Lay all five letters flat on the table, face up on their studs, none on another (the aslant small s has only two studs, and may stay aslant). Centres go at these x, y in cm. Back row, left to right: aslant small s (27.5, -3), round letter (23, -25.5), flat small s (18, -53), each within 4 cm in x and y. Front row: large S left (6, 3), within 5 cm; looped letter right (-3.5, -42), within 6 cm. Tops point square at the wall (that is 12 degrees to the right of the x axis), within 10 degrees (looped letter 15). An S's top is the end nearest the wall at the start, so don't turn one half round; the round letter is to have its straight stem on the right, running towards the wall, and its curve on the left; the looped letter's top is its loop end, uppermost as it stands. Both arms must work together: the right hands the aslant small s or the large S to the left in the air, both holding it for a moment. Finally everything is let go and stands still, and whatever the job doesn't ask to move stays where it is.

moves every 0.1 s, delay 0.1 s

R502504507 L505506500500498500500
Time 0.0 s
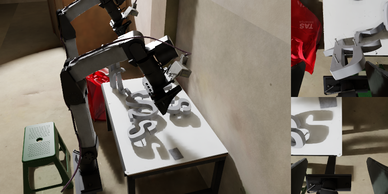C533 R516650454544589514531499405087 L469646619546588511528498404087

R503508514500502499500 L509513501500496499500
R507514524500504498500 L516522502501492499500
R507515531500506497500 L519526500501490499500
R504510526500507496500 L514520498501490498500
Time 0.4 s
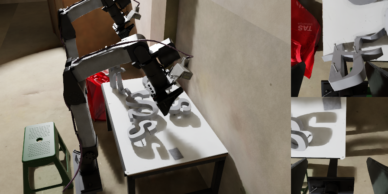C533 R519656461542590514532500405087 L474653620545588513533497405087

R504509525501508495493 L514521500502488498500
R505509527501509494493 L517522501502487497500
R506512531501509495500 L519526500502486497500
R504507522500508496500 L512518501502488498500
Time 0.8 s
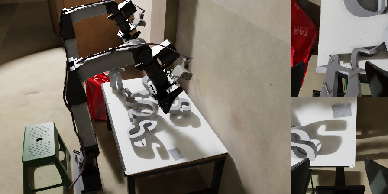C533 R520662472545588513529499404081 L481663620545587519542498409087

R506509521500509496500 L513520501502488499500
R510513526500509496500 L519524503502487498500
R511519533500509497500 L523532502502486499500
R508516523500508498500 L515527502501488501500
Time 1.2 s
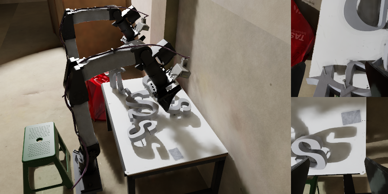C533 R522666482548587511525499403081 L487671620545586525552498414087

R508516523500509497500 L515526502501488500500
R510514527500509496500 L519525503502487498500
R512518534500508496500 L523531502502487498500
R509516524499507497500 L515526502501489500500
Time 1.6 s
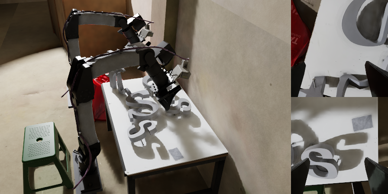C533 R524673492550586509521498402081 L493680620543585530560498420087

R509515523499508497494 L513523502502489500500
R511514527500508496494 L516520503502489499500
R513518534500508495500 L519524502502489499500
R511511526501507495500 L512521502502491500500
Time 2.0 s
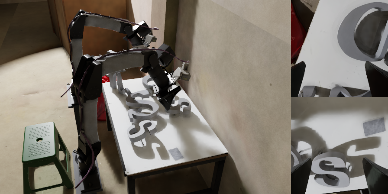C533 R526680501550586506517497401075 L498688620540585535567499426087

R512508527501508494500 L510517502502492499500
R514507530502508493500 L510514502502492498500
R516510538502508493500 L512516502502492499500
R514504530502507494500 L508514501502494500500
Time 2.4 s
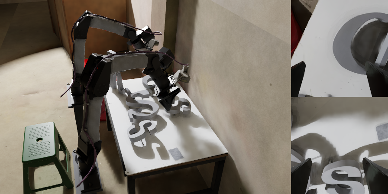C533 R527688509551586502513495401075 L501693621538584538572498431087

R515502531503507493500 L507510501502495500500
R518501534504508491500 L507506501502496499500
R518506541503508491500 L507506501502496499500
R514504531502506493500 L507504501502497499500
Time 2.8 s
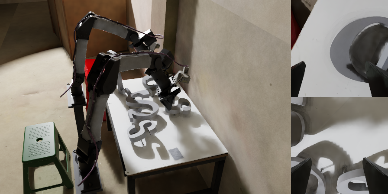C533 R530693519553585500508495400075 L502697621536585539575499434087

R514504530503506493500 L505501501502498499500
R516501531503507492500 L505499501502498498500
R516501533504507492500 L505498501502499498500
R512501526503505493500 L504499500
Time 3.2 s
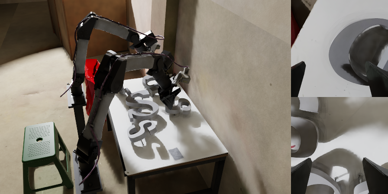C533 R533698528555583498504495400075 L503697621535585540576499435087

R510499520502505494500 L503499500
R511495520502505494500 L503499500
R510495519502504494500 L503499500
R508497516502504495500 L503499500
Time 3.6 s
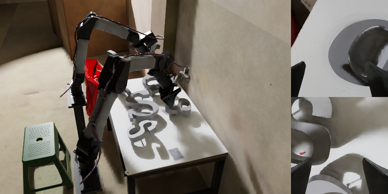C533 R534701533557582497501495400075 L503697621536585540576499435087

R507497514502503495500 L503499500
R507495512501503495500 L503499500
R506494512501503495500 L502499500
R506495512501503495500
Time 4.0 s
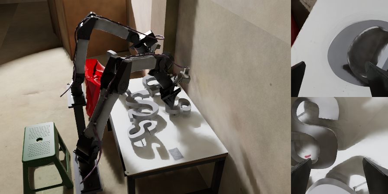C533 R535702536557582496500496400075 L503697621536584541576499435087

R506496512501503495500
R506495510501502496500
R505494508501502496500
R505492506501502496500
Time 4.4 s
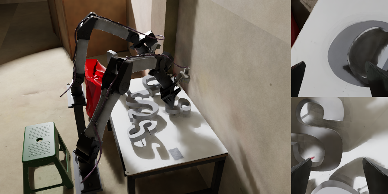C533 R536704537558582496499496400075 L503697621536584541576499435087

R504492506501502496500
R504492506501501496500
R504493506501501496500
R504493506501501496500
R504493505501501496500
R504493506501501496500
R504493505501501496500
R504493505501501496500
R504493506501501496500
R504493505501501496500
R504493506501501496500
R504493505501501496500
R504493505501501496500
R504493505501501496500
R504493506501501496500
R504493505501501496500
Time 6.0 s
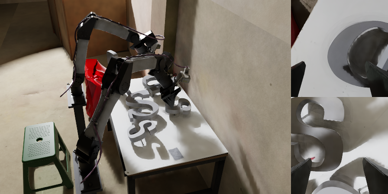C533 R536703537558581495498496400075 L503697621536584541576499435087

R504493505501501496500
R504493505501501497500
R504494505501501497500
R504494506501501497500
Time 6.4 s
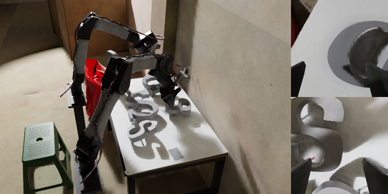C533 R536703537558581495498496400075 L503697621536584541576499435087

R503494505501501497500
R503495505501501497500
R503495505501501497500
R503495505501501497500
R503496506502501496500 L499509496501499501500
R503496507504500494500 L497518493
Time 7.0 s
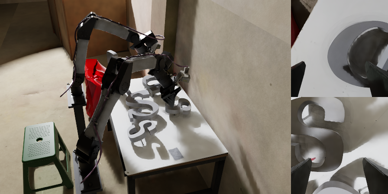C533 R536703538559581496498496400075 L504697621537583542576499435087

R504512505502500496500 L494527493
R501526498498501499500 L491533497500499504500
R502523497 L492527500500499504500
R503525497 L493525501500499503500
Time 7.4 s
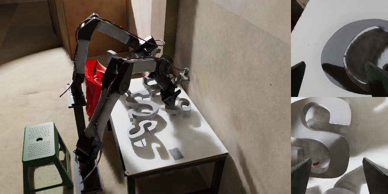C533 R537708540561579498498499400075 L504705619536583542576500435087

R503528496 L494524502
R503527495 L494524502
R503524494 L492523502499499503500
R504519495 L492519502499499503500
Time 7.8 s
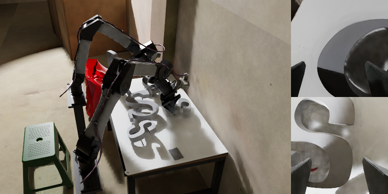C533 R537715540561579498498499400075 L504711619536583542576500435087

R504516495 L493516502
R502509495498500501500 L495508502500499501500
R500504495 L497501501500500500500
R500503496498499501460 L497499501500500500460
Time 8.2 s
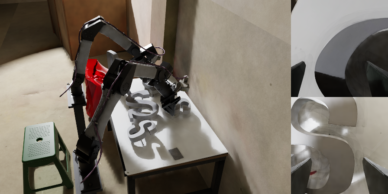C533 R538717540561579498498499400075 L504714619536583542576500435087

R500503496498499501460 L497499501500499500460
R500503496498499501460 L497499501500499500460
R500503496499499501464 L497499501500500500460
R500503496499500501467 L497499501499500500460
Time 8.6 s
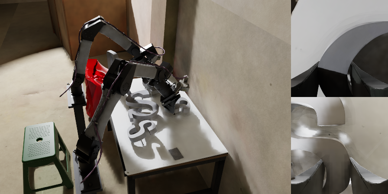C533 R538717540561579498499499400034 L504714619536583543577500436039

R499503496498500501467 L497499501499500501462
R500503496499500501467 L497499501499500500462
R500503496 L497499501499500500462
R500497497500500500490 L498493501500500499490
R501491498501500499490 L499487501500500497490
R501479499503500498490 L501474502501500494490
R502466500505500496490 L502462502501500490490
R503454500507500494490 L503450502502500487490
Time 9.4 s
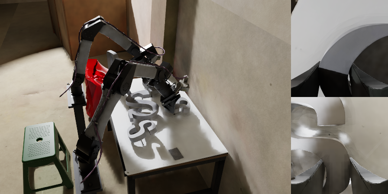C533 R537717540561579498499499400034 L505712619538582543577499436039

R504442501509500492490 L503444502502500485490
R504441501510500492490 L501451502502500487490
R503447500509500493490 L499459502502500489490
R502459499507500494490 L498468501501500492490
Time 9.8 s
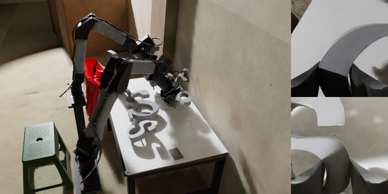C533 R538705541565576504499506400034 L506699620548576545576491435039

R502467498505500496490 L497473501501500493490
R502474498504500497490 L497479501501500495490
R502477498503500497490 L497483501500500496490
R502477498503500497490 L497485501500500497490
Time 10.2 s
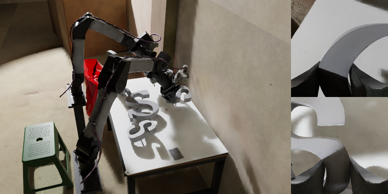C533 R538702541566575505499508400034 L506696620550574545576489435039

R502477498504500497490 L497485501500500497490
R502477499504500497490 L497485501500500497490
R502477499504500497490 L497485501500500496490
R503477498504500496490 L497485501500500496490
R503477498503500496490 L498487501500500497490
R503477498503500496490 L498491501
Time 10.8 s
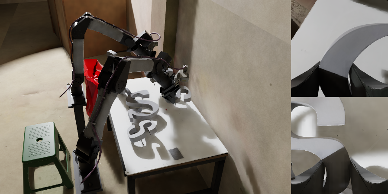C533 R538702541566575505500507400034 L506694620551573546575488435039

R503476499504500496490 L498492501
R503476499504501496490 L498492501
R503476499504501496490 L498492501
R503476499504501496490 L499492501
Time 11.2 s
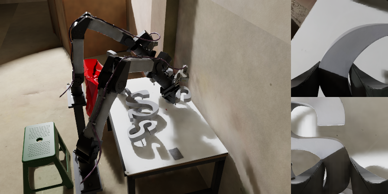C533 R538702541566575505500507400034 L506694619551573546575488435039

R503476499504501496490 L499494500
R503476499504501496490 L500497499
R503479499503500497490
R503483499503500497490
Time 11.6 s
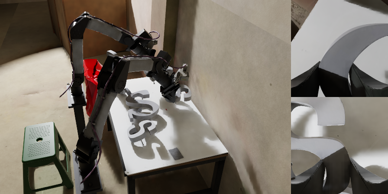C533 R538700541566574506500508400034 L506692619552572546575487435039

R503484499502501497490
R503485499502501497490
R503485499503501497490
R503484499502501497490
R503485499502500497490
R503484499502500497490
R503485499502501497490
R503485499503501497490
R506485492502500498490 L504501494
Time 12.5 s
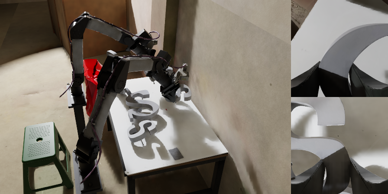C533 R538700541566574506500508400034 L506692619552572545575487435039

R508486485 L508502488500501501490
R514487472500498499490 L516504479499502503490
R518487464500496499490 L525504469499502504490
R514487472500496499490 L524506477
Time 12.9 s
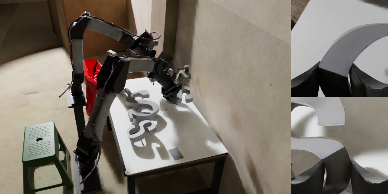C533 R541700534566575506500508400034 L509691613552574542573488432039

R513489472499495500490 L523511478500499504490
R513490470499493500490 L523512477500499505490
R513492467499492501490 L529512472501500505490
R516491461498493500490 L530512468500500505490
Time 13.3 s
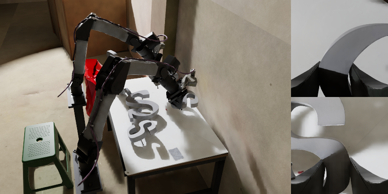C533 R546701523564576506504505400034 L516693604549578539571490430039

R517491461498492500490 L530513468501500505490
R515492463498491500490 L530513469501499505490
R515492464498491501490 L529514468501499505490
R515492464498491501490 L529515468501499505490
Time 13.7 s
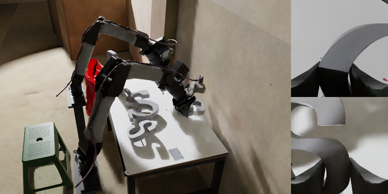C533 R552701509562578506508501400034 L524694592545582536569494428039

R516492464499491500490 L529516468501500505490
R516493464499491500490 L527523472501500504490
R516493464499490500490 L525531475501499503490
R515494465499490500490 L521536477501499504490
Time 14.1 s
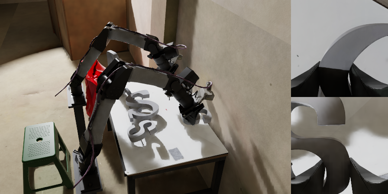C533 R557702495559580506512499401034 L533697582543584533567495426039

R514500467499490500490 L513541486502499504490
R514506469499490499490 L507544493502498503490
R512510474499491500490 L504541499502498501490
R506522486499493500490 L499546502502498503490
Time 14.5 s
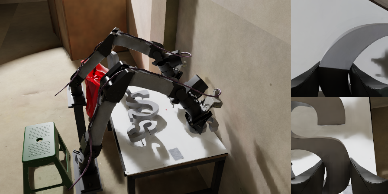C533 R562704483559581508518497402034 L537705578544584532567494426039

R503535496500494500490 L495551502503498505490
R498533501500495502490 L495542502503498505490
R495535502500496504490 L494540502503498505490
R498533503501497503490 L496539502503499504490
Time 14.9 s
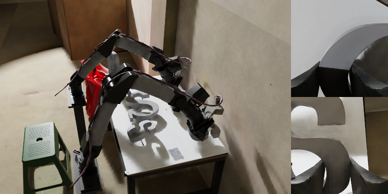C533 R563711481560580509521495402034 L537712578543584532567494426039

R499531503501498502490 L496538502503499504490
R497532502500498503490 L494538503503499505490
R497527501500498503490 L494533503503499505490
R498523501501498503490 L492533503503499506490
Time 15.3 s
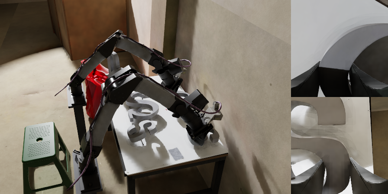C533 R564716481561579510522496402034 L538714578545583532567493426039

R496522500500499504490 L491533503503499507490
R494521500500499504490 L491533503503499507490
R496509500500499502514 L494519502503499503514
R498497500501499499500 L497506502502499500500
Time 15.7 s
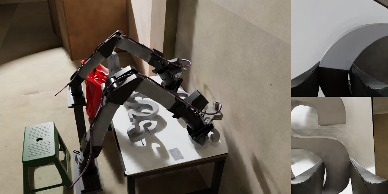C533 R565717482562578511522497403034 L538714578545583532567493426039

R498497500501499500537 L497507502502499501540
R499497500501499499526 L497505502502499501535
R500496501501499499514 L498505502502499501522
R499496501 L498505502
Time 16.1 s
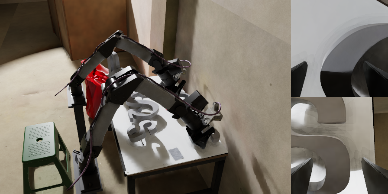C533 R564717482561578511522497403072 L538715578545584532567493426085

R499496501 L498505502
R499496501 L498505502
R499496500 L498505501
R500488500501499497500 L498496501502499499500
R500480501502499496500 L499488501501499497500
R501464501503499492500 L499471501501499493500
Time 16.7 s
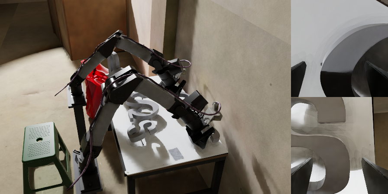C533 R564716482562578511522497403072 L537714578545583532567492426085

R502452501504499489500 L500455501500499490500
R492446502503495488500 L498445501500499488500
R483446504502490488500 L494444501500499488500
R470461506499484491492 L486458502500499492500
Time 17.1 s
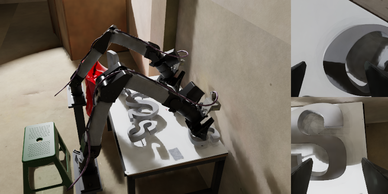C533 R562700481570570515524497403072 L537697578554578531566483427085

R464475508497480493492 L482471502501499496500
R471490509497482496495 L485487501
R469495512496480498494 L487496501
R463496514495478498494 L487500501
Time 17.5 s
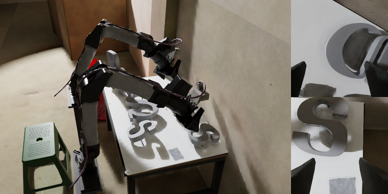C533 R553694481571566524538492408062 L533688578559575531565479427085

R469495513496481498500 L489502502
R466495513496480498494 L492501501
R462499513495478499495 L495502501
R467502512495481500500 L495504501
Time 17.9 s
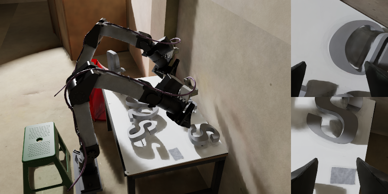C533 R542692483568566533553487416053 L532687578558575531565479427085

R466501514495479499500 L495504501
R462503513494478499500 L495504501
R467504511495481500500 L496503501
R467503513496480499494 L496503501
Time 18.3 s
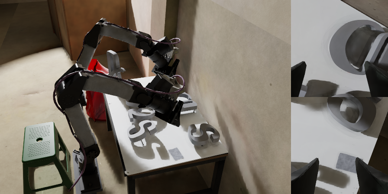C533 R532691485562567541568482429053 L531687578558576531565480427085

R462506513495478499494 L497503500
R467507512495481500500 L497503500
R467506512495480499500 L497503500
R463508513495479499500 L497502501
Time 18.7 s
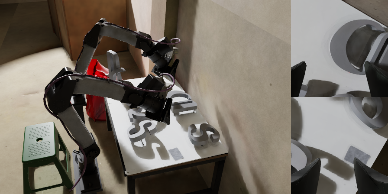C533 R523692487555568548578477442048 L531687578558576531565480427085

R467509511496482500500 L497502501
R467508512495481499500 L498502501
R462510511494479500500 L498501500
R468510510495482500500 L498501500
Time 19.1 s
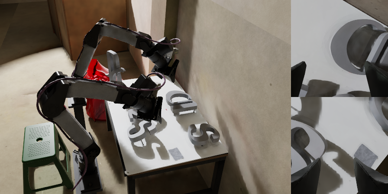C533 R512694489546571552587474459048 L531688579557576532566481427085

R468509510496481499495 L498501500
R463512511495479500495
R467511509495482501500 L498501500
R467511510495481500500
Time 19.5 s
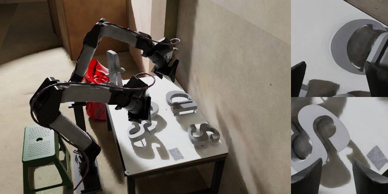C533 R502696491538574556593470477043 L531688578557576532566481427085

R465512510495481500500
R468512508495483501500
R472511507496485500500
R475510506496487500500
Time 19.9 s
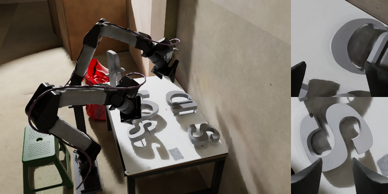C533 R494699494529576559595468494043 L530688578557576532566481427085

R475511505495488501500
R483509503496491501500
R486509501496493501500
R486509500496494501500
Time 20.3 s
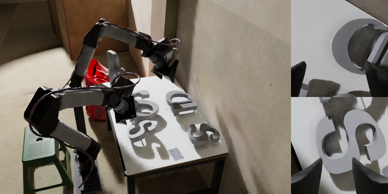C533 R488700496524577559594468505043 L530688578557576532566482427085

R486508500497494501500
R488508500497494501500
R489507500497495501500
R489508500497495501500
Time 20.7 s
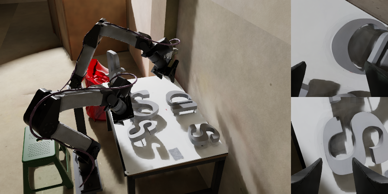C533 R485701496521578559594467510043 L530688578557576532566482427085

R488508500497495501500
R490507499497496501500
R493506499497497501500
R496506499497498501500
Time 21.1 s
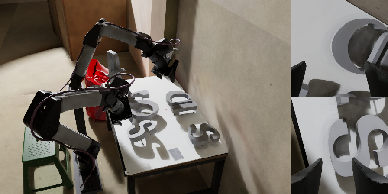C533 R483702497519578559593467513043 L530688578557576532566482427085

R496506498498498502500
R496506498498499502500
R496506499498499502500
R496506499498499502500
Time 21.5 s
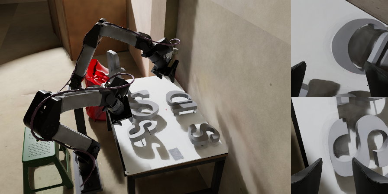C533 R483702497520578559593466514043 L530688578557576532566482427085

R496506499498499502500
R496506499498499502500
R496506499498499502500
R496505499498499502500
R497504499
R498502499
R499502499
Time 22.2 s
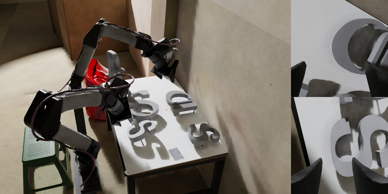C533 R482703497518579558593467515043 L530688578557576532566482427085

R499502500
hold
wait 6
R497509502500499501500
R495519505499498502500
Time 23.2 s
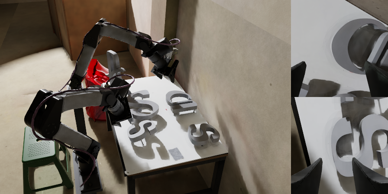C533 R482704496518580557594468516043 L530688578557576532566482427085

R501529506
R507532504501501502500
R509531502
R508527501
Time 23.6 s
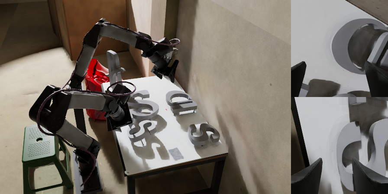C533 R483715498516581557594470516043 L530688578557576532566482427085

R507521502
R506517502
R505512502
R505509502
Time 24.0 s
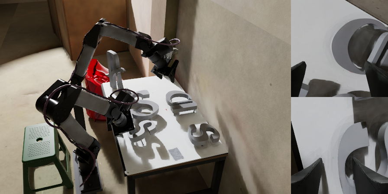C533 R485721499516580558594470516043 L530688578557576532566482427085

R502506499
R501504497498500500500
R500504496498500500460
R500504496498500500460
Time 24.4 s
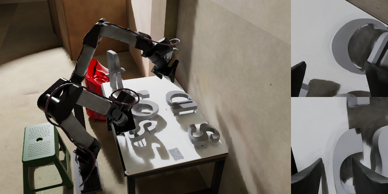C533 R485721500516579559594469516022 L530688578557576532566482427085

R502502496499500500479
R501502497499501500488
R501502497499500500488
R501502497499500501488
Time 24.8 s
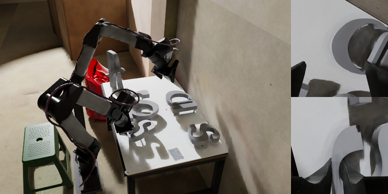C533 R485721500516579559593468517013 L530688578557576532566482427085

R502496499501501499490
R503490501503500497490
R506477504508501493490
R510465507512501489490
R511456509515501487490
R511454508515501487490
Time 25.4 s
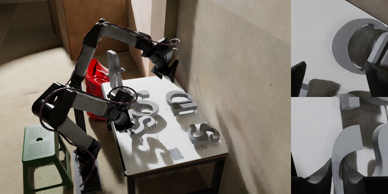C533 R487713502522572566590459513013 L530688578557576532566482427085

R509459506513501489490
R507464504511501490490
R506472503508501492490
R506477502507501494490
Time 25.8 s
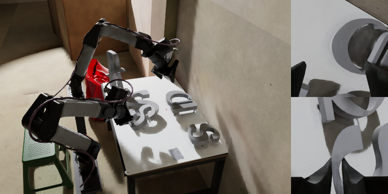C533 R488703504529560574586449508013 L530688578557576532566482427085

R505484501505501496490
R505488501503501497490
R504490501503500497490
R504491501502501497490
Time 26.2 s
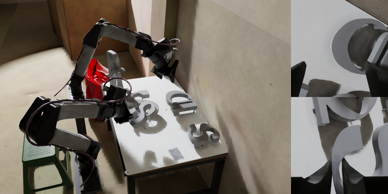C533 R488701504530559575585448507013 L530688578557576532566482427085

R504491501502500498490
R504491501502501498490
R504491501502501498490
R504491501503500497490
R505490501503501497490
R504491501502501498490
R504491501502500498490
R505491501502501498490
R504491502502500497490
R504491502503500497490
R505491501502501497490
R505491501502501498490
R505491501503501498490
R505491501502501497490
R504491502502500497490
R504491502502500497490
R505491501503501498490
R505491501503501498490
R504491501502501498490
R504491502502500497490
R504491502503501497490
R505491501502501497490 L500499500501503500500
R505491501502501498490 L499498500502505501500
R505491501502501497490 L498496498504510502493
R505491501503501497490 L498493497506515503493
R505491501503501497490 L496491495508520504490
R505491501502501498490 L496490494509524505494
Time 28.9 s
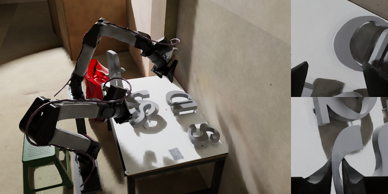C533 R488701504530559575585448507013 L529686579558576530559487420077

R505491501502501497490 L495490493510527505491
R505490501503501497490 L495491492510528506494
R505490501503501497490 L495491492510528506491
R505490501502501497490 L495491492510529506494
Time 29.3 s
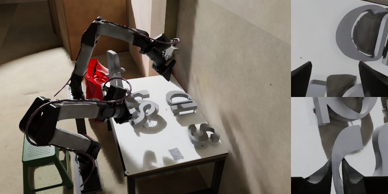C533 R488701504530559575585448507013 L528683578560576523539497408066

R505491501502501498490 L495489492511529505492
R505490501503501497490 L496486491511529504495
R505490501503501497490 L496485491510529504493
R505491501502501498490 L497485491510529504495
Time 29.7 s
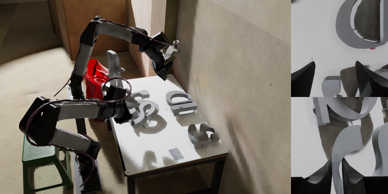C533 R488701504530559575585448507013 L526681576559579516514509401057

R505491501502501498490 L500483491510529504494
R505491502502501497490 L502479490509529502500
R505491502502501497490 L503478490509529501494
R505491501502501498490 L501481490509529502500
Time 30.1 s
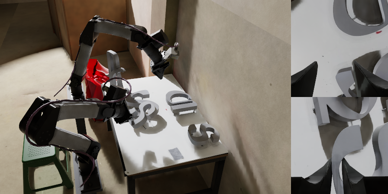C533 R488701504530559575585448507013 L524679575556582510489520403049

R506490509503501498490 L501481490509529502495
R508490517503501499490 L502480489508530502500
R510487531504501500490 L503482489508529501500
R512484540504502502490 L504484489508528501500
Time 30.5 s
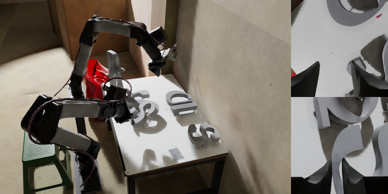C533 R488704507527560575586450509013 L523674574553584503463527411045

R514477537506503500490 L504489490506522501500
R515473539507503500490 L505490491505520501500
R516474543507503500490 L504493491504519502500
R516475550507503501490 L505494491505520502500
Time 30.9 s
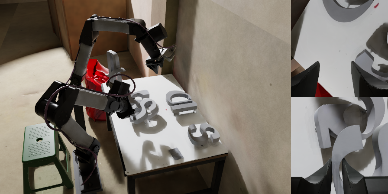C533 R490704518524562575588454510013 L521670572551586500447531421045

R514476538507503500490 L507498491503516501500
R514477538507503500490 L507500490503516502495
R515476543507503500490 L505501491504516503495
R515475551508502501490 L506500490504518503500
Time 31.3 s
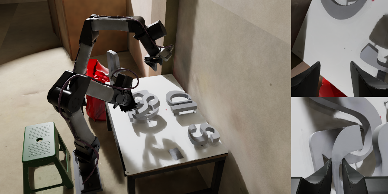C533 R491703529522562575590457509013 L520667572549587497437534431041

R513476539508503500490 L507504490503515503500
R513476539507503501490 L507505490503515503500
R514477544507503501490 L507506490503515504500
R515477552507502502490 L507504490503516504500
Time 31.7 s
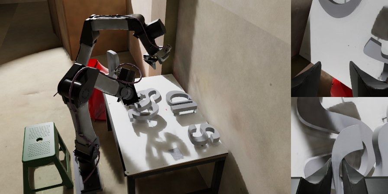C533 R493702541520561577591460508013 L519665571546588496428535441041

R512480538506502501490 L508505491502513502500
R512479537506502501490 L508506491502512502500
R511479537506502501490 L507506491501511503500
R511479540506502501490 L507505491501510503500
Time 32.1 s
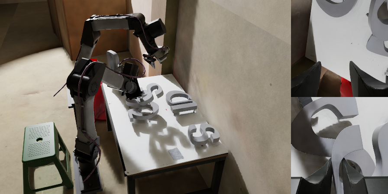C533 R496701552519560578592463507013 L519664570544590495422536449041

R508482530505502501490 L508506491500509502500
R508482526505502501490 L508508491500508502500
R509482524505502500490 L507509492500507502500
R509482524505501500490 L507508492499506502500
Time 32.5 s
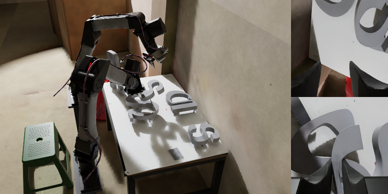C533 R496700559517560578593465506013 L519664570544590495419537454041

R508482522505501500490 L507508492499506502500
R507482520505501500490 L507508492499505502500
R506482517505501499490 L508508492499505502500
R505482517505501499490 L508508492498504502500
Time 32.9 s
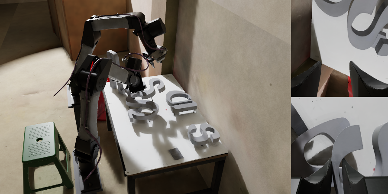C533 R497700563517560578594466505013 L519663569543590495418537456041

R506483517505501499490 L508509492498504502500
R507483519504501500490 L507510492498504502500
R507483516504501499490 L507510492498503502500
R506483514505501499490 L507510493498503502500
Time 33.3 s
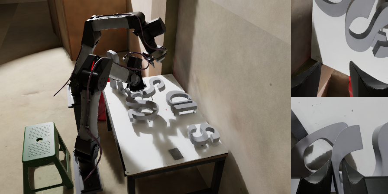C533 R498700565517560578594467505013 L519663569543590494418537456041

R505483511505501499490 L507510492498503502500
R505483511505501499490 L507510492498503502500
R505483511505501498490 L507510493498503502500
R505483511505501498490 L507510493498503502500
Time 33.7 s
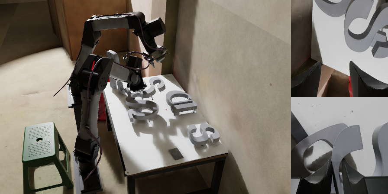C533 R497700565516560578594467505013 L519663569543590494418537456041

R505483511505501498490 L507510492498503502500
R506483511505501498490 L507510492498503502500
R506483511505501498490 L507510493498503502500
R506483510505501498490 L507510493498503502500
R506483510505501498490 L507510493498503502500
R506483511505501498490 L507510493498503502500
R506483511505501498490 L507510492498503502500
R506483511505501498490 L507508493499503502500
R506483511505501498490 L505504495
R506483510505501498490 L503501497
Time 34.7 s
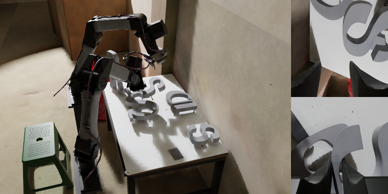C533 R498700565517560579594467505013 L520666568541591493417535457041

R505485509504501498490 L502501497
R504489506503500499490 L502501497
R503492504 L502501497
R502493504 L502501497
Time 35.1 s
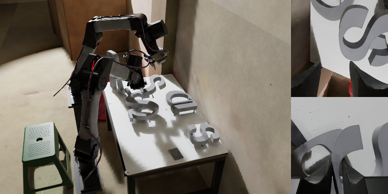C533 R498698567517558580594466504013 L520666568542591493417535457041

R503493504 L502501497
R503493504 L502501498
R503493504 L501501498
R503494504 L501502499
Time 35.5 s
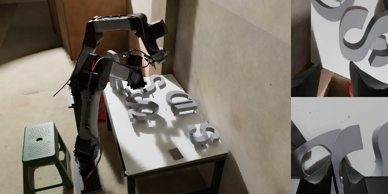C533 R498698567517558580594466504013 L521665568542591492416535458041

R503494503 L501501499
R502495503 L501501499
R502495502
R502495502 L501502499
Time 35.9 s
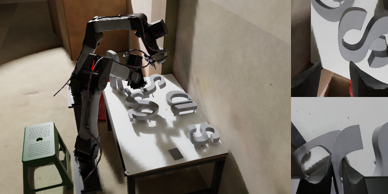C533 R498697567517557580594466504013 L521665568542591492416535458041

R501498501 L500501502497500499500
R499500500500500500490 L499500504495499497500
L499509504493500497500
L497512504491501496500
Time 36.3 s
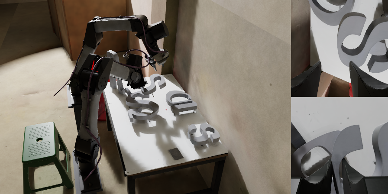C533 R498697567517557580594466504013 L522669566542590489416534458041

L500518507493500497500
L501522509496499500500
L502523509
L503521509
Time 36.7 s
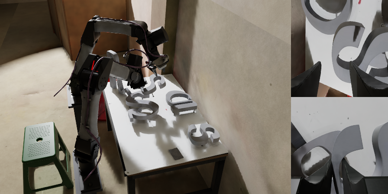C533 R498697567517557580594466504013 L523676566543589484416533457041

L504522510
L501517510
L501516510
L502517510
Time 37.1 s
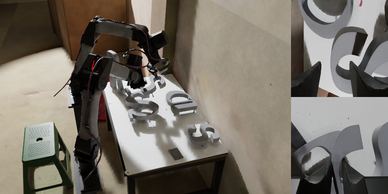C533 R498697567517557580594466504013 L525680567544588483416534457041

L501516510
L500517510
L501517509
L501513507
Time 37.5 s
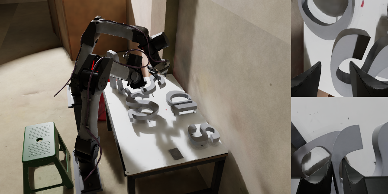C533 R498697567517557580594466504013 L526682567545588483417534457041

L499509504500500502500
L499505502
L499503503
L500503503
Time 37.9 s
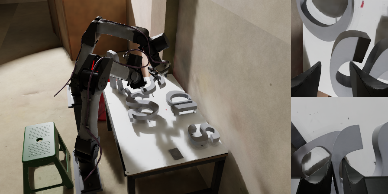C533 R498697567517557580594466504013 L526684567544588483416533457041

L500504504
L500503504
L500503504
L500502503
L500502503
L500502504
L500503504
L500502504
L500502504
L500502504
L500502503
L500502503
L500502503
L500502503
L500502503
L500502503
L500502503
L500502503
L500501502
L500501502
L500501502
L500501502
L500501502
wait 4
L499500504500500500493
L498499508500500500493
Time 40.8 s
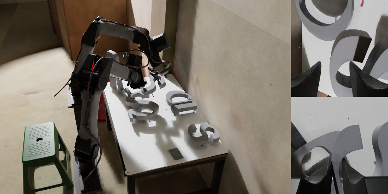C533 R498697567517557580594466504013 L526684568544588483416533457038

L498499507500500500462
L497499503500500500466
L499498502501500499486
L499498504502500499488
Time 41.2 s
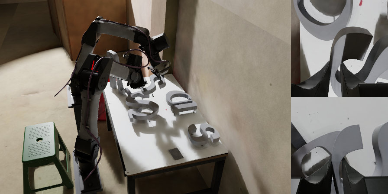C533 R498697567517557580594466504013 L525684569543588481416531456013

L499498504502500499488
L499498504502500499488
L499498504
L499498504
L499498504
L499498504
L500497504
L500496503
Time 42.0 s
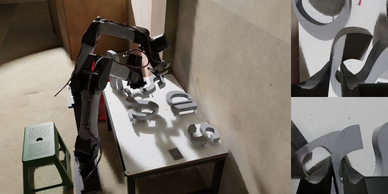C533 R498697567517558580594467504013 L525685569542589481415531456013

L500496503
L501496503
R502499500500500499531 L500496503
R501499500500500500531 L500496503
R501500500500500500523 L501495503
L501494500
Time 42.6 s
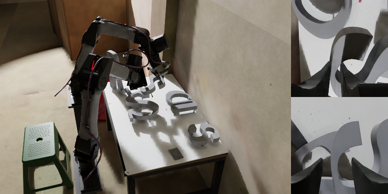C533 R498697567517558580594466505042 L525685570542589483415531458013

L501493499
L501494499
L501493498
R499492497 L501494498
R497485493 L501494498
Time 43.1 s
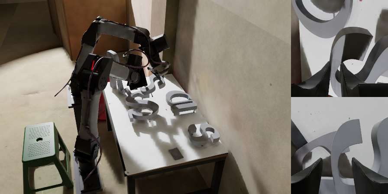C533 R498698567516558580594466505042 L525685570542589483415532458013

R493472487 L501494498
R491460482 L501493498
R492462486503501499500 L501493498
R490473480506498501500 L501493498
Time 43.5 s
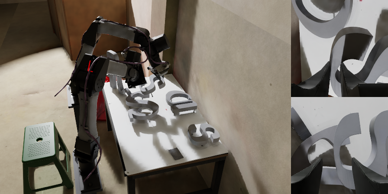C533 R495689562516558580594466505042 L525685570542589483415532458013

R487488471506495504500 L501493498
R485497482509489508509 L502491505499498496490
R488496500514485511509 L503489513499498495490
R486498514515482513511 L504485526498499492490
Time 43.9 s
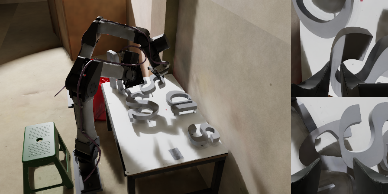C533 R493686557510551586595469508051 L526686572543589483416532457013

R482505516513480515506 L504479535498500490490
R483511513508484513500 L503479526497501491490
R484515510505485514500 L502479523497503491490
R486512511505485513500 L503481523496504490490
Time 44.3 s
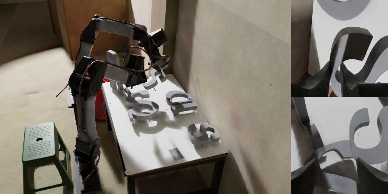C533 R490685562492539592595476519056 L527682584550585485420539455013

R488509512506485513500 L503481530496504489490
R488507514507485513506 L503480534497504488490
R489502515508484513506 L503480532497504488490
R490500515508484513500 L503481530497505489490
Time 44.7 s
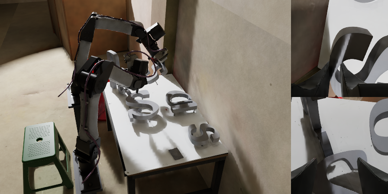C533 R487689566476531592594484530062 L528679599559579485425547453013

R491498517509483513500 L503481529497505489490
R491496517509483513500 L503482526497505489490
R491497514507484512500 L502483520498505490490
R491499512506484513500 L502484514498506491490
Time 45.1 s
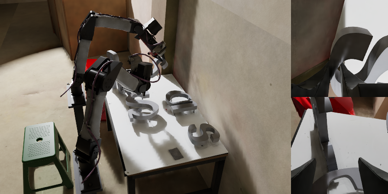C533 R485689572461518590590489542062 L529676612566574485430553453013

R493498512505485512500 L502485509498506492490
R494501510503486512500 L502486507498505492490
R495502507502488510500 L501487503498504493490
R496501506502489509500 L500489500497504495490
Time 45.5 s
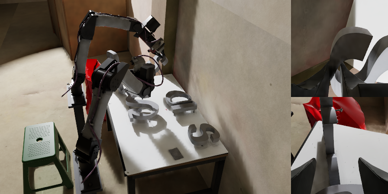C533 R483689577449507585585492552062 L529675618569571484432557454013

R497502507501489509500 L500488499497504495490
R498503507501490509500 L501487500498504495490
R499504505499492508500 L502488498498503495490
R498506504498492509500 L502488495498503495490
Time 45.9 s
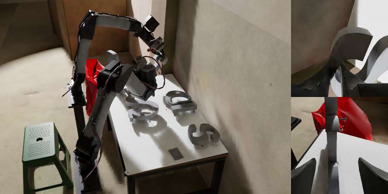C533 R481688579441500581580493559062 L529675620570570483432557454013

R499504506499492508500 L502488494498503496490
R500505505498493507500 L501490493498503497490
R500507504496495507500 L501490493498503497490
R500504502497496505500 L501490494498502497490
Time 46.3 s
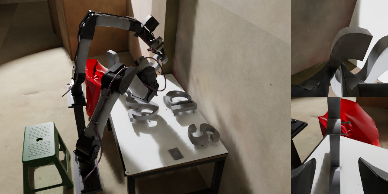C533 R481688580436495577577495564062 L529674620570569483432558455013

R501503502498498504500 L501490494498502497490
R502504502498498503500 L501490494498502497490
R502505502 L501490494498502497490
R502505503 L501490494498502497490
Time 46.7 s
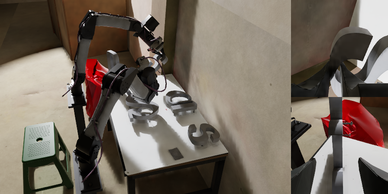C533 R480688580435495576576498565062 L529674620570569483432558455013

R503504503 L501490494498502497490
R503504503 L501491495498502497490
R503504503 L501493497
R503504503 L501495498
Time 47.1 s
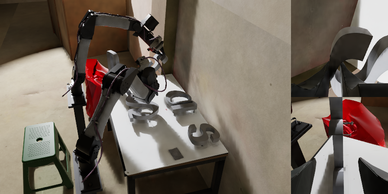C533 R480688580435495575576499565062 L529673618571568480432558455013

R503504503 L501496499
R503504503 L500496500
R503504503 L500496500
R502504502 L500496500
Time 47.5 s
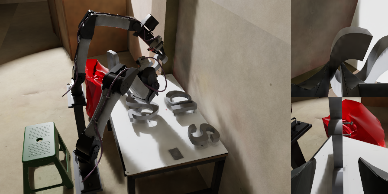C533 R480689581434495575575499566062 L529673618571567480432558455013

R502502501 L500496500
L500496500
L500497500
hold
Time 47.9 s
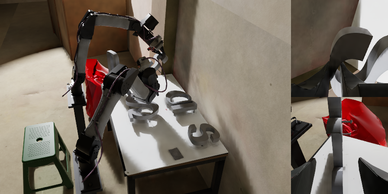C533 R480689581434495575575499566062 L529672618572567480433559455013

hold
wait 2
R492496504500501499500
R483492508500502499500
R477494519
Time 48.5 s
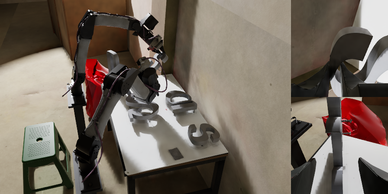C533 R481691581435496576576502565062 L529672618572566480433559455013

R472492527503502497500
R475490526503502497500
R481488525504502497500
R486490522503503498500
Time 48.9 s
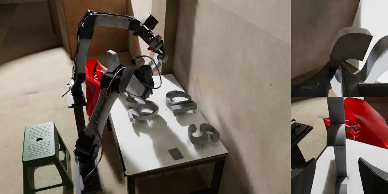C533 R473690588434497575575502566062 L529672618572566480433559455013

R487494520502503498500
R486499518
R487501516
R489501514
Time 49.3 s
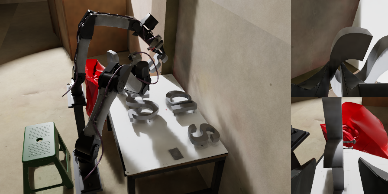C533 R470688593435496576576500565062 L529672618572566480433559455013

R491501511
R491501510
R490501510
R490501510
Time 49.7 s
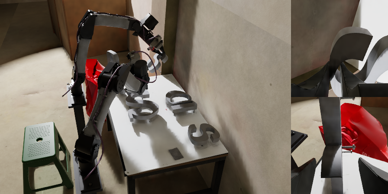C533 R468688595435496576576499565062 L529672618572566480433559455013

R492500507501500500500
R495499504
R496500503
R496499503
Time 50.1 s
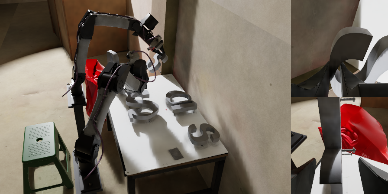C533 R468688596435496576576499565062 L529672618572566480433559455013

R496499503
R496499503
R496500502
R496500502
R496500502
R496500502
R496500502
R496500502
R496500502
R497500502
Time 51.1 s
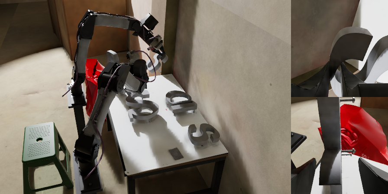C533 R467688597435496576576499565062 L529672618572566480433559455013

R498500501
hold
hold
hold
R500500500500499500460
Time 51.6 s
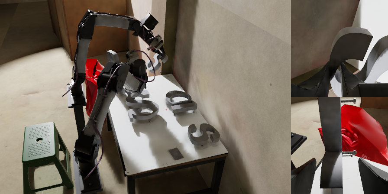C533 R467688597435496576576499565062 L529672618572566480433559455013

R500500500500499500460
R500500500500499500460
R500500499500500499476
R499500499500500499477
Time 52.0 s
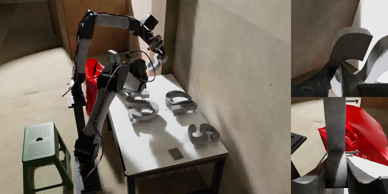C533 R467688597435496576576499565024 L529672618572566480433559455013

R500500499501500499477
R496492502
R492485505502499499490
R491469507503499501490
R491454508503499503490
R499447507500499508490
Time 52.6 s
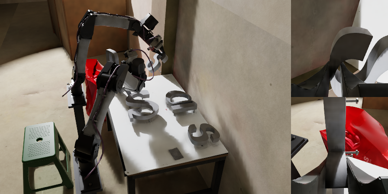C533 R464685599434495575575500566024 L529672618572566480433559455013

R506443505497499511490
R509447504496498512490
R511456502495498511490
R509469500495499509490
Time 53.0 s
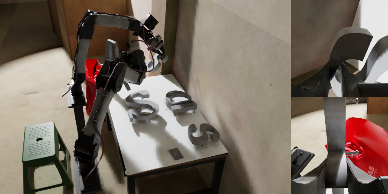C533 R464671602433490574573510567024 L529672618572566480433559455013

R509483499495499507490
R509491498496499505490
R509493498498500503490
R509494497
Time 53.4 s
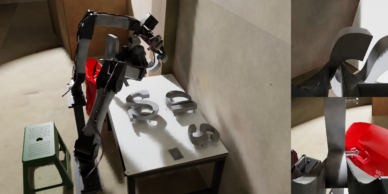C533 R464668603433489573571517568024 L529672618572566480433559455013

R508493497
R508493497
R508493497
R508493497
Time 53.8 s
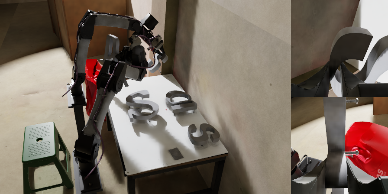C533 R464669603433489574571519568024 L529672618572566480433559455013

R508493497
R508493497
R507493498
R504493498
R501494499
R499495499
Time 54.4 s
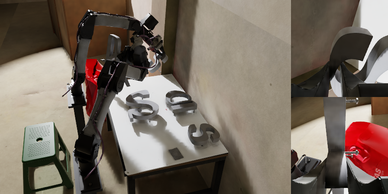C533 R466668602434489574572518567024 L529672618572566480433559455013

R499495499
R499495499
R499495499
R499495499
R499495499
R499495499
R499495499
R499495499
R499495499
R500495500
R500495500
R500495499
R500495499
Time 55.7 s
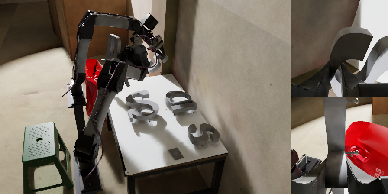C533 R466668602433489574572519567024 L529672618572566480433559455013

R500496499
R499493492499501501490
R499491485497502502490
R499487471492503504490
R501480461490505505490
R502477465494505504490
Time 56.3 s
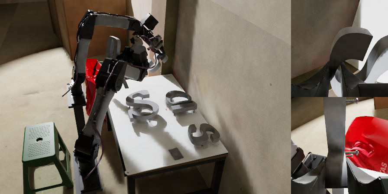C533 R465668595435494576571529564024 L529672618572566480433559455013

R502478464494505504490 L503503497500500502490
R501486462491506507490 L506506494500500503490
R502492457488506509490 L509509491499499504490
R502493469491506506490 L508509494499499504490
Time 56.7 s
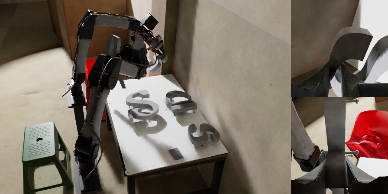C533 R466661583439497579572538557024 L529672618572567480433558454013

R503492468492506506490 L514515491498499507490
R502494464490506507490 L519520488498500510490
R503495457488506509490 L524524485497500511490
R503495469493505506490 L518520489498500508490
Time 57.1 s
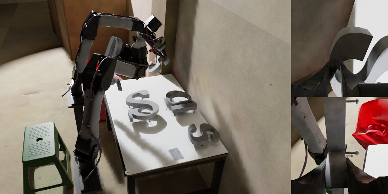C533 R467658571444503583572550548024 L533677615566572477428550452013

R503496468493505506490 L517519496497500508490
R502502464490505508490 L518518502495500510490
R504504457488506510490 L523521505494501510490
R506502455489506510490 L521525507492502509490
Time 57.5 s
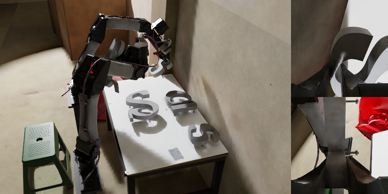C533 R469656560449507586571560537024 L538683615557577473423540450013

R505503454489505510490 L518525509491503508490
R504506455489504511490 L515521513491503506490
R504510455490503511490 L513525512494503503490
R505513455491503512490 L511530507496504501490
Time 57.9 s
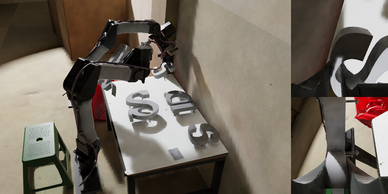C533 R474656546457513589566571522024 L542690620551579466420528447013

R505514456491503512490 L508534502496504502490
R506518458491502513490 L508533499497504501490
R506520459493502512490 L505532499498503500490
R508522460494502512490 L502532499499503501490
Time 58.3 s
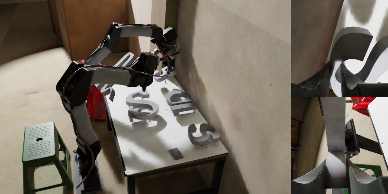C533 R479659533464518591556582506024 L545698621551578463420527447013

R501516472497499508490 L497527497499503503490
R502517475499498507490 L499521498
R504522472499499508490 L500523498
R509528468498501510490 L499525498
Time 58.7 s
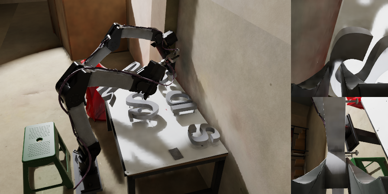C533 R484663524468521592548588497024 L544703620550578463419527447013

R505524476500500508490 L498521498
R506527479501499508490 L498520498
R508529477500500510490 L499519498
R513533474500501512490 L499520498
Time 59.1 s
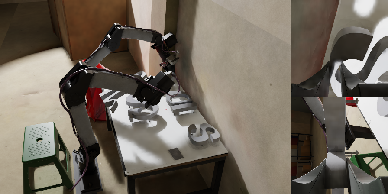C533 R488671515472523593537592488024 L544705620550578463419527448013

R510522483503500505490 L498518498
R512516485505500501490 L498516498
R514515482505501504490 L498514498
R519522478504503507490 L499513498
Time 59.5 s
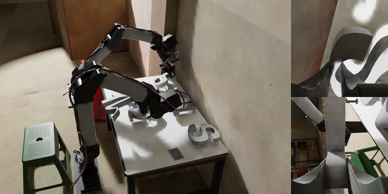C533 R493679508474526593525595481024 L544707620550578463419526448013

R514517486505501502490 L499513498
R514516487506501500490 L499513498
R516518484504503502490 L499513498
R521527479503505506490 L499513498
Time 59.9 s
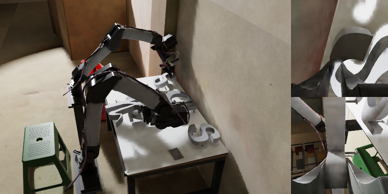C533 R498686502475526593517596478024 L544707620550578463419526448013

R515521485503504504490 L499513498
R512525489503503502490 L499511499
R510526491503503503490 L499511499
R509527491503503505490 L499510499
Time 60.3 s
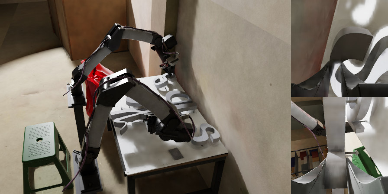C533 R503694496478527594511596475024 L544707620550578461418526449013

R505527495503502503490 L499510500
R502523499504501501490 L498510500
R500520502504501501490 L498509500
R497515502504501503490 L498509500
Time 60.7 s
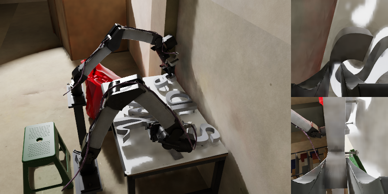C533 R505702495479528594511596474024 L544707620550577461418526449013

R495513502504502504490 L498509500
R493513502504502505490 L498509500
R492513502504502506490 L498509500
R490513501504501508490 L498509500
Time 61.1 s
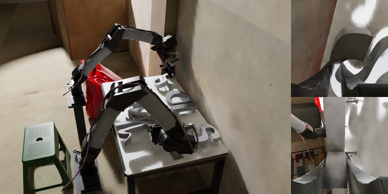C533 R506706495480529594515595474024 L544707620550577461418526449013

R490510501504501508490 L498509500
R491510502504501507490 L498509500
R492510502505502506490 L498508500
R492510502505502505490 L498507500
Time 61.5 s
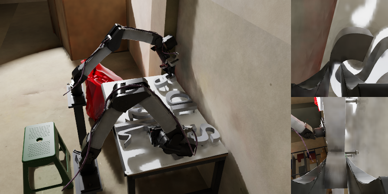C533 R506708495479529594513596474024 L544708620550577461418526449013

R491508502505502506490 L498507500
R491506501504501506490 L498507500
R491506501504501506490 L498507500
R491506501504501505490 L498507501
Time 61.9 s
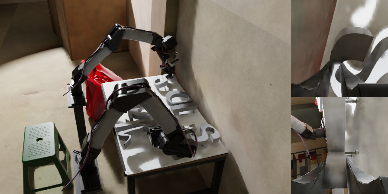C533 R506709495479527594512596475024 L544708620550577461418526449013

R492505501504501504490 L498506501
R491505501504501504490 L498507501
R491505501503501504490 L498506501
R491505501503501504490 L498506501
R491505501503501505490 L498506501
R491505501503501505490 L498506501
R491505501503501505490 L498506501
R491505501503501505490 L498506502
R491505501503501505490 L498506502
R492504501503501504490 L498506502
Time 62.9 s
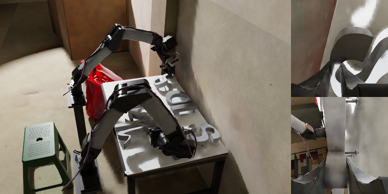C533 R505709495479527594510596475024 L544708620549577461418526449013

R495503501503501502490 L498506501
R498501500 L498505501
L498505501
L498505501
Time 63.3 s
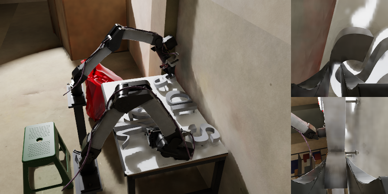C533 R504710495479525595508597477024 L544708620549577460418526449013

L498505502
R499502500501500500514 L498503502501499501514
R499502500501500500512 L499501502
R499502500500500500540 L499500501501499501525
R499501500500500500540 L500492500501499499515
R499500500500500500539 L500489501501499498508
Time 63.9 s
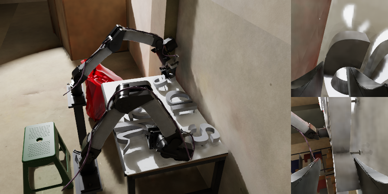C533 R504710495479524595508597477069 L544711620548578461418525449038

R499500500500500500518 L499490500
R499500500500500500507 L499490500
L499490500
L498490500
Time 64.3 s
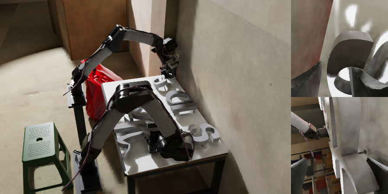C533 R504710495479524595508597477087 L544711620548578461418525449038

L499490500
R500500497 L498482500501499498500
R501499493 L497475500502499496500
R503498486 L496460499503499493500
R507498480 L495446499504499491500
R510500484500498494500 L499444500504499490500
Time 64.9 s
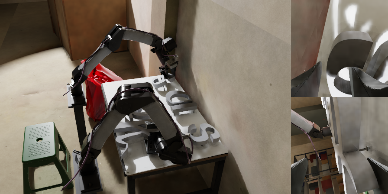C533 R503708492480522596500598478087 L542711620548579461418525449039

R511501477499497491500 L497434495504497488500
R510499470499497491500 L492430488503494488500
R510500467498497490500 L489431487502492489500
R509492470498500489500 L486441476500489493510
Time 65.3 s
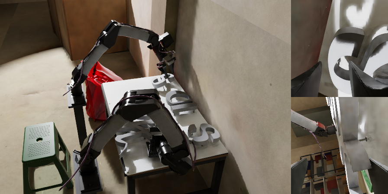C533 R506706483482520596499598479087 L539700619554577465421531448039

R506481475497503491500 L481455467498485496510
R505473477497505493500 L478466464496483499505
R504464485497508493500 L476470464495481501506
R502461492497510494500 L476471466495479501506
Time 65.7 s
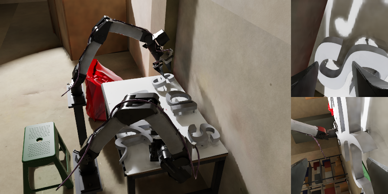C533 R508701476491521597503598479087 L532697607555578470426529439050

R499463498497511497500 L479471470495480500500
R500467500499511501500 L479471469495479500500
R499470501500511504500 L478472469494478500500
R499474501500509505500 L479473471495479500500
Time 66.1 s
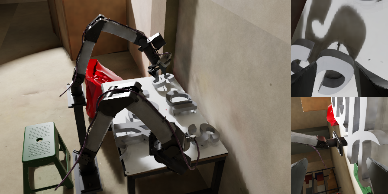C533 R509692476504524597507597476087 L525698596553581476435521427053

R499477501500508505500 L480473470494478499507
R500480502501507504500 L480474469494478499507
R499483502501506504500 L480475471494478498500
R498485501501504504500 L480475470494478498500
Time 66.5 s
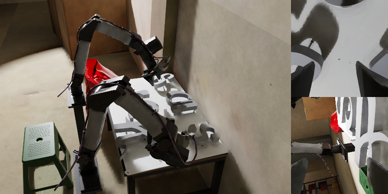C533 R509687476510524597502597476087 L517699585550584481445514417060

R498487501500503503500 L480476469494477498500
R499489500 L481476471494478498500
R499491501 L480477470494478499500
R499493500 L478478470494477499500
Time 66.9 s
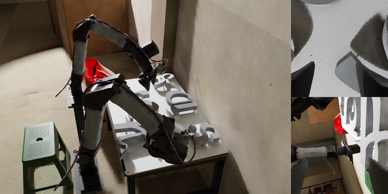C533 R509685477512523597498597477087 L510699575548586486458509410060

R499493500 L479479472494478498500
R499494500 L480479474494478498500
R499494500 L483478478494479498500
R499494500 L486478481495481497500
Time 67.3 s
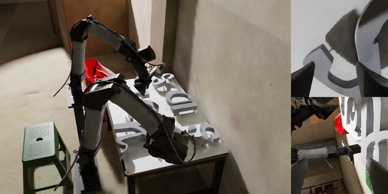C533 R509685477512523597498597477087 L503700565544589491472504404060

R499494500 L491477486495484495500
R499494500 L494477489495486494500
R499494500 L494477491496488494500
R499497500 L493478491496490495500
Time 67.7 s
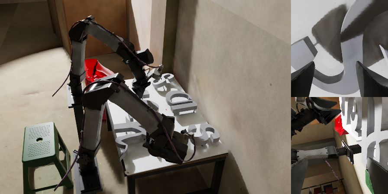C533 R509684477512524596499597476087 L500701560543590494482502402060

L494478491497491495500
L495478492497491494500
L497477494497492494500
L498477495497493494500
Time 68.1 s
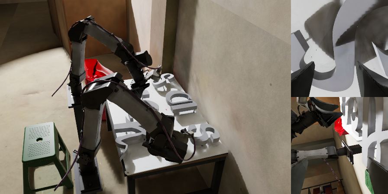C533 R509684477512524596499597476087 L498701558542591495487501401060

L497477495497493494500
L498477494497493494500
L499477495497494493500
L501476497497495493500
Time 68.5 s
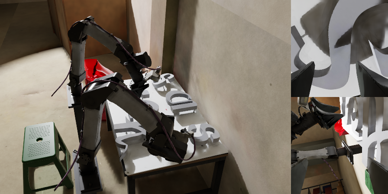C533 R509684477513524596500597476087 L496701557541591496490500401060

L501476498497495493500
L502476499498496493500
L502476499498496493500
L502476499498496493500
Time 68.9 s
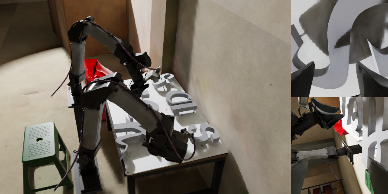C533 R509684477512524596500597476087 L496701556541591497491500400060

L502476498498497493500
L502476498497497493500
L502476498498497492500
L502476498498497493500
L502476498498497493500
L502476499497497493500
L502476499497497492500
L502476498497497493500
L502476499497497493500
L503476498497497493500
L503476498497497493500
L503476499497497492500
L503476498497497492500
L502476499497497493500
L502476498497497493500
L503476498497497493500
L503476498497497493500
L503476498497497493500
L503476499497497492500
L502477496497495490500
L501480494497494488500
L500498494498495491500
L500513497498495494500
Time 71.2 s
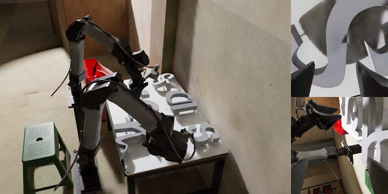C533 R509684477512524596500597476087 L496700555547588496493499400060

L500518501499496496500
L500518501499497497500
L501516501500497498500
L501516501500497499500
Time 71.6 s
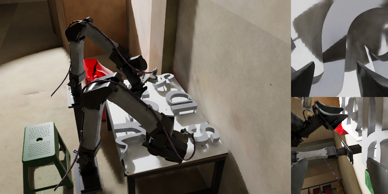C533 R509684477512524596500597476087 L496707555549587495494498400060

L501512501500497499500
L501508500500497498500
L501507501500499500500
L500508501501500502500
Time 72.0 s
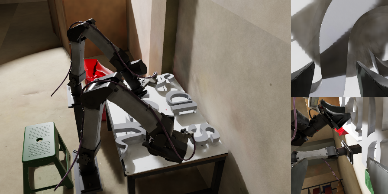C533 R509684477512524596500597476087 L495712555549587496494498400060

L500506501501500501460
L501501500500500500460
L502497500500500499460
L502496500499500498468
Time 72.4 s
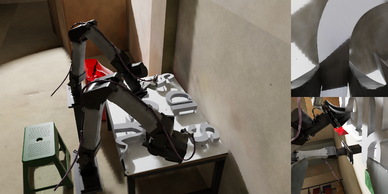C533 R509684477512524596500597476087 L495714555546589497494499400033

L502496500499500498468
L502496500500500498468
L503490499499500497490
L504484499498500495490
L506471498496500491490
L508459497495500488490
L509447497493500485490
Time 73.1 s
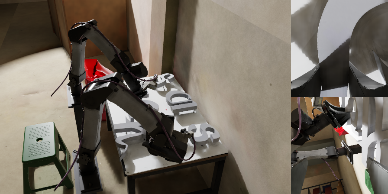C533 R509684477512524596500597476087 L495712555548588496494499400033

L510441496493500483490
L508446497493500484490
L506452498494500486490
L505461499495500489490
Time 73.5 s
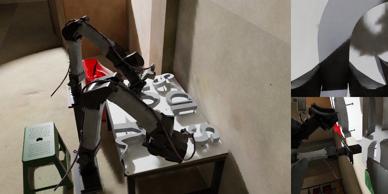C533 R509684477512524596500597476087 L497699554559580491493494400033

L504467499496500490490
L504474499497500492490
L503477499497500493490
L503479499497500494490
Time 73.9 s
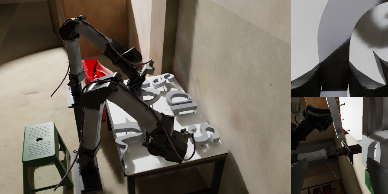C533 R509684477512524596500597476087 L497697554561579490493493400033

L503479499497499494490
L503479499497500494490
L504479499497500494490
L503479499497500494490
L503479499497500494490
L503479499497500494490
L503479499497500494490
L503479498497500494490
L503479498497500494490
L503482499498500495490
L503486499498500496490
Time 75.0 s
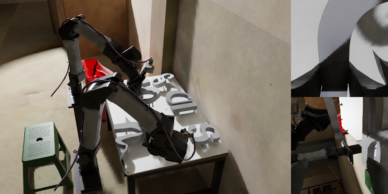C533 R509684477512524596500597476087 L497695554562578490493492401033

L503486499498500496490
L503486499498500496490
L503486499498500496490
L503486499498500496490
L503488498499500496490
L502491498499500497490
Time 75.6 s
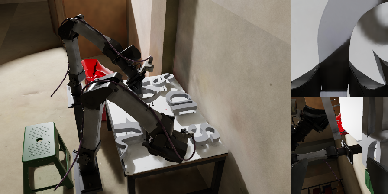C533 R509684477512524596500597476087 L497693554564576489493492401033

L502495499
L503495500
L503496500
L503496499
L502496499
L501496503499497499490
L500497506499494500490
L497498512499489501490
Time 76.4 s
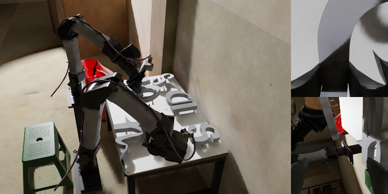C533 R509684477512524596500597476087 L497692554564576489493491401033

L495500517499484502490
L494500524499479502490
L493501530498474502490
L492502534498471502490
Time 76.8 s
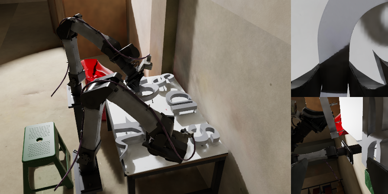C533 R509684477512524596500597476087 L494692559562578497507491401033

L490503535498470502490
L489505536499469503490
L489506536499469503490
L490506536499469502490
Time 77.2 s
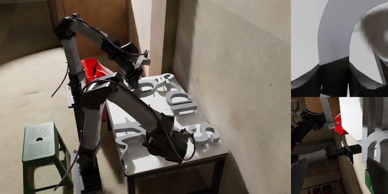C533 R509684477512524596500597476087 L489693568557582512533490406033

L491504536499469502490
L490504536500469502490
L491503535500470502490
L493501534500470500490
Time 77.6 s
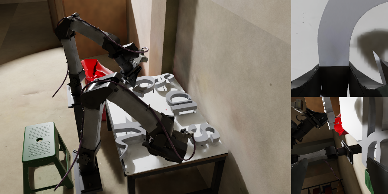C533 R509684477512524596500597476087 L483695577546585525557493418033

L494500533500470500490
L495500533500470500490
L496499533500470500490
L497499533501470500490
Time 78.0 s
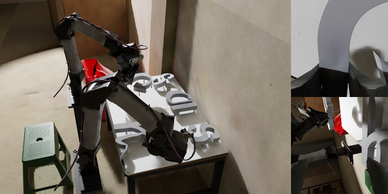C533 R509684477512524596500597476087 L478696586534587534577494437033

L496502533502470501490
L495505533502471502490
L494506533502471503490
L494508533502471503490
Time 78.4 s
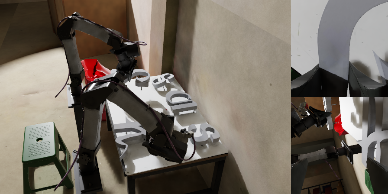C533 R509684477512524596500597476087 L474697594520589541592497460033

L495510532502472502490
L496521527503477502490
L498529522503482502490
L496536515503488503490
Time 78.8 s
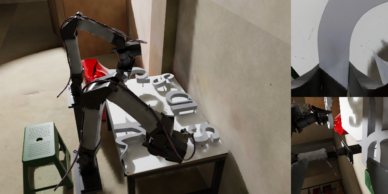C533 R509684477512524596500597476087 L473700601510590543598497482033

L493540511503492504490
L492536509503495504490
L492531508504496504490
L492526508504496505490
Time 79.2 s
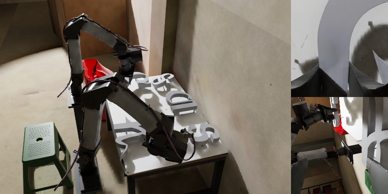C533 R509684477512524596500597476087 L474710602509590543599497485033

L492523508503496505490
L493517508504496504490
L492513508504496504490
L494507508504496502514
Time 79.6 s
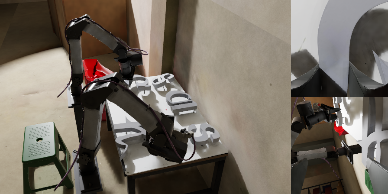C533 R509684477512524596500597476087 L473713602508590543599497486033

L496502508504497500506
L495503508504497501529
L495503508504497501522
L495504507503497501514
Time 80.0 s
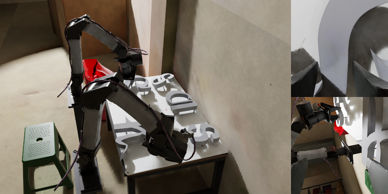C533 R509684477512524596500597476087 L474713602509590543599497486062

L494504507503497501500
L494504507503497501500
L494504507503497501500
L495499507503497499500
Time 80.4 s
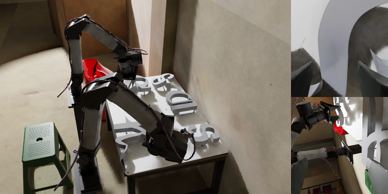C533 R509684477512524596500597476087 L474712602509590543599496486063

L496493507503497497500
L499481506503497492500
L501473506503497489500
L500465506503497485500
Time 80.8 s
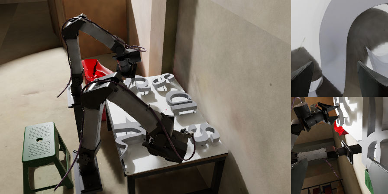C533 R509684477512524596500597476087 L474707602517588544598487487063

L499461505503497484500
L492461504503497486500
L486464502503497490500
L481473501502497495500
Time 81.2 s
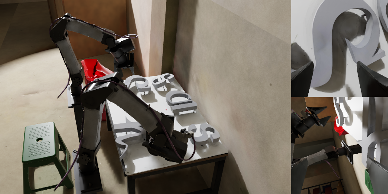C533 R509684477512524596500597476087 L473692603534582546594468487063

L482478500502497498500
L487484500
L493486499
L499489499
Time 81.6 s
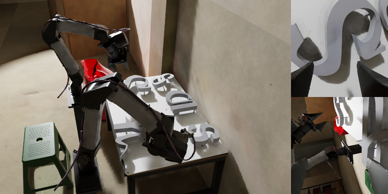C533 R509684477512524596500597476087 L467687602533582546594468489063

L502492500
L503495501
L503496501
L503496501
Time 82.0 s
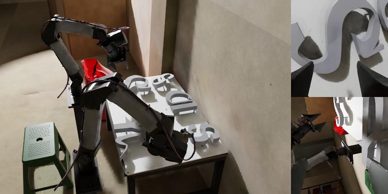C533 R509684477512524596500597476087 L466686602534582547594467489063

L503496501
L503496501
L503496501
L502497501
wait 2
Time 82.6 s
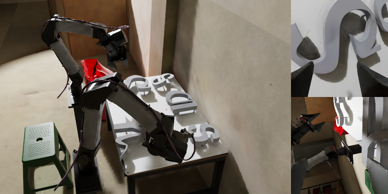C533 R509684477512524596500597476087 L467685602535581548593466490063

L500502500
L500502499
hold
hold
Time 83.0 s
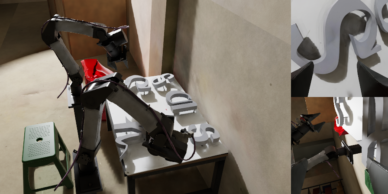C533 R509684477512524596500597476087 L467685602534581548594466490063

hold
hold
hold
hold
hold
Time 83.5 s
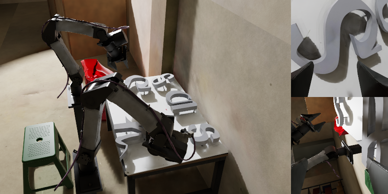C533 R509684477512524596500597476087 L467685602534581548594467490063

hold
hold
hold
hold
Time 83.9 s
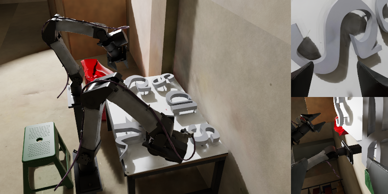C533 R509684477512524596500597476087 L467685602534581548594467490063

hold
hold
hold
hold
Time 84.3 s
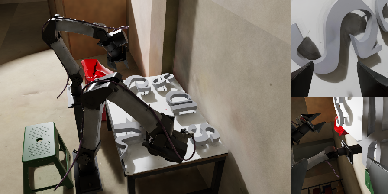C533 R509684477512524596500597476087 L467685602534581548594467490063

hold
hold
hold
hold
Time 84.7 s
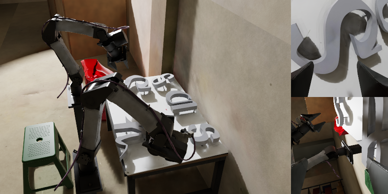C533 R509684477512524596500597476087 L467685602534581548594467490063

done
